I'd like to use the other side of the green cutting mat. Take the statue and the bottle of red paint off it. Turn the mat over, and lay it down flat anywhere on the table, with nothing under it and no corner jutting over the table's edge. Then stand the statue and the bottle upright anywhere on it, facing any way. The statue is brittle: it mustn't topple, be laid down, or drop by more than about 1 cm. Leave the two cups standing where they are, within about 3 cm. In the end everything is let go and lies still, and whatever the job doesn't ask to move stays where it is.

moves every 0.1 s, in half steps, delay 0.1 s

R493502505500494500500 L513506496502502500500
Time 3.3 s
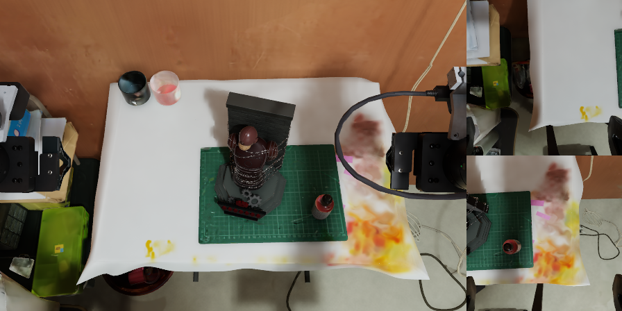C564 R562619306500587549600501498098 L425624308502589545600499497098

R487502508502490500500 L527512492502506498500
R477504519502480502495 L549522484506510499495
R466508526504470503495 L567520483512514498495
R460508529503466505500 L567518483514512498500
R455508530505464505500 L566516489516510498500
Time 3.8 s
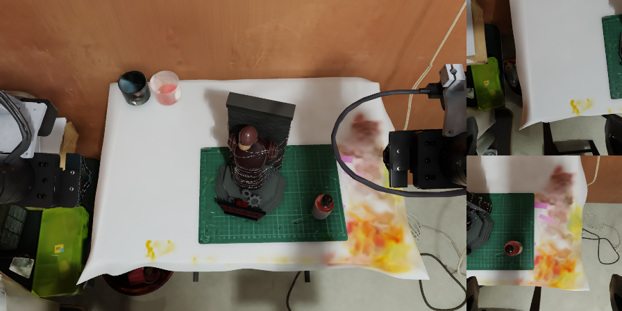C564 R560620308497587550600500505094 L434629304507590544599497489094

R452506530505462507500 L568518493517510496500
R449506531505460507500 L572524492517510496500
R461506523503468506500 L547512498514504498500
R461504523505468505492 L549510499515502496492
R456500524507466505492 L555512499517504496492
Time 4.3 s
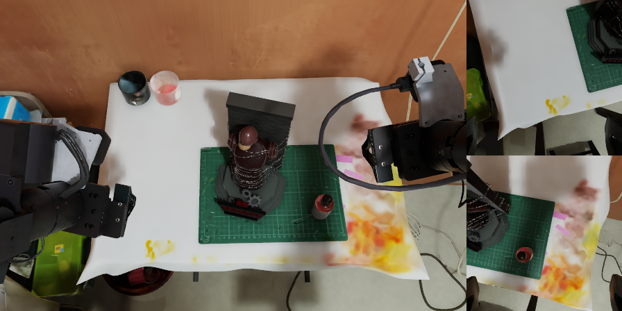C564 R554622313486586550597502523092 L448635299514587547597496477092

R450500527507460507500 L570524491515508496500
R459502523505468507500 L549512497515504496500
R459500523505468507500 L548510501515502496500
R456494524507466505500 L554512501517502494500
R450492527509460507500 L572522494517508494500
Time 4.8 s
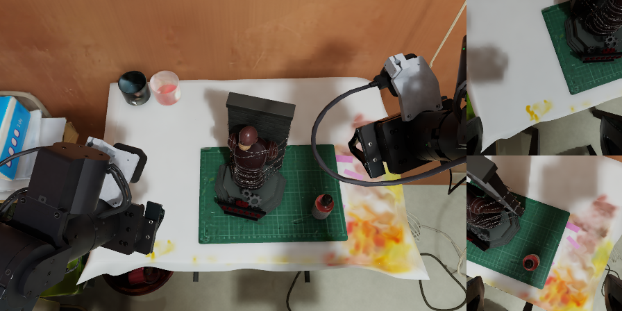C564 R548624317477585547592503539086 L460640296520585549595496469087

R459490523507468505500 L551512499515502494500
R459490523507468507492 L548508503517500494493
R455490522509466507492 L556508502517502492493
R448492525509460507495 L572518494517508494500
R457494518507468507500 L553510499515504494500
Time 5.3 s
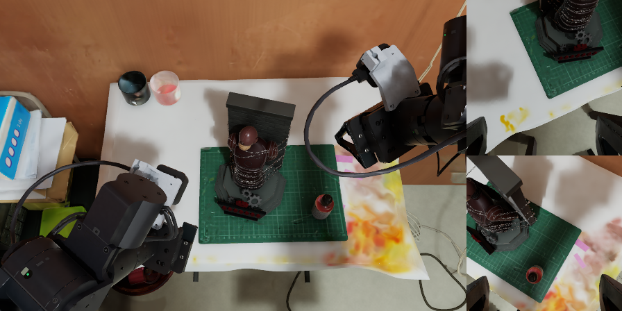C564 R542625322467583544583503555079 L473646292526582551591497459080

R457492518507468507500 L552510503515502492495
R455490518507466507500 L560514504515502492495
R448490523507460509500 L575524496515508494500
R458494514505468509500 L559516500513504494500
R456498510503468508492 L558514504513502492500
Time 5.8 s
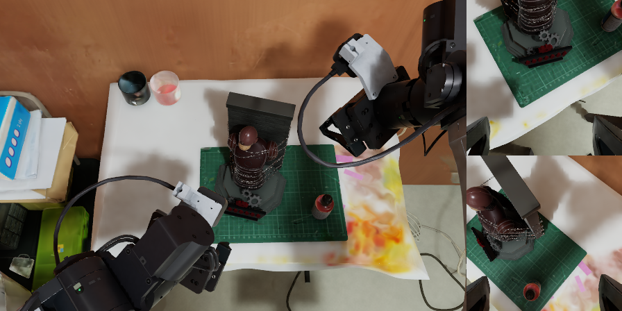C564 R536626329458581540571502571078 L487653287533580551586498449076

R455498508503466508492 L564514505515502492500
R446496515503460508500 L579522501515506492500
R443502516501458510500 L586528504515508492494
R444506514501458510500 L585526514515506490494
R448506509501460510500 L582520517514504490500
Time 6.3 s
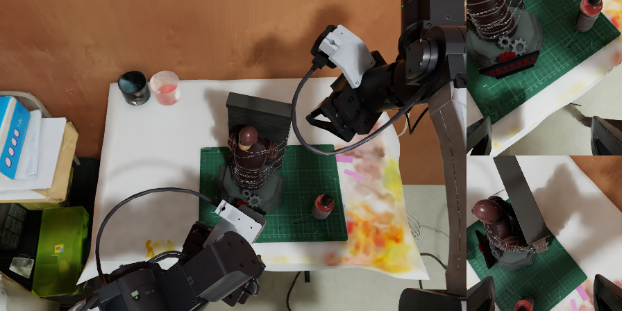C564 R529627334450580533556500583071 L500660286537577552582499443071

R451508505501462510494 L584520520514504490500
R451512505501464510494 L586522522514504490500
R453516502499466510500 L584516524514504488500
R453520504499468510500 L584510532514504488495
R455524506499468510500 L590504538514504486495
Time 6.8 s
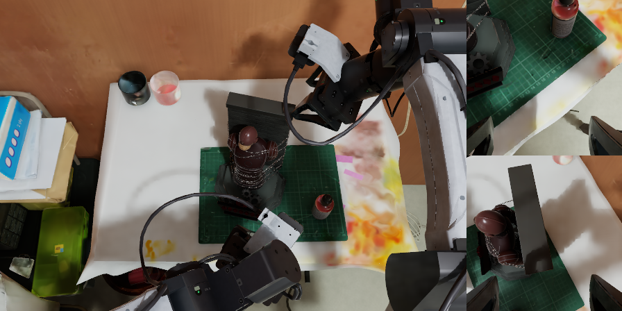C564 R523631338444579526541499591065 L513669287539576551579501439069

R461516503499474508500 L576490537514502486500
R468510500499478508500 L569488544512502487500
R473504494499482508500 L558486546512502489500
R475500493497486510500 L554486546510502489500
R477498489495488509500 L545492542507502493500
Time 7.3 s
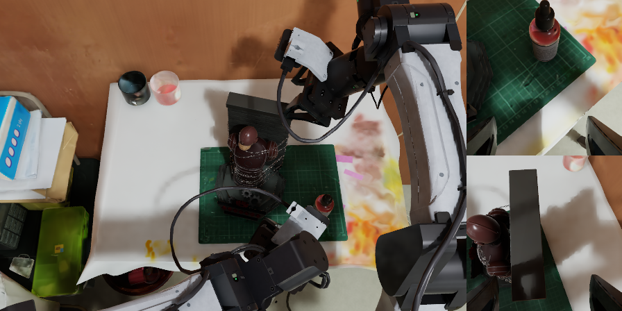C564 R520635341441578521530497595065 L524673292542574553578500437066

R480498487495490509500 L537492537507502493500
R482496485495492509500 L538490533505502493500
R484496486493494507500 L532490529505502493500
R484496486493494507500 L531490526505502493500
R485496488493496507500 L525488522505502495500
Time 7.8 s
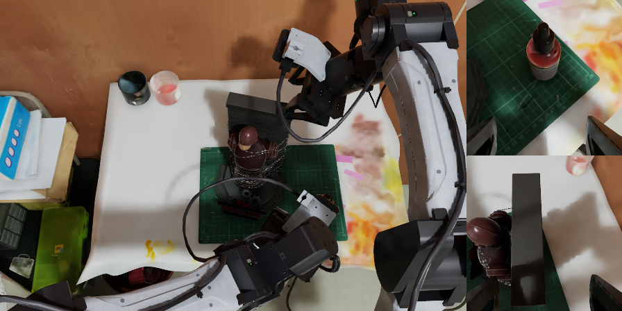C564 R519635341439577519527497596065 L528675297543573554578500437066

R489500490495498505500 L525488522505502495500
R495500493 L525488524505502495500
L525492524505500495500
L522492519505500495500
L518490515503500494500
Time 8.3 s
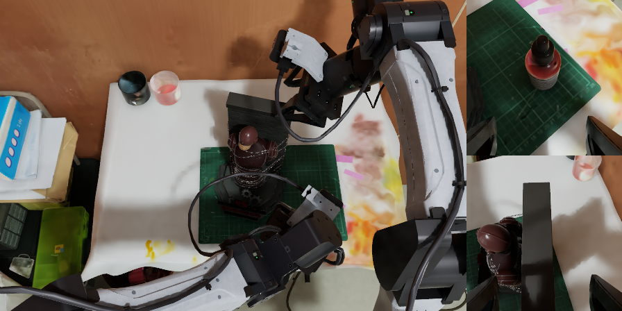C564 R517634340437576517526500597065 L530676300543572554578501437066

L516486512503502494500
L516484512505502495500
L515486512505500495500
L515486512505500495500
L513488512
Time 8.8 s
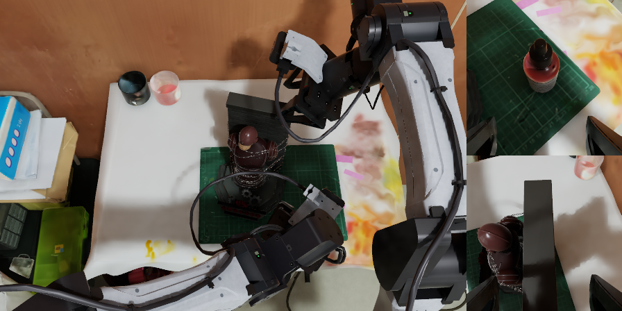C564 R517635340437576516526501597065 L532675300544572554578500437066

R502496500 L507492509
R502496500 L503496505
R502496500
hold
R502496500
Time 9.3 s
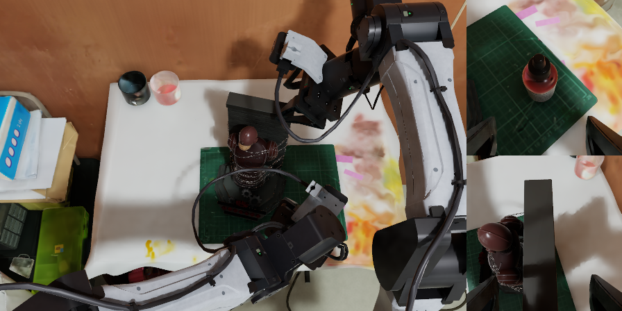C564 R517635340437576516526501597065 L533674302545570555578499437066

R502496502
R496500501501500496494 L503506506
R492504501501500496494 L508512513
R479516503499498490491 L520526529
R473526504498498486494 L529536540
R471538506498500482493 L534540545
R472546510496502481500 L536540543
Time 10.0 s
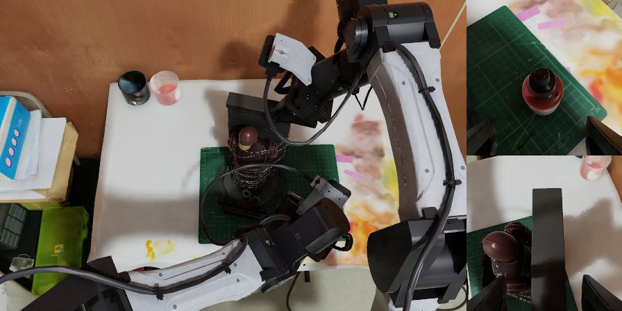C564 R513636339438578514524501597054 L536679307543571556578501438066

R482550516496504483500 L532532535
R485546518500504486500 L528526528
R493544519500504488500 L522518517
R496540518499504490500 L517512510
R500524518501504492500 L510506503
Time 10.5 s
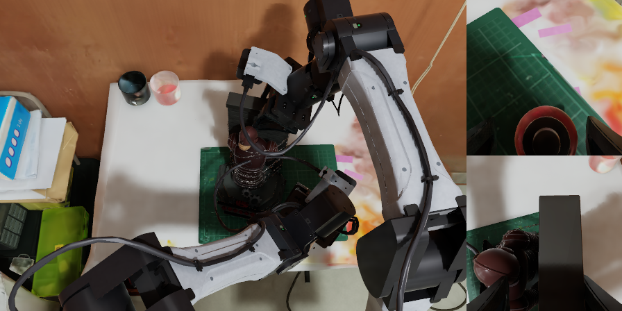C564 R507643339444582512523502597051 L541686313543571556578501438066

R504520515499502494500 L506502501
R504518513
R505518511
R505518511
R505518511
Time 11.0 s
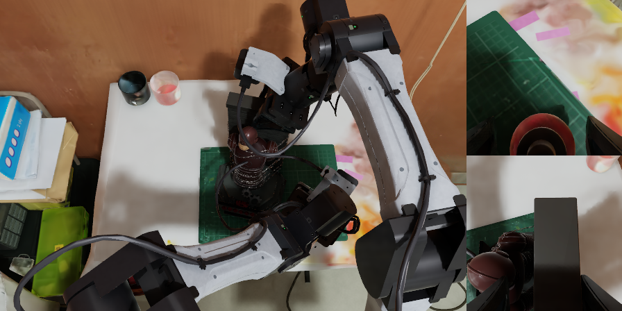C564 R507643339445582513524501597051 L541686314544570556578500438066

R505516511
R503510508
R501504504
hold
R500496500502500500460 L500500500500500500460
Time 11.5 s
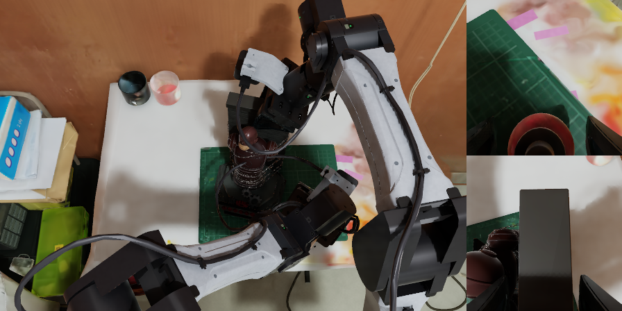C564 R507646341446583512524501597051 L542686314545570555578500437066

R500496500502500500460 L500500500500498500460
R500496500502500500469 L500500500500498500479
R500496498502500500475 L500500500500498500493
R500498498500500500475 L498500500500498500493
R501498496500500500475 L498500500500498500493
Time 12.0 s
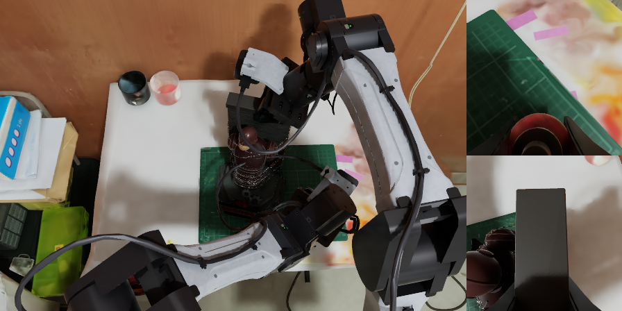C564 R507646341447584513525501597026 L542686314545570555578500437033

R501494496 L498492500
R501492496 L498486498
R500486498 L496472497
R500480498 L497462495
R500476498 L494456497
R498468498 L497450495
R498462498 L496442497
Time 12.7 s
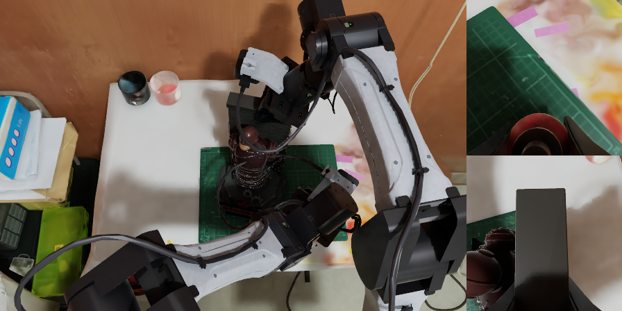C564 R508646341448584513525501597026 L541686313543572554578500437033

R494456499 L498444498
R492452497503500508490 L498448500503498494490
R488452496505498511490 L500456500503498494490
R487452494504498513490 L500460500503498494490
R484452496506498513490 L500460500503498494504
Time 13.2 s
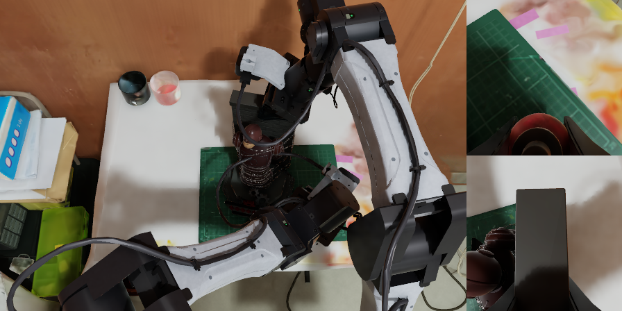C564 R509644342451587512525501597026 L541684313543573554578501437033

R484456498506498513490 L500460500505498495500
R484458498506498513490 L502462500505500495490
R484460498506498513490 L502474502
R484462500506500513490 L500490502502500498504
R484462500506500513490
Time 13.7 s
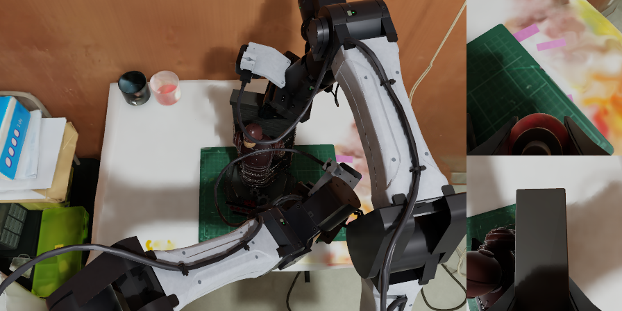C564 R509643341452587511525501597026 L541678313545570555578499437033

R484462500506500515490 L498506500500500502490
R484464500506500515490 L498506500
R484472498504500513490 L498506500500500502504
R486476496502500512490 L498506500
R490478497503500510490 L498506500500500502490
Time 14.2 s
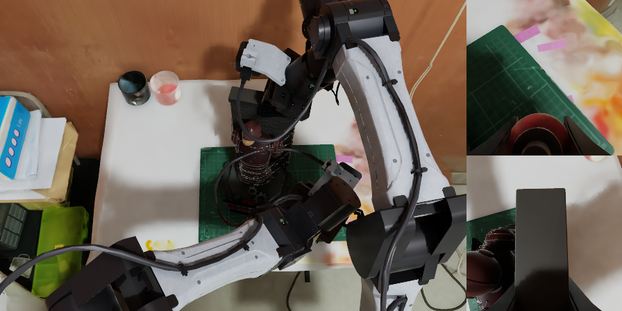C564 R509641341450586512525501597026 L541678313545570555578500438033

R492480497503498506490 L500506500
R496482497 L500506500500500502504
R500486498 L498506500
R502494498 L500506500498500500490
R503498496 L500504500
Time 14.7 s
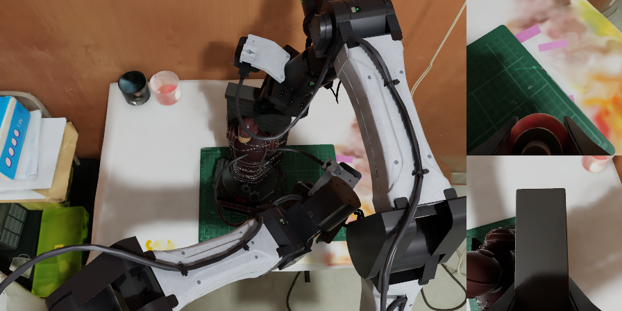C564 R507639341446584512525501597026 L541678313544570556578500438033

R503498496 L500504498498500500504
L502504498
L500504498500500500490
L500504498
R506498501502504500490 L499504496500500500504
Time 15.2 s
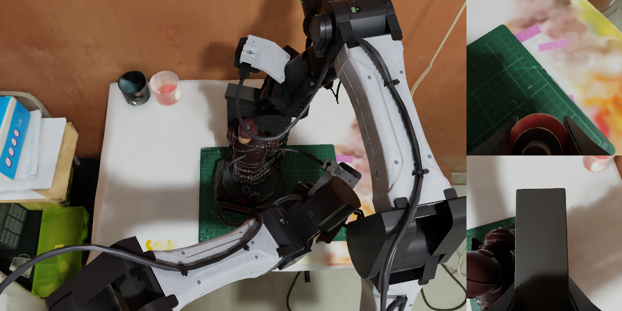C564 R507639341447584512524502597026 L541678313544570556578500438033

R512498504502508500490 L495502493
R525500509500516500490 L488498482500500500490
R536506519498526500490 L483496474
R556512532498538500490 L477492463500500500504
R569514540498546498490 L479478459
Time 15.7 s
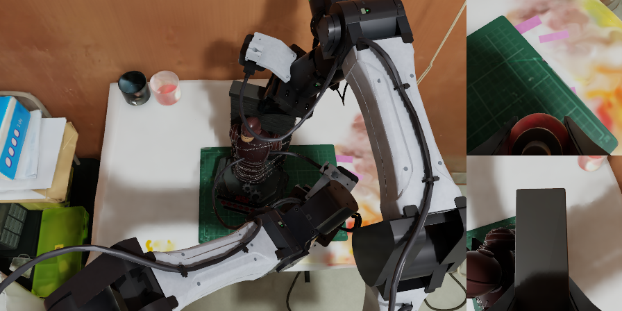C564 R510637341446583516530501595026 L539680311543572555578501438033

R578512547501552496490 L479470461503498496490
R584510552503558494490 L477470463
R587510554503560492490 L466478465502496498504
R589512555503562492490 L456486466
R591512559503562492490 L437490473502494500490
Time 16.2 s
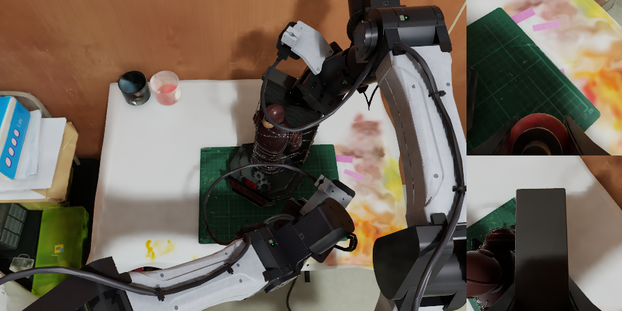C564 R523637345452583528556504582026 L536677304544571555578500437033

R593512559505564493490 L424490482502494500490
R595510561505564493490 L412488494502494498504
R595506559507564491490 L411486504503494496500
R574502552509548491490 L436488511503494496490
R572502552509546491490 L444490523
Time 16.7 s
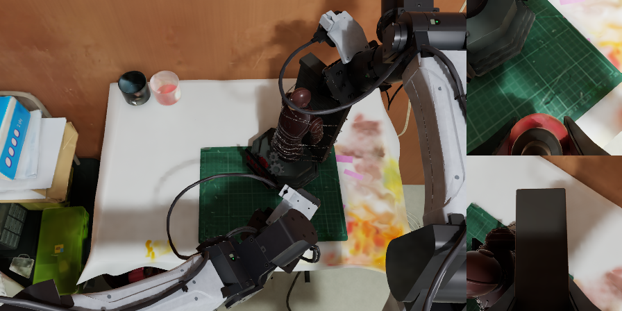C564 R537639351464584540580506559026 L520676301541572556581500441033

R572502550509546491490 L449494533503500496504
R570502550509544491490 L445498535
R576502553510546489490 L445494547503502496490
R577502557512546487490 L455492552503504496490
R579500559512546487490 L456492559503504496504
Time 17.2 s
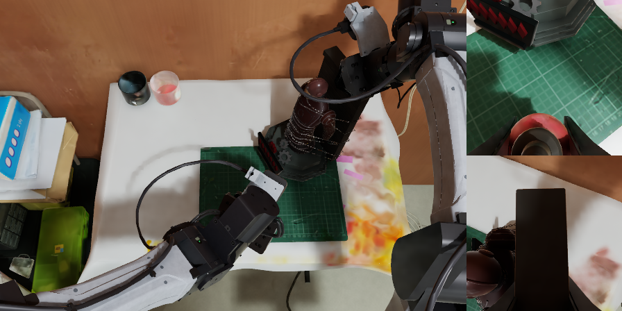C564 R546639354473585545591507541026 L508676310537572558584500446033

R567500558512538487490 L470492542503506496500
R570500562514538488490 L476494545503508496490
R574502567514540488490 L477494553503508496490
R581508570512544487490 L472494569503508496504
R573510569512538487490 L482494556505506497500
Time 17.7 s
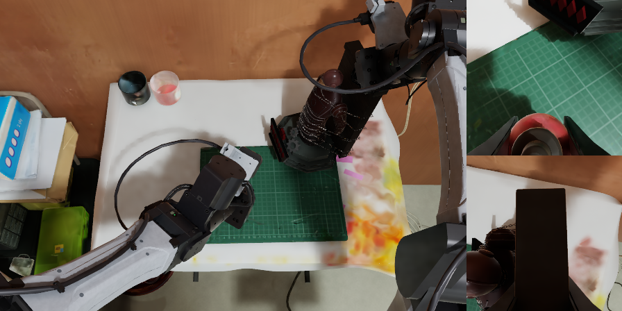C564 R554637356483586549597507522026 L497676323536572559586499449033

R576512567510540485490 L494494560505508497490
R576510565510540485490 L501496565505508497490
R580510567510542485490 L503494583503508496504
R580510563510540485490 L495496592504504499500
R581510557510540485490 L498498591502506498490
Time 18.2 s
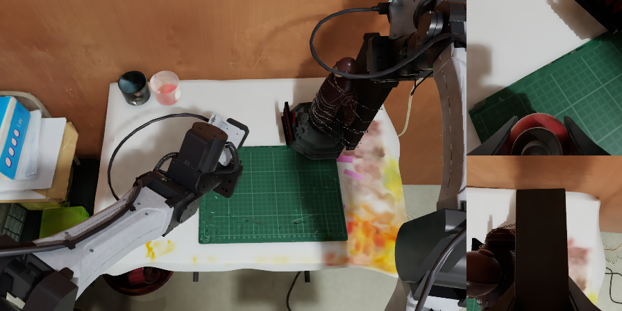C564 R561638360491586551600506508026 L494676336535571561587500450033

R578512553508538485490 L503502583500506498490
R566510549508530485490 L505506553498508500504
R562510551508526485490 L503508553498506500500
R560510551510526485490 L502510559498506500490
R562510549510526485490 L499510579
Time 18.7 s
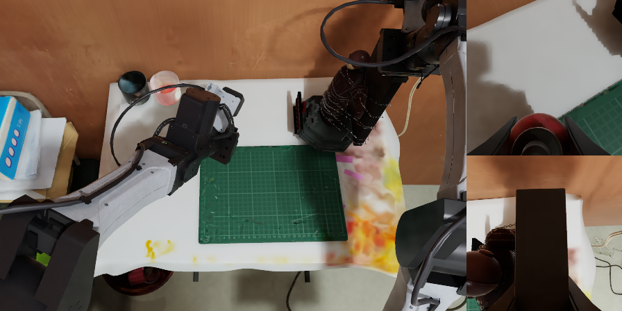C564 R566638363497586550600506496026 L493675352535570562587500452033

R560508547510524485490 L496510556498506500504
R560508549510522483490 L497512554496506501500
R562508549510522483490 L500512557496506501490
R562508549510522483490 L504512577
R558510546510520483490 L499516552496504499504
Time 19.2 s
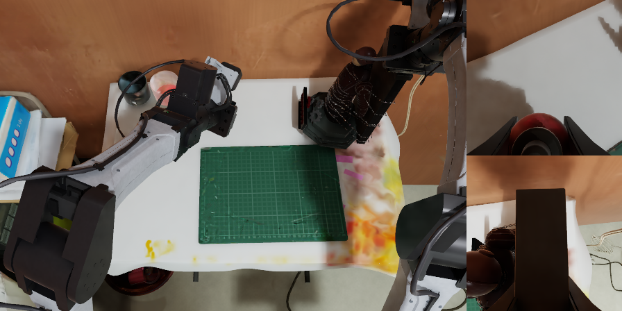C564 R570638364500586550599506490026 L492675369534569564588500453033

R558510546510520483490 L493520552494504499500
R556510546510520483490 L497524554494504501490
R556510546510520483490 L502520563496506499490
R554512546510520483490 L497534548496504499504
R555512544510518483490 L496548530494506501500
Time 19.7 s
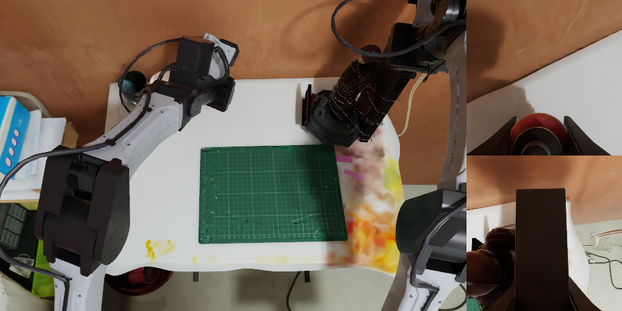C564 R572639365501587550599506487026 L490677382533569565589500454033

R551514543510518483490 L500558512494506501490
R549516543510516483490 L505560505496506499490
R547516543510516483490 L506550499498506498504
R547520543510516483490 L506542501500506498500
R547522543510516483490 L506536499500506498490
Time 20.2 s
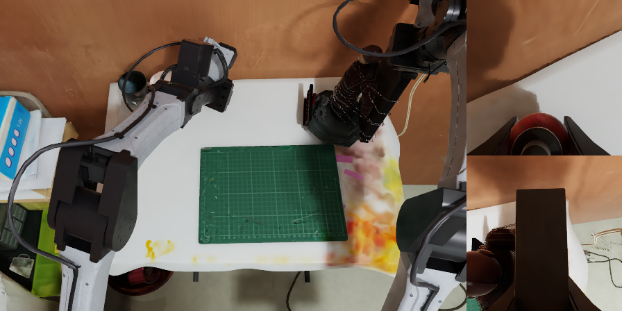C564 R572639365502587550599506486026 L490684384532571563589500454033

R547524543511514481490 L506534497498506498490
R547518543513514482490 L505532495498506498504
R546512545515514482490 L505528495498506500500
R546506545517514480490 L503528494498506500529
R546502545517514480490 L503528494498506500529
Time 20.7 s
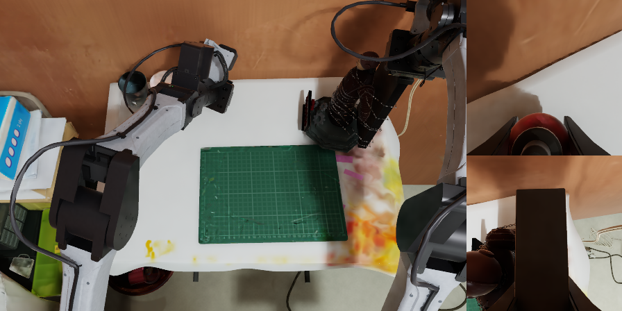C564 R572644365501588547599507485026 L490685385533570564589500454038

R547502543517514480490 L500516486496506499519
R545496540517514480490 L493506477496504499500
R545496538517514482490 L483478461
R544496536517514482490 L476442452
R544496536517514482490 L477406461506502497500
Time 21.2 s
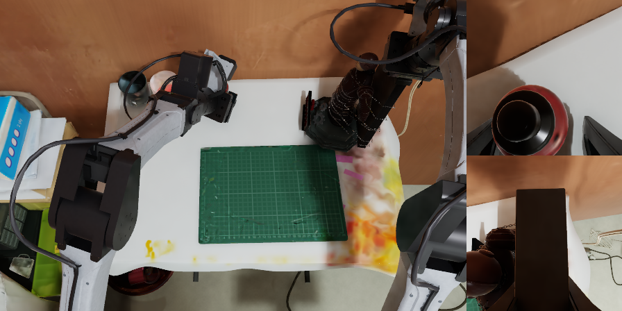C564 R573645366502588548599506485026 L488691380533574559588499453061

R544500534515514482490 L492382458511510495500
R544502532515514482490 L503390448509516495500
R542504532513514482490 L526436429502530498507
R542506530513514482490 L547472422496540497507
R542508530513514482490 L545488437496536499500
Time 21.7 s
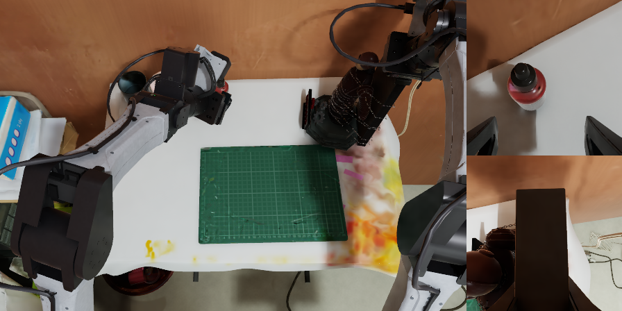C564 R573646366502587549599506485026 L487676372538571560585499447066

R542508530512514484490 L559496435496540499506
R542510530510514483490 L568490431498544498506
R542510532510514483490 L561484438499540496500
R542512532510514483490 L564486434499544496506
R542512532510514483490 L567484435501546496506
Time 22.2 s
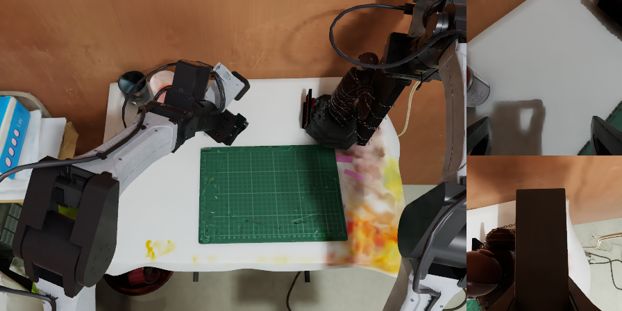C564 R573646366502587550599506485026 L497681362550573547571497429074

R542512530510514483490 L556484443501540496500
R542512530508514483490 L563494438498542498507
R543512528508514483490 L561500438496544497507
R541512528508514483490 L554504443496540497500
R539512525506512485490 L551506450494538497507
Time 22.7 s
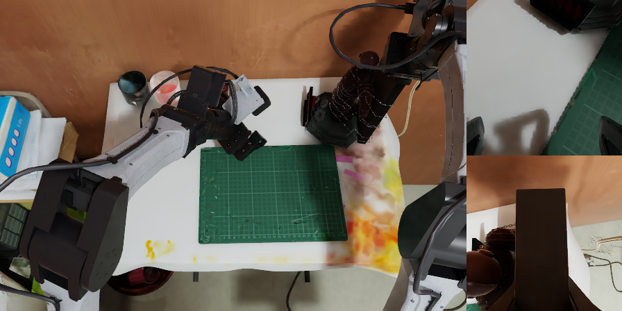C564 R573646368503586552599506484026 L507681353561572534552497415085

R534510519504510486490 L546508458494532497507
R527508512502508488490 L541508463494528497500
R519508511501504492490 L537506465496526497500
R509508507 L532504470496522497500
R503508505 L528500476496518497500
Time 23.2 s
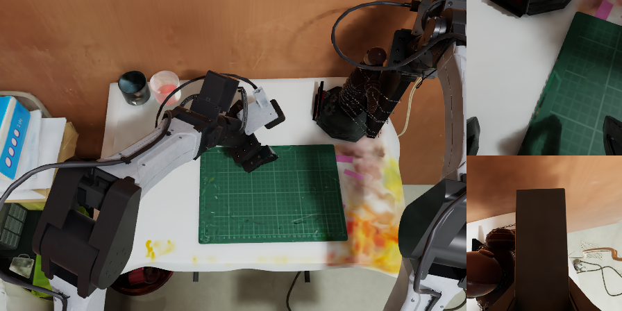C564 R578646370510584554598501480026 L513683348566572523538496407091

R501506504 L523500477496516497500
R500506502 L523498477494516499500
R500506502 L526500475494516499500
R500506500 L526500475494516499500
R500506500 L519500476494512497500
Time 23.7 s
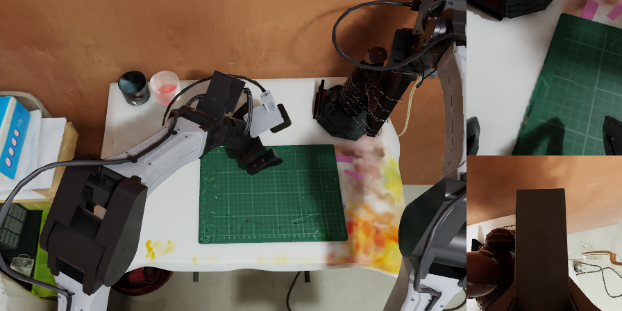C564 R578646370511583554598501479026 L517684346567572518530496405091

R498506500 L515500482494510497500
R498506500 L510498485494508497500
R500506498 L510498487494506499500
R498506498 L510498487496506499500
R498506498 L510496489496506499500
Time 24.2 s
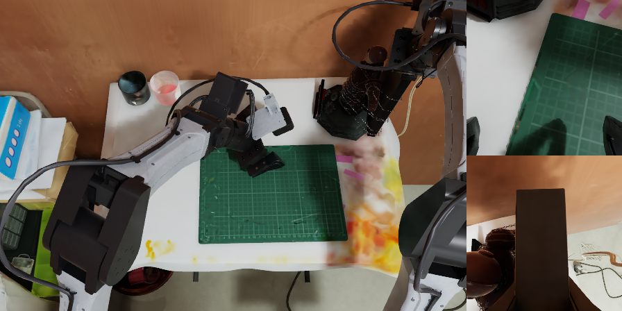C564 R578646370511583554598501479026 L517684345568572516528495404091

R498506498 L508496489496504497500
R500506498 L505498491
R500504498 L503500492
R500506498 L501502496
R500504498
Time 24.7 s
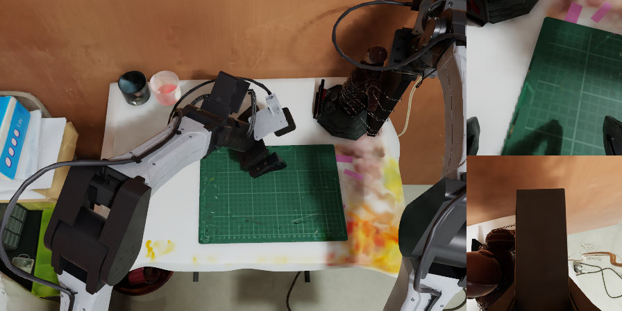C564 R578646370511583554598501480026 L519684344569571514526494404091

R502504498
R500504498
R500504498 L500510500
L500516500
R502502498 L502538498
R500500498500500500490 L504556499
R500498498 L505566497
R498496498 L504564499
R498496498 L503540490
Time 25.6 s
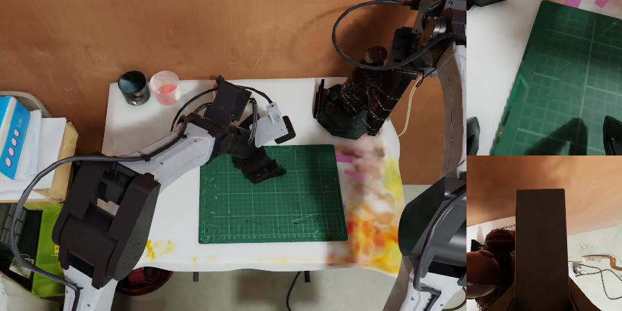C564 R578646371511583555598500480026 L519691343569572512526492404091

R498494498 L502520482
R500494498 L498518453
R500494498 L492516428495498505500
R498494498 L490514410493496507500
R499494496 L488514408491496509500
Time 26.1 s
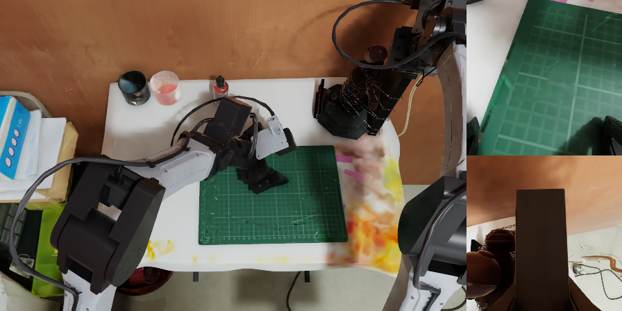C564 R578646371511583555598500481026 L521693338572568515524497403091

R499494496 L484514411491494509500
R501496496 L483514415493492507500
R499496496 L482514427493492507500
R499496496 L482512439493492507500
R499496496 L485502464493492509500
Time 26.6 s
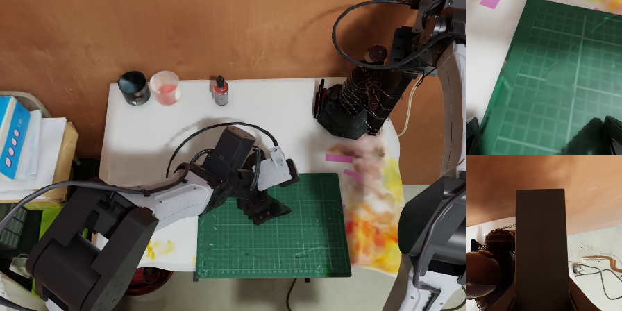C564 R578646371511583555598500481026 L521693321572568513522496403091

R501496496 L483492479493490509500
R501496496 L483472490493492509500
R499496496 L482450496495492507500
R498496498 L486428486499494506500
R499496496 L493406479506494503500
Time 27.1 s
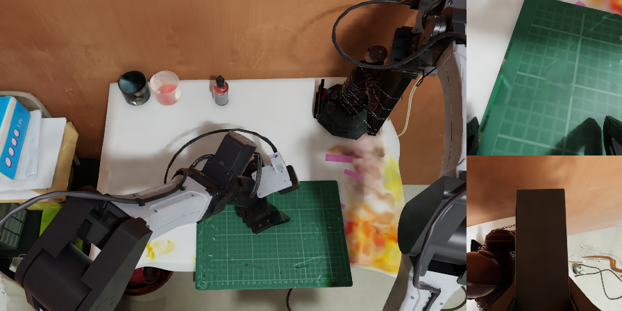C564 R578646371511583555598500481026 L519692317569571511524492403091

R499496496 L495410461518494504500
R499496496 L495428445527496510500
R499496496 L487466434536494517490
R501496496 L482492441543492522490
R501496496 L480498455552490521487
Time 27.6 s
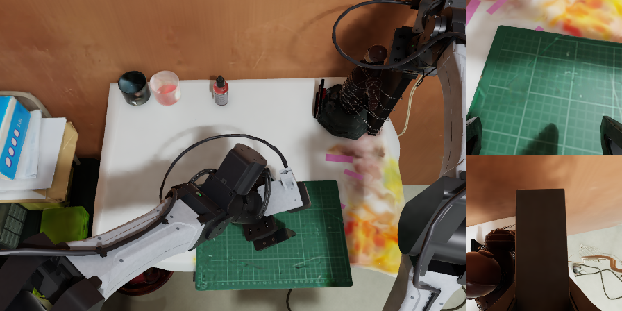C564 R578646371511583555598500480026 L520680302565574517520505402082

R498496498 L484490468558490518492
R498496498 L487480476565490515489
R498496498 L491474479567492513493
R500496498 L491472479569490513489
R498496498 L489472480569490513492
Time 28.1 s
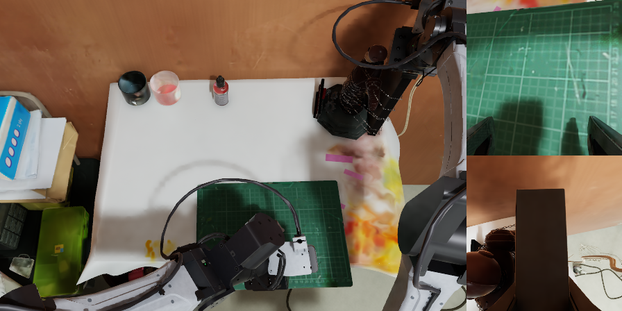C564 R578646371511583555598500480026 L519684288557575533513532406067

R498496498 L487470480569488511488
R498496498 L486468482567488511492
R500496498 L487466480567486509489
R500496498 L487464480568486507493
L483472479566486507489
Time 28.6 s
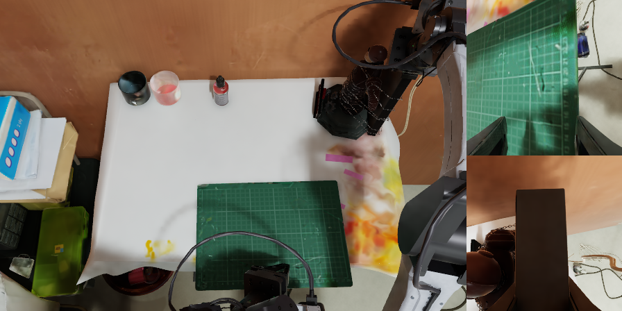C564 R578646371511583554598500480026 L519685275551566555501563422049

R498496500 L480484481563484509493
L478502497552482507494
L481506509538482501500
L483506522529482496500
L487500520523484493500
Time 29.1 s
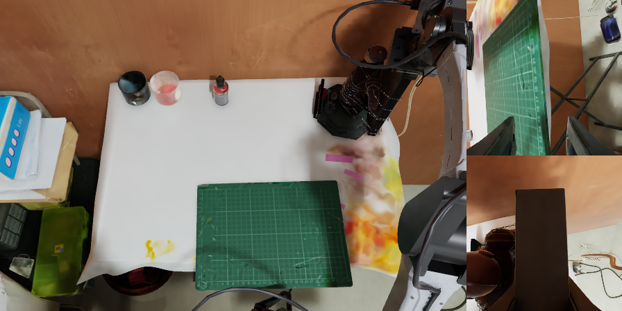C564 R578646371511583554598500480026 L518689267547554570493581442039

L491494519519486491500
L492492515515490490500
L492494515511490491500
L490498515511490491500
L492500515511490493500
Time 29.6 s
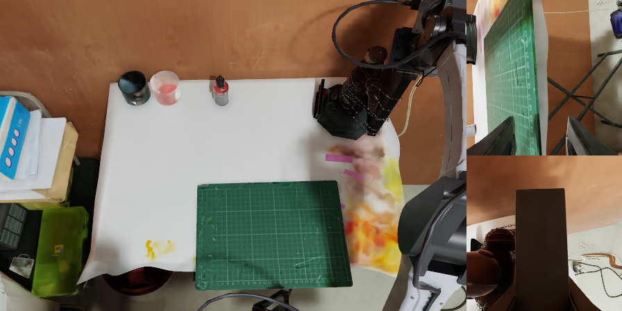C564 R578646371511583554598500480026 L518692268545550574495584446039

L490500515509490493500
L490494515509492493500
L490488515509492493500
L490486515509492493500
L490486515509490495500
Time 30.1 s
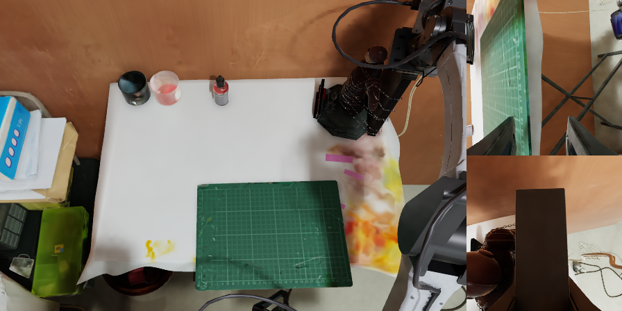C564 R578646371511584554598500480026 L518694268546549574496584446039

L488488515509490495500
L488488515508490497500
L488490513508492497500
L493492509505494497500
L495496505
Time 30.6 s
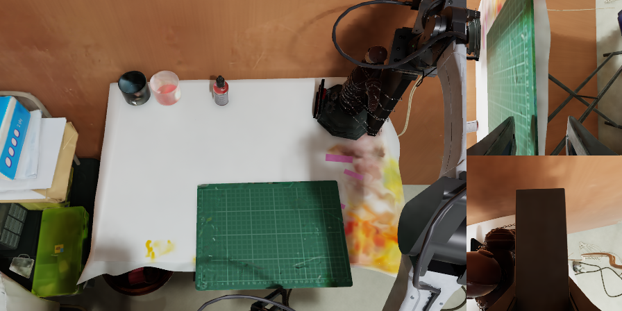C564 R578646371511584554598500480026 L517693270544546577499586449039

L499498504
hold
hold
hold
hold
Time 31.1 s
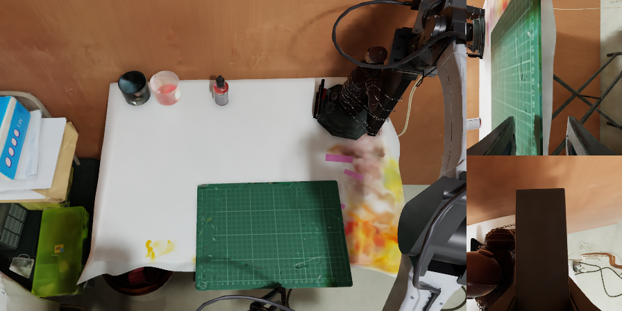C564 R578646371511584554598500480026 L517693270544545577500586449039

L499504506
L498508514
L498514532
L497520548
L501520549
L510514542498506500500
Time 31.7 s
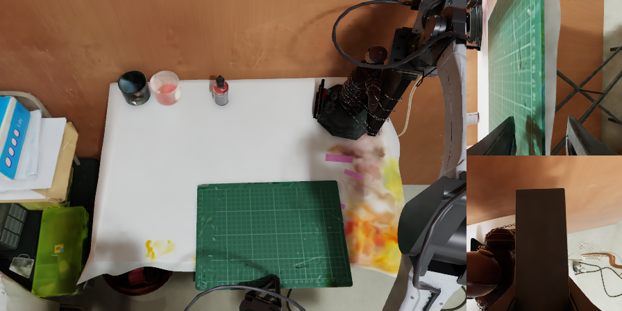C564 R578646371511584554598500480026 L514696276541546579501586450039

L519504521498510498487
L521498509499510496487
L520490501499510496477
L514488498498508498483
L510472499496508501486
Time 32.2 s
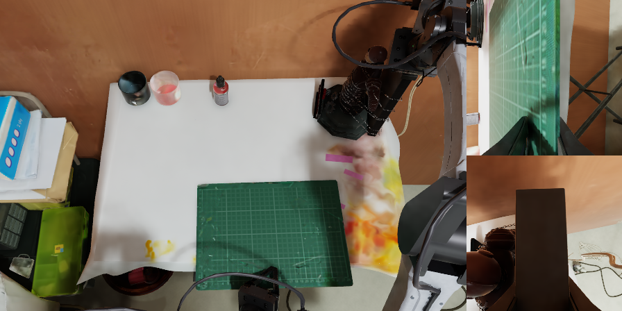C564 R578646371511584554598500480026 L515696282541543580501588452019

L508462497490508499488
L504438503480508499483
L497430506471508502486
L488424511459508504489
L479428509450510509493
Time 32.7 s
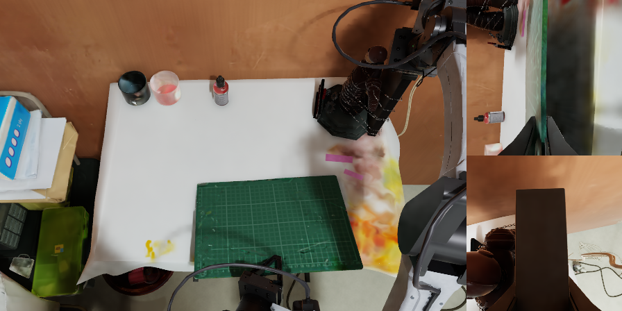C564 R578646371511584554598500480026 L515674287541539582509588454003

L471452504438510512500
L467456508436506509500
L463452517435498505500
L459446523433494501498
L459442521434492497498
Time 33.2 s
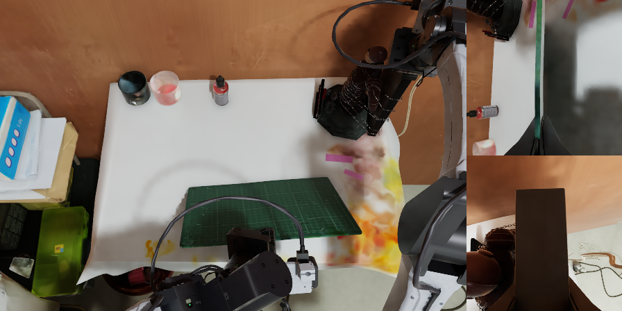C564 R578646371511584554598500480026 L510662295539561568508572431002

L459436519436492495498
L464440513441488490498
L470444512447486487498
L472452510454480484498
L472456510460474480498
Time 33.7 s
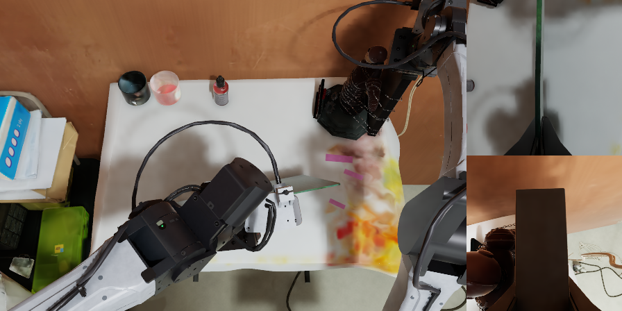C564 R578646371511584554598500480026 L501652304533581549521544413002

L474456513465468479498
L474454515467464477498
L475452517471464478498
L480454515473468478498
L486456510479474479498
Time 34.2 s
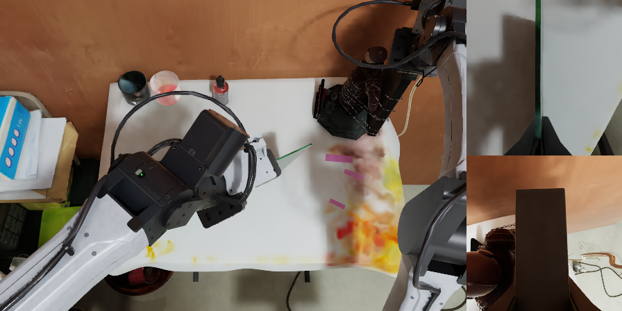C564 R578646371511584554598500480026 L493648309528588539546523414002

L493458507483480479498
L495460503486484482498
L499460504488486482498
L499460504490488483498
L501462504492490485498
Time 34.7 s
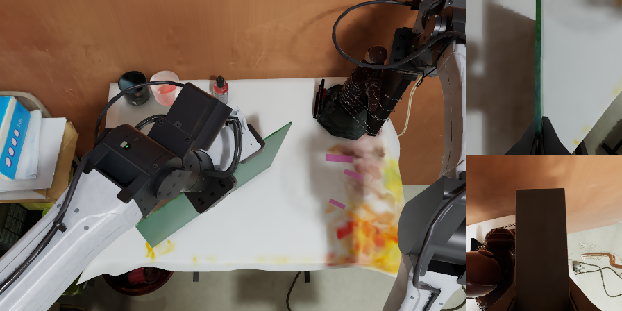C564 R578646371511584554598500480026 L489645312527590533560511421002

L501462504492490485498
L501462506494490485498
L504464503496494485498
L508466499498498488498
L510466497500502488498
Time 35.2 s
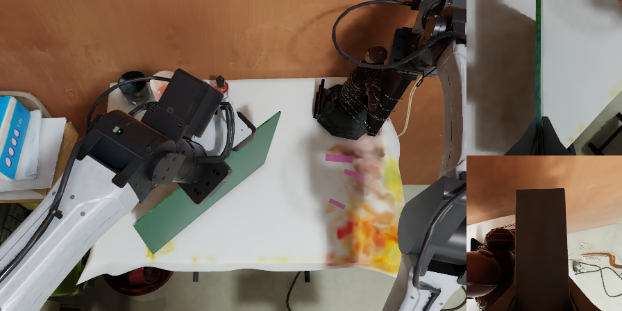C564 R578646371511584554598500480026 L487645313527591531566506425002

L512468498502502488498
L512468498502502488498
L512468498504502488498
L510470499504502488498
L506478499503502492498
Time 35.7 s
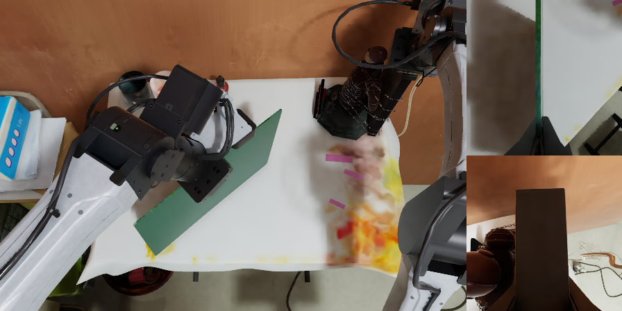C564 R578646371511584554598500480026 L489642313529591530566503425002

L502484498
L502486498
L500490498
L498492498
L498494498
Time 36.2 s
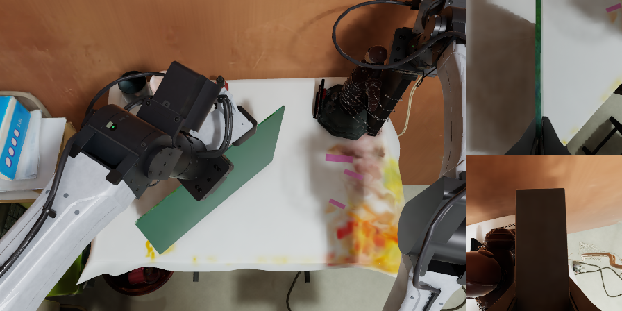C564 R578646371511584554598500480026 L489641313531590530566502425002

L498496498
L500500500
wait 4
L503504505498496498498
L505504509497492495498
L510506517493480489498
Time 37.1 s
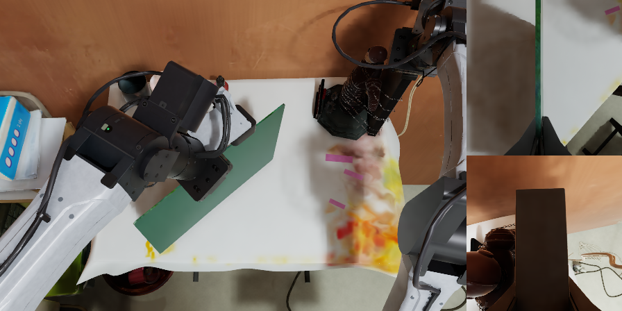C564 R578646371511584554598500480026 L489640313532590531566502425002

L517508526490470483498
L523512535487460476498
L528514544485454474498
L532516549486452472498
L531514551486450470498
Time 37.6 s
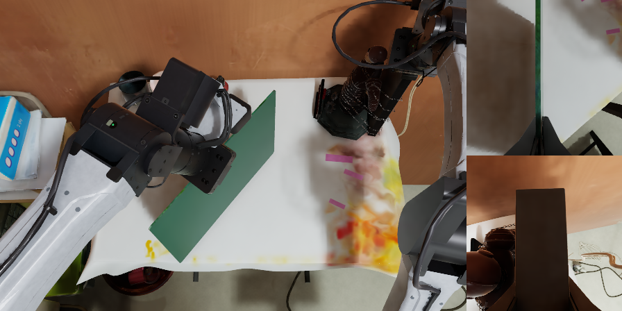C564 R578646371511584554598500480026 L491641316534588532579492439002

L531512551486448468498
L531510551486448468498
L533512551486448468498
L533512551486448468498
L531518551486452466498
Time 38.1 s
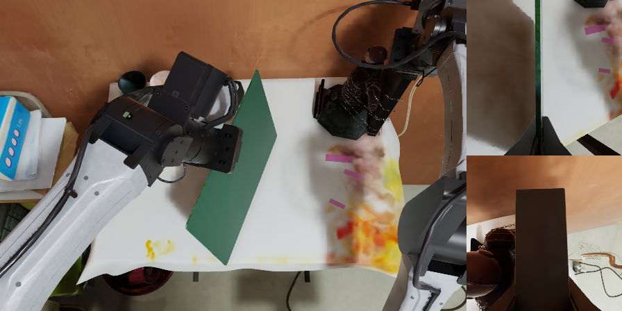C564 R578646371511584554598500480026 L496643323538585536591472469002

L530522548489454464498
L525540542490460458498
L517562535490466454498
L502576527491472448498
L496558526498478441498
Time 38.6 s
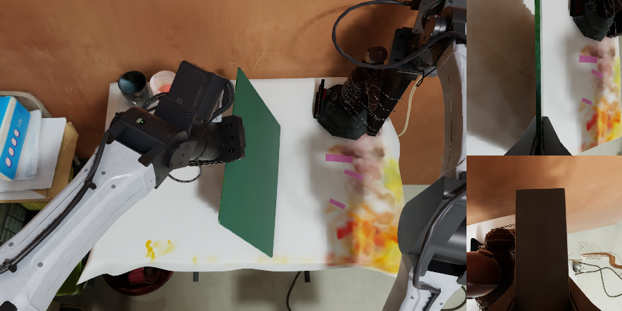C564 R578646371511584554598500480026 L498651328545580539588454493002

L481548522502486442498
L472554516502492444498
L474546513502498456498
L471554506501500460498
L469562504503502464498
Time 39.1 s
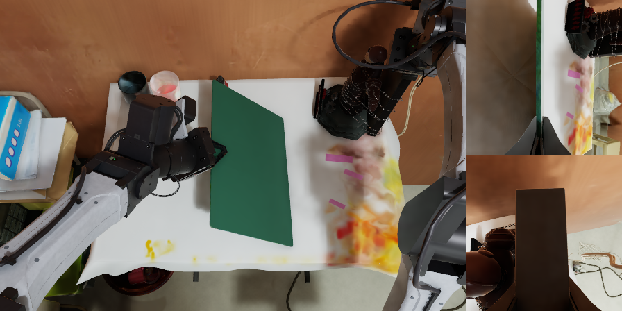C564 R578646371511584554598500480026 L490663331566561544568427502002

L464572501501502464498
L464582501500504468514
L466594501500504472500
L470594498500504474500
L480582495504506474500
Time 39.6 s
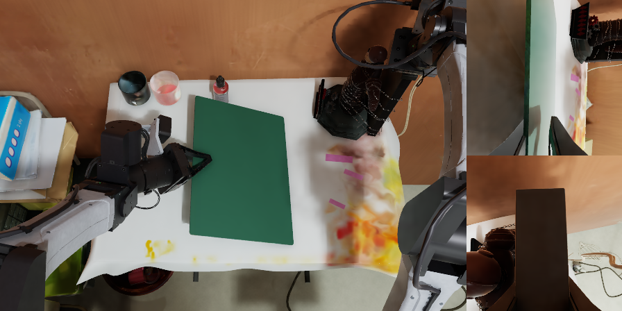C564 R578646371511584554598500480026 L481678332575549544553415505015

L484570496507506475500
L475554495507506481500
L463542493506506485500
L451508491505506491500
L445490486505508493500
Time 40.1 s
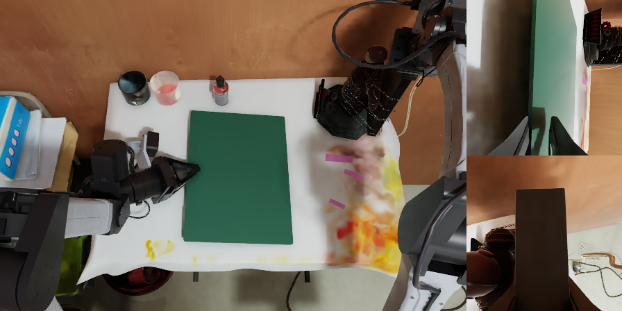C564 R578646371511584554598500480026 L475688334579541546544410504015

L464464485504510501500
L481436491505512505500
L507434509510514517500
L518456517510514528500
L525494522507514537500
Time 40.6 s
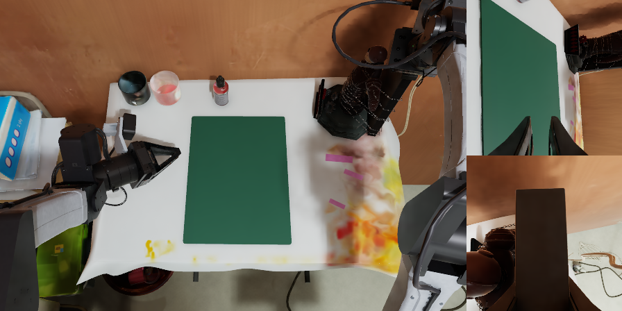C564 R578646371511584554598500480026 L468672339579537549548413490015

L525518524504510545500
L522522533507508551500
L517524539511508554500
L514536542511508556510
L510554542509506556510
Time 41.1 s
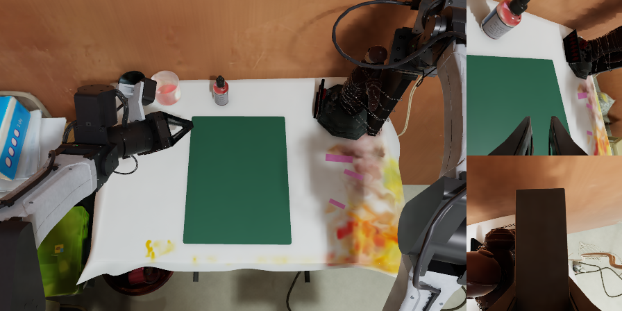C564 R578646371511584554598500480026 L474664348572548550565428475017

L510570542508506558515
L508574542508506558510
L510570546512508558515
L509566550514508558510
L507564549514506556515
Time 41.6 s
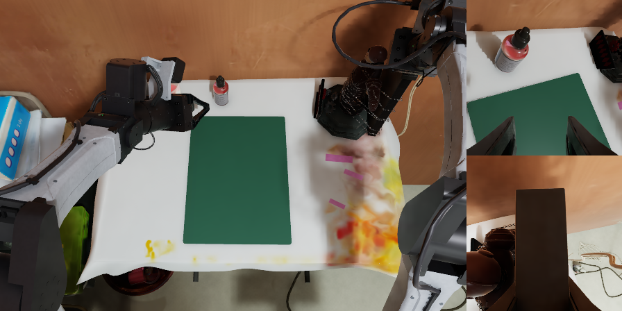C564 R578646371511584554598500480026 L480666361557561555582458462043

L504564543513506552510
L500562532508504545506
L496560526505504539509
L497558522501502534509
L498556518500502530505
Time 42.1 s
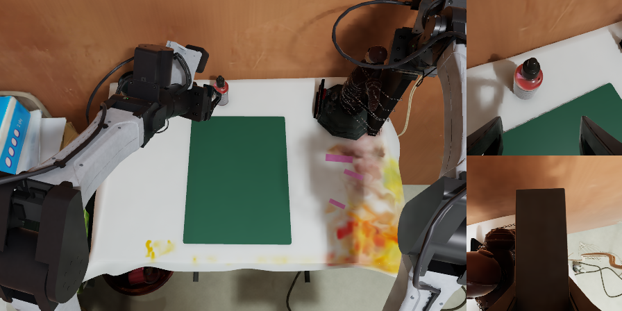C564 R578646371511584554598500480026 L482667368546565561587480455059

L498556514498502528500
L499556510498502526500
L497556506495502520500
L499556504495502520500
L499554508495502520500
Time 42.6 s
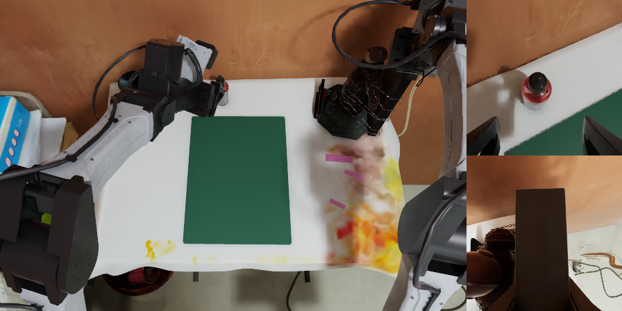C564 R578646371511584554598500480026 L483668372540566564588492453061

L501554506495502520500
L500554502494502515500
L497554495492500513500
L495554493490500511500
L497554494491500509500
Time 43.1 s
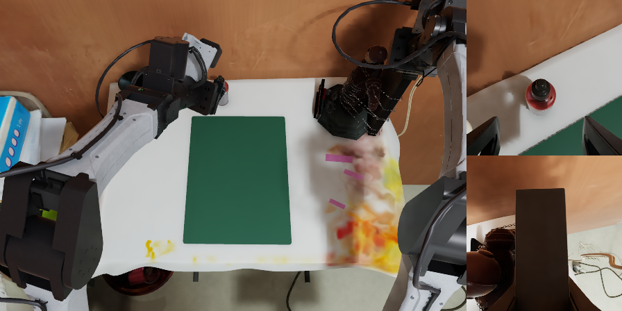C564 R578646371511583554598500480026 L484668374537566565588497452061

L497554494491500509500
L497548494491500507500
L499532494493500505500
L499516494
L499506496
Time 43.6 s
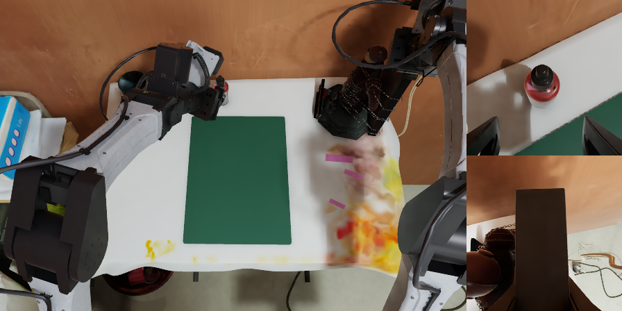C564 R578646371511583554598500480026 L483674373535570562588499452061

L501504496
L498504498
L498504498
L501504496
hold
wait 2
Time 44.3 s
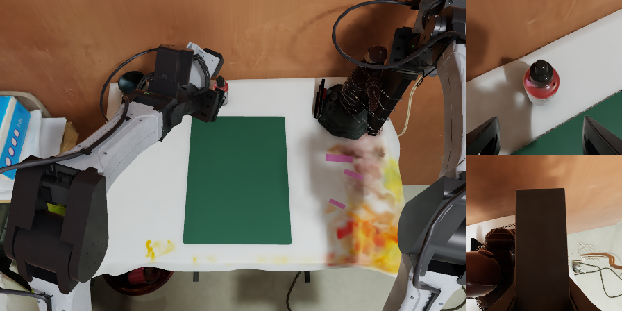C564 R578646371511583554598500480026 L483675373535571562588499452062

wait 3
L503504506
L506510513
L514526530
L522538545
L529538556
L528528558
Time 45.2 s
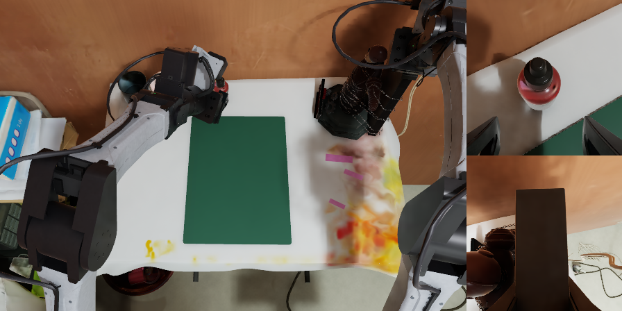C564 R578646371511583554598500480026 L485681375534573560587498452062

L525516554506498497500
L520508549506498497500
L513502538506496497500
L508500527505496497500
L505496519
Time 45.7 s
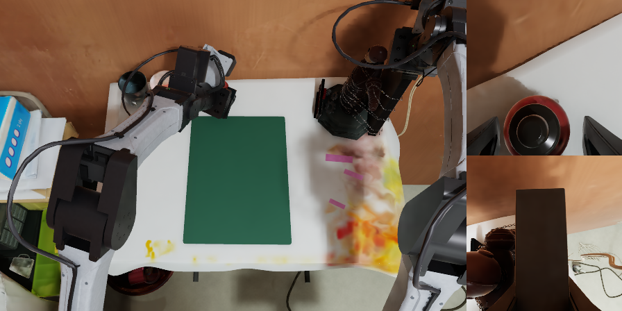C564 R578646371511583554598500480026 L489688382534572560587499451062

L506490517
L506488517506498497500
L504488517505498497500
L504490515
L501494510
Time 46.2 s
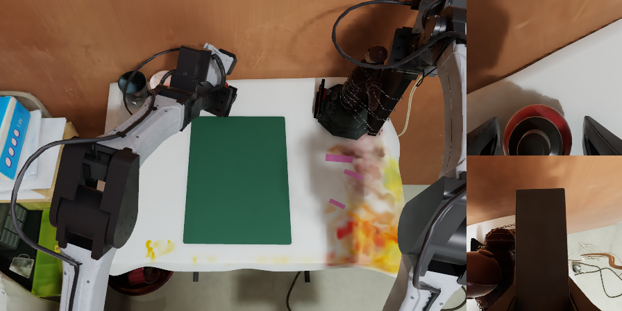C564 R578646371511583554598500480026 L490687384535571561588499452062

L499500504502500500464
L498502500500500500464
L498502500500500502480
L498504498500500502493
L498504498500500502493
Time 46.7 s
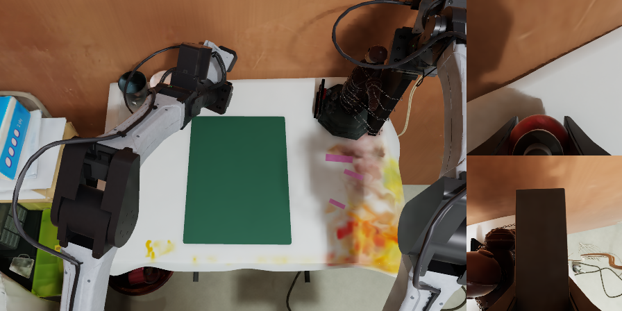C564 R578646371511583554598500480026 L490687385535570562588499452033

L498504498500500502493
R500498500 L498496498
R500494498 L499490496
R500484500 L497474494
R500474500 L497458494
R498472500 L497452492
R496486499 L495446491
R496514497491498505490 L497446494
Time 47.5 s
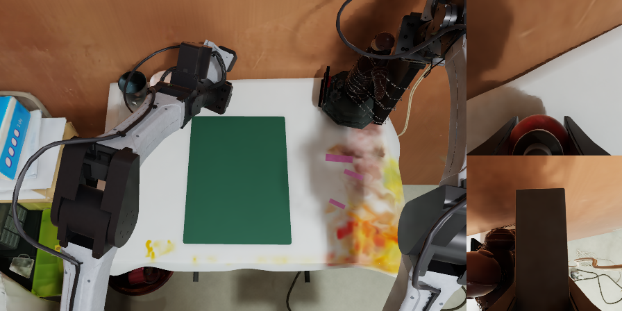C564 R579634371514579560598499479026 L489687384534572561588499453033

R497540495485498506490 L499446496
R495554495481498507490 L499446496
R494554497483498506490 L498446498
R496546501487498506490 L498446498
R495540503489498505490 L500446498
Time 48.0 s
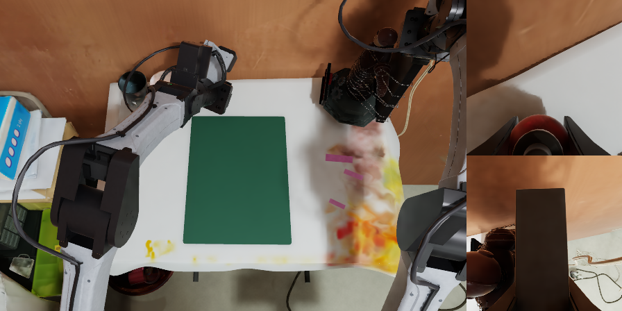C564 R579634370513580558598499479026 L489687384533573560588499453033

R495538505491498505490 L500448502506500497490
R495536503491498505490 L501456504506500497490
R496528501493498505490 L501474506506500497490
R496516499 L501494504502500498504
R496506499 L500508502
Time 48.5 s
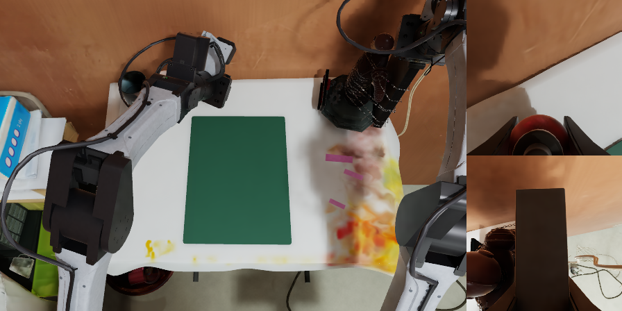C564 R579639371512583555598499480026 L489679384534571562588499453033

L500508502
L500508502500500500490
L500508502
L500508502500500500504
L500508502
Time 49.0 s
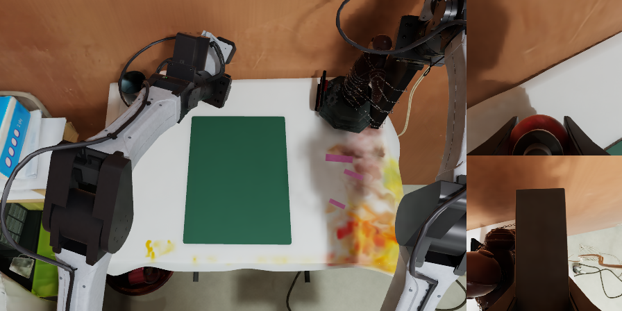C564 R578639371510583555598501480026 L489679384534571562588499453033

L500508500500500500490
L500508500
L500510500498500500504
R500496500 L500512498
R500496500 L500512498
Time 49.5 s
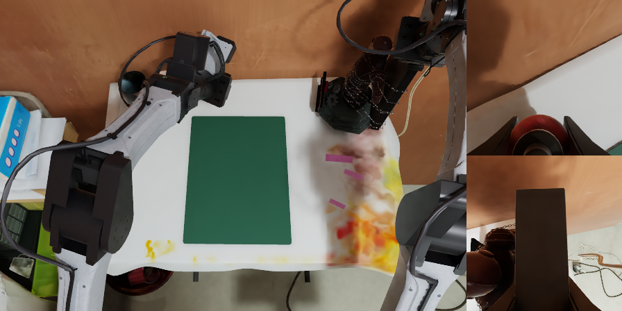C564 R578640371510583554598501480026 L489678384534570563588499453033

R496496497 L497504490498502502490
R495496493 L496496483498504502490
R490496486500498498490 L491488460498512502504
R483494477500496498490 L486476438498518500500
R474488466502494498490 L485464419502526498500
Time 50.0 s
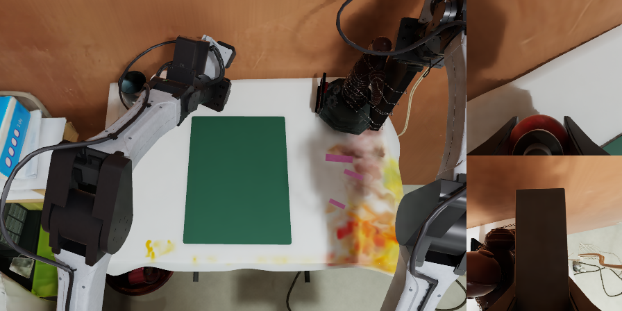C564 R578642371510584553598501480026 L489682381534573560587499451033

R469466457506492497490 L485450417509530495490
R472446466512492498490 L490450442511526495490
R464448465512490498490 L491468444509526495504
R459454462510488497490 L494484441507528495500
R450462453508486497490 L494508441505524497490
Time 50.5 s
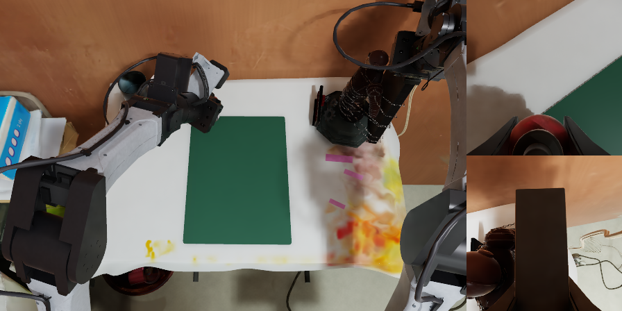C564 R576642365509585552598500482026 L485679367542573555580499440033

R447464448506484499490 L496514457505520497490
R447464448508484499490 L503514480507514495504
R448464451510486499490 L505514491507510495500
R444468450510486497490 L506512497507508495490
R438470449508486497490 L505516497505506495490
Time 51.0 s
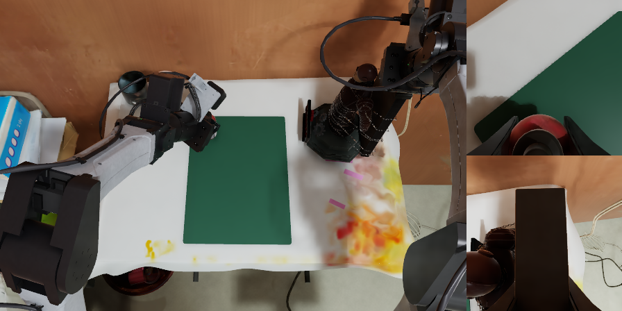C564 R568640354505585552599501489026 L484684360546572552575500434033

R430474450508484497490 L503518496503506496504
R424478451508484499490 L501522492
R420484451506486499490 L501520492496504497490
R416486450506488499490 L501522490494504499490
R440488464506492499490 L500524488494504499504
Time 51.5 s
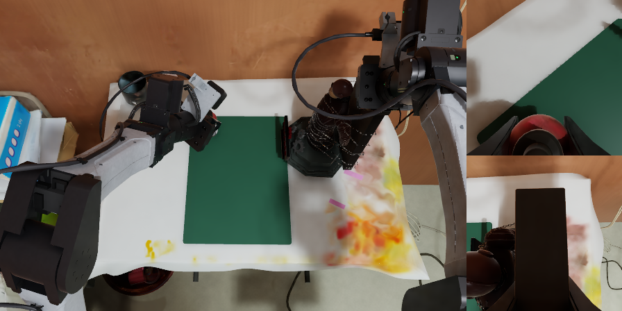C564 R554638346500585553600501499026 L484684361547569554574501433033

R445490462506494497490 L500522488494504499530
R445490462506496497490 L500522488494504499529
R458492466505498497490 L500522488494504499518
R447492460505496497490 L494512485494502499500
R439494457504496499490 L490498485
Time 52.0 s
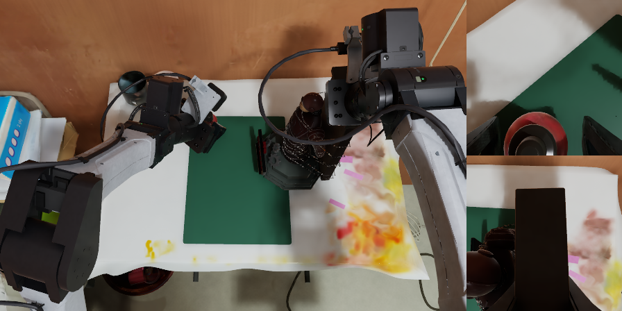C564 R542638341496584553600501506026 L484686361549570553574500432061

R455498460 L491490489
R447498456502496498490 L484466482
R445498456505498497490 L478442471
R461498462 L479438473
R455498462503498496490 L471416474
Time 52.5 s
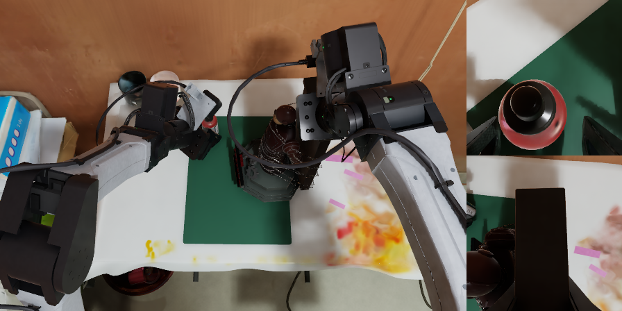C564 R528638334492584553599501513026 L481686356548572550574498432061

R456498464504500499490 L466412471
R470500468 L468430467
R472502466503502496490 L460430466
R474500470 L454432465
R479502473505504497490 L453436463
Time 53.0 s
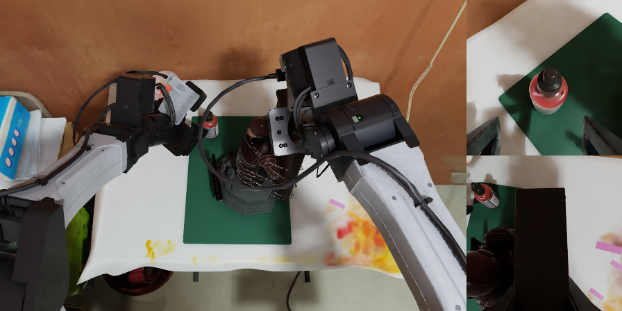C564 R519638330489584553599502517026 L474675354549570553574499433061

R483504474503504494490 L448432467
R489504476503504494490 L454438467
R495502481505506495490 L462442471
R500502484505506495490 L473448476
R500506484505506495490 L480446481
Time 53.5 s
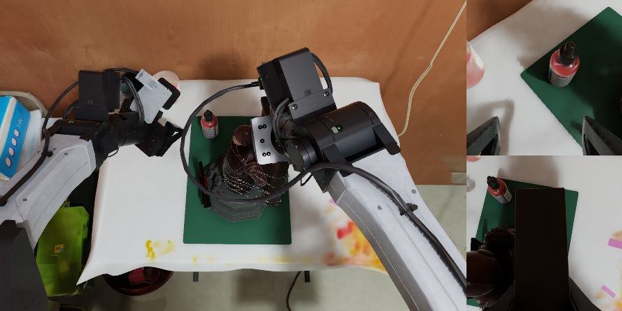C564 R513638327488585552598502518026 L463668349548571551575498433061

R500504486505506495490 L484442486
R500504488507506495490 L485440490506504499500
R499504490506506497490 L493444493506502499500
R503506490507506495490 L501450494506502499500
R505506493507506495490 L505456497506502499500
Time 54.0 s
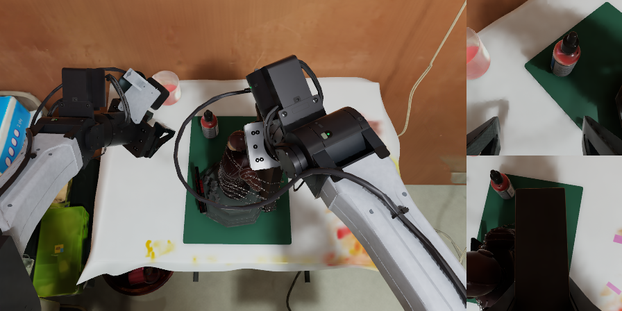C564 R511640325489585551598502518026 L460665348548572550574497433061

R507506495509506495490 L505456497506502499500
R508506497508506497490 L504456499508502499500
R508506497508504497490 L504456499508502499500
R510502497510504497490 L504460501508502499500
R508500497510504497490 L504474501
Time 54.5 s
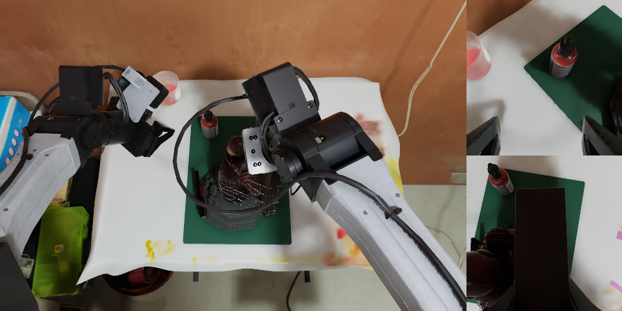C564 R511643325490586550598502518026 L460662348549571551574498432061

R508498499510504497490 L502492498
R508496499509504495490 L501506496
R508494499509504495490 L500508498
R508494497509504495490 L500506500
R508496497509504495490 L500506500
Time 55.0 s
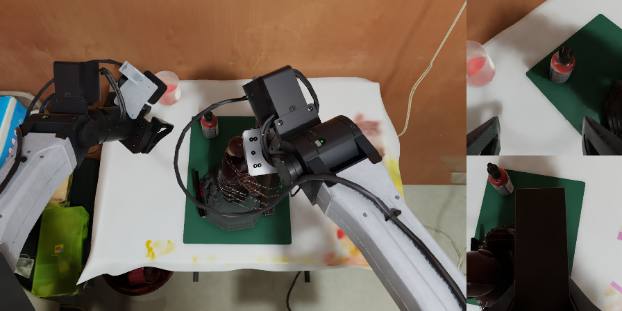C564 R511643325489585551598502518026 L460659348549570552573499432061

R508496497509504495490 L498506500
R508494499506504497490 L500506500
R508494501506504499490 L500506500
R504496503 L500506500
L500506500
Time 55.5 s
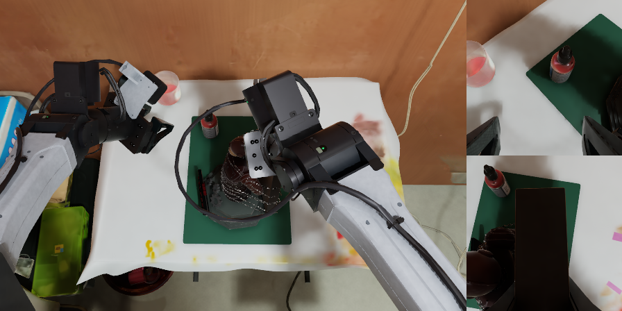C564 R512643324491584554599500516026 L460659348549570552573499432061

L500506500
L500506500
L500504500
L500506500
L500506500
L498506500
R500504500 L498504500
R500506500 L500504500
R500510500 L500504500
R500510500 L500504500
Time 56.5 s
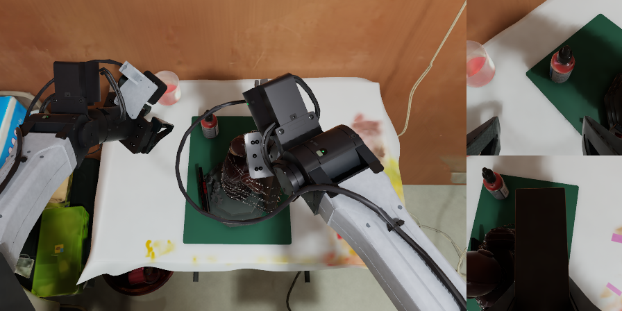C564 R512643324492583555599499515026 L460659348549570552573499432061

R500510500 L500504500
R500508500
R500506502
R500502500
R500502500
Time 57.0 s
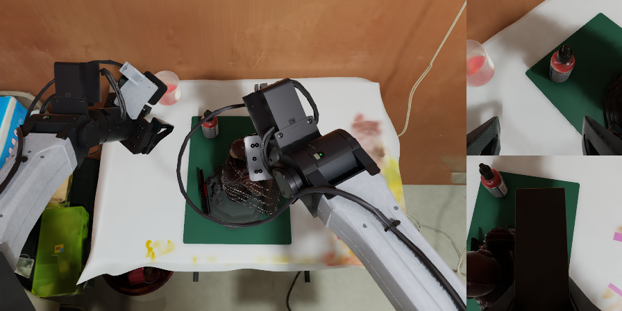C564 R512645324492583555599499515026 L460660348549570552573499432061

hold
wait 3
R500502500498498500527
R500502500498498500527
R500504498498498498523
R508530483485498492500
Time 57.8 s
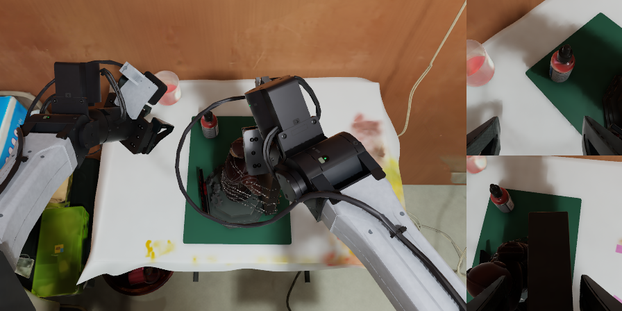C564 R510639327488577563599503515052 L460660348549570552573499432061

R511552477476498487500
R513554476476498487500
R514544472478500487500
R512524469481500489500
R513496465487500492500
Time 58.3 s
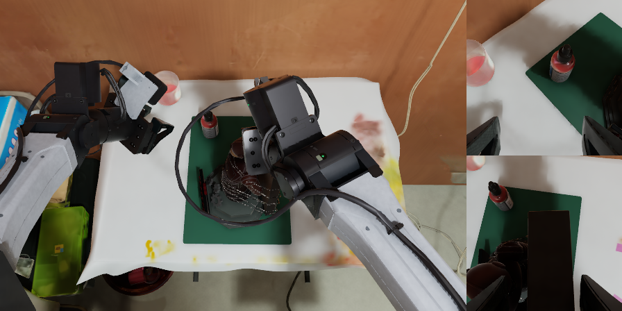C564 R511643326490580559599501515052 L460660348549570552573499432061

R511476461491500495500
R510458455492500497500
R513450447494500497500
R520440442
R525438439
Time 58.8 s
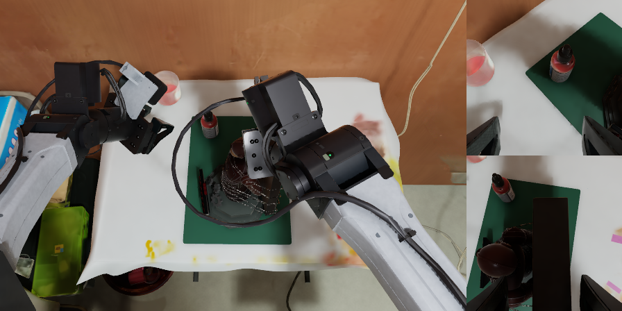C564 R511636321489582557599501517052 L460660348549570552573499432061

R537440436501502496500
R545444436503502496500
R548456442503502494500
R545464454505502495500
R534482470501502492500
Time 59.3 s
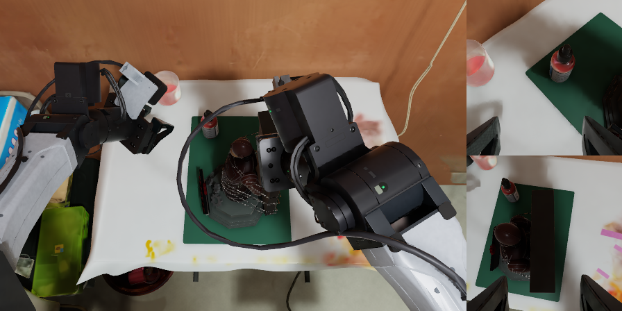C564 R515624313487579560598503517052 L460660348549570552573499432061

R527498479497502492500
R522504487497504492500
R519504491497504492500
R519504491497504494500
R517504490497502494500
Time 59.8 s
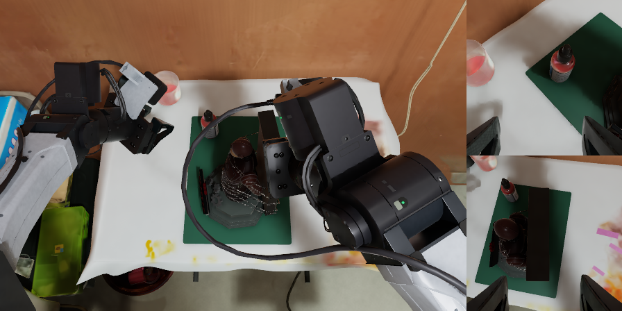C564 R517623311488578561598502517052 L460660348549570552573499432061

R515502492499502494500
R511500493
R507498495
R502498498
R500500500
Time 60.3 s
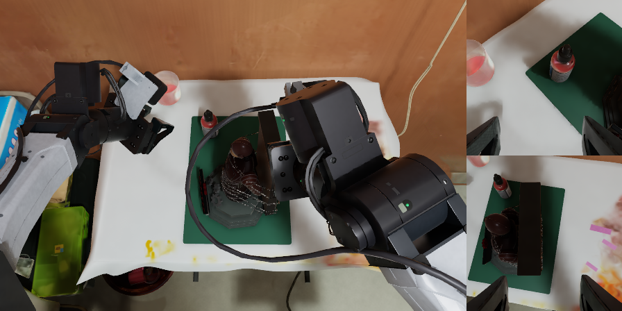C564 R519623310491579560599499516052 L460660348549570552573499432061

hold
hold
hold
hold
hold
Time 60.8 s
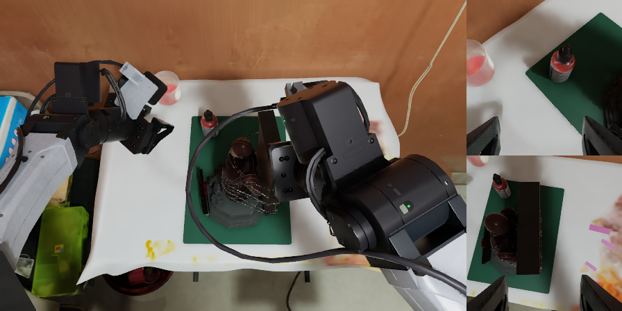C564 R519623310491579560599499516052 L460660348549570552573499432061

hold
hold
hold
hold
hold
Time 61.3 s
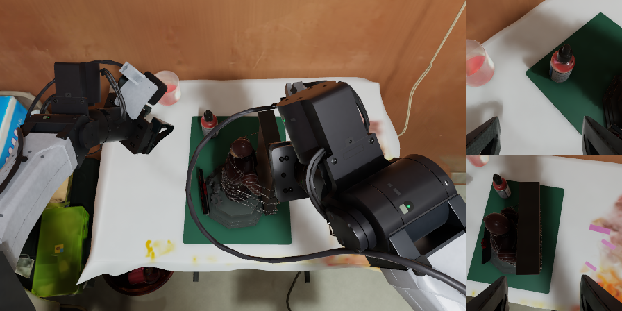C564 R519623310491579560599499516052 L460660348549570552573499432061

hold
hold
hold
hold
hold
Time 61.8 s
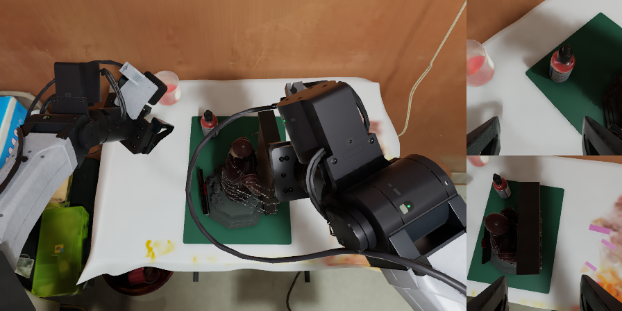C564 R519623310491579560599499516052 L460660348549570552573499432061

done
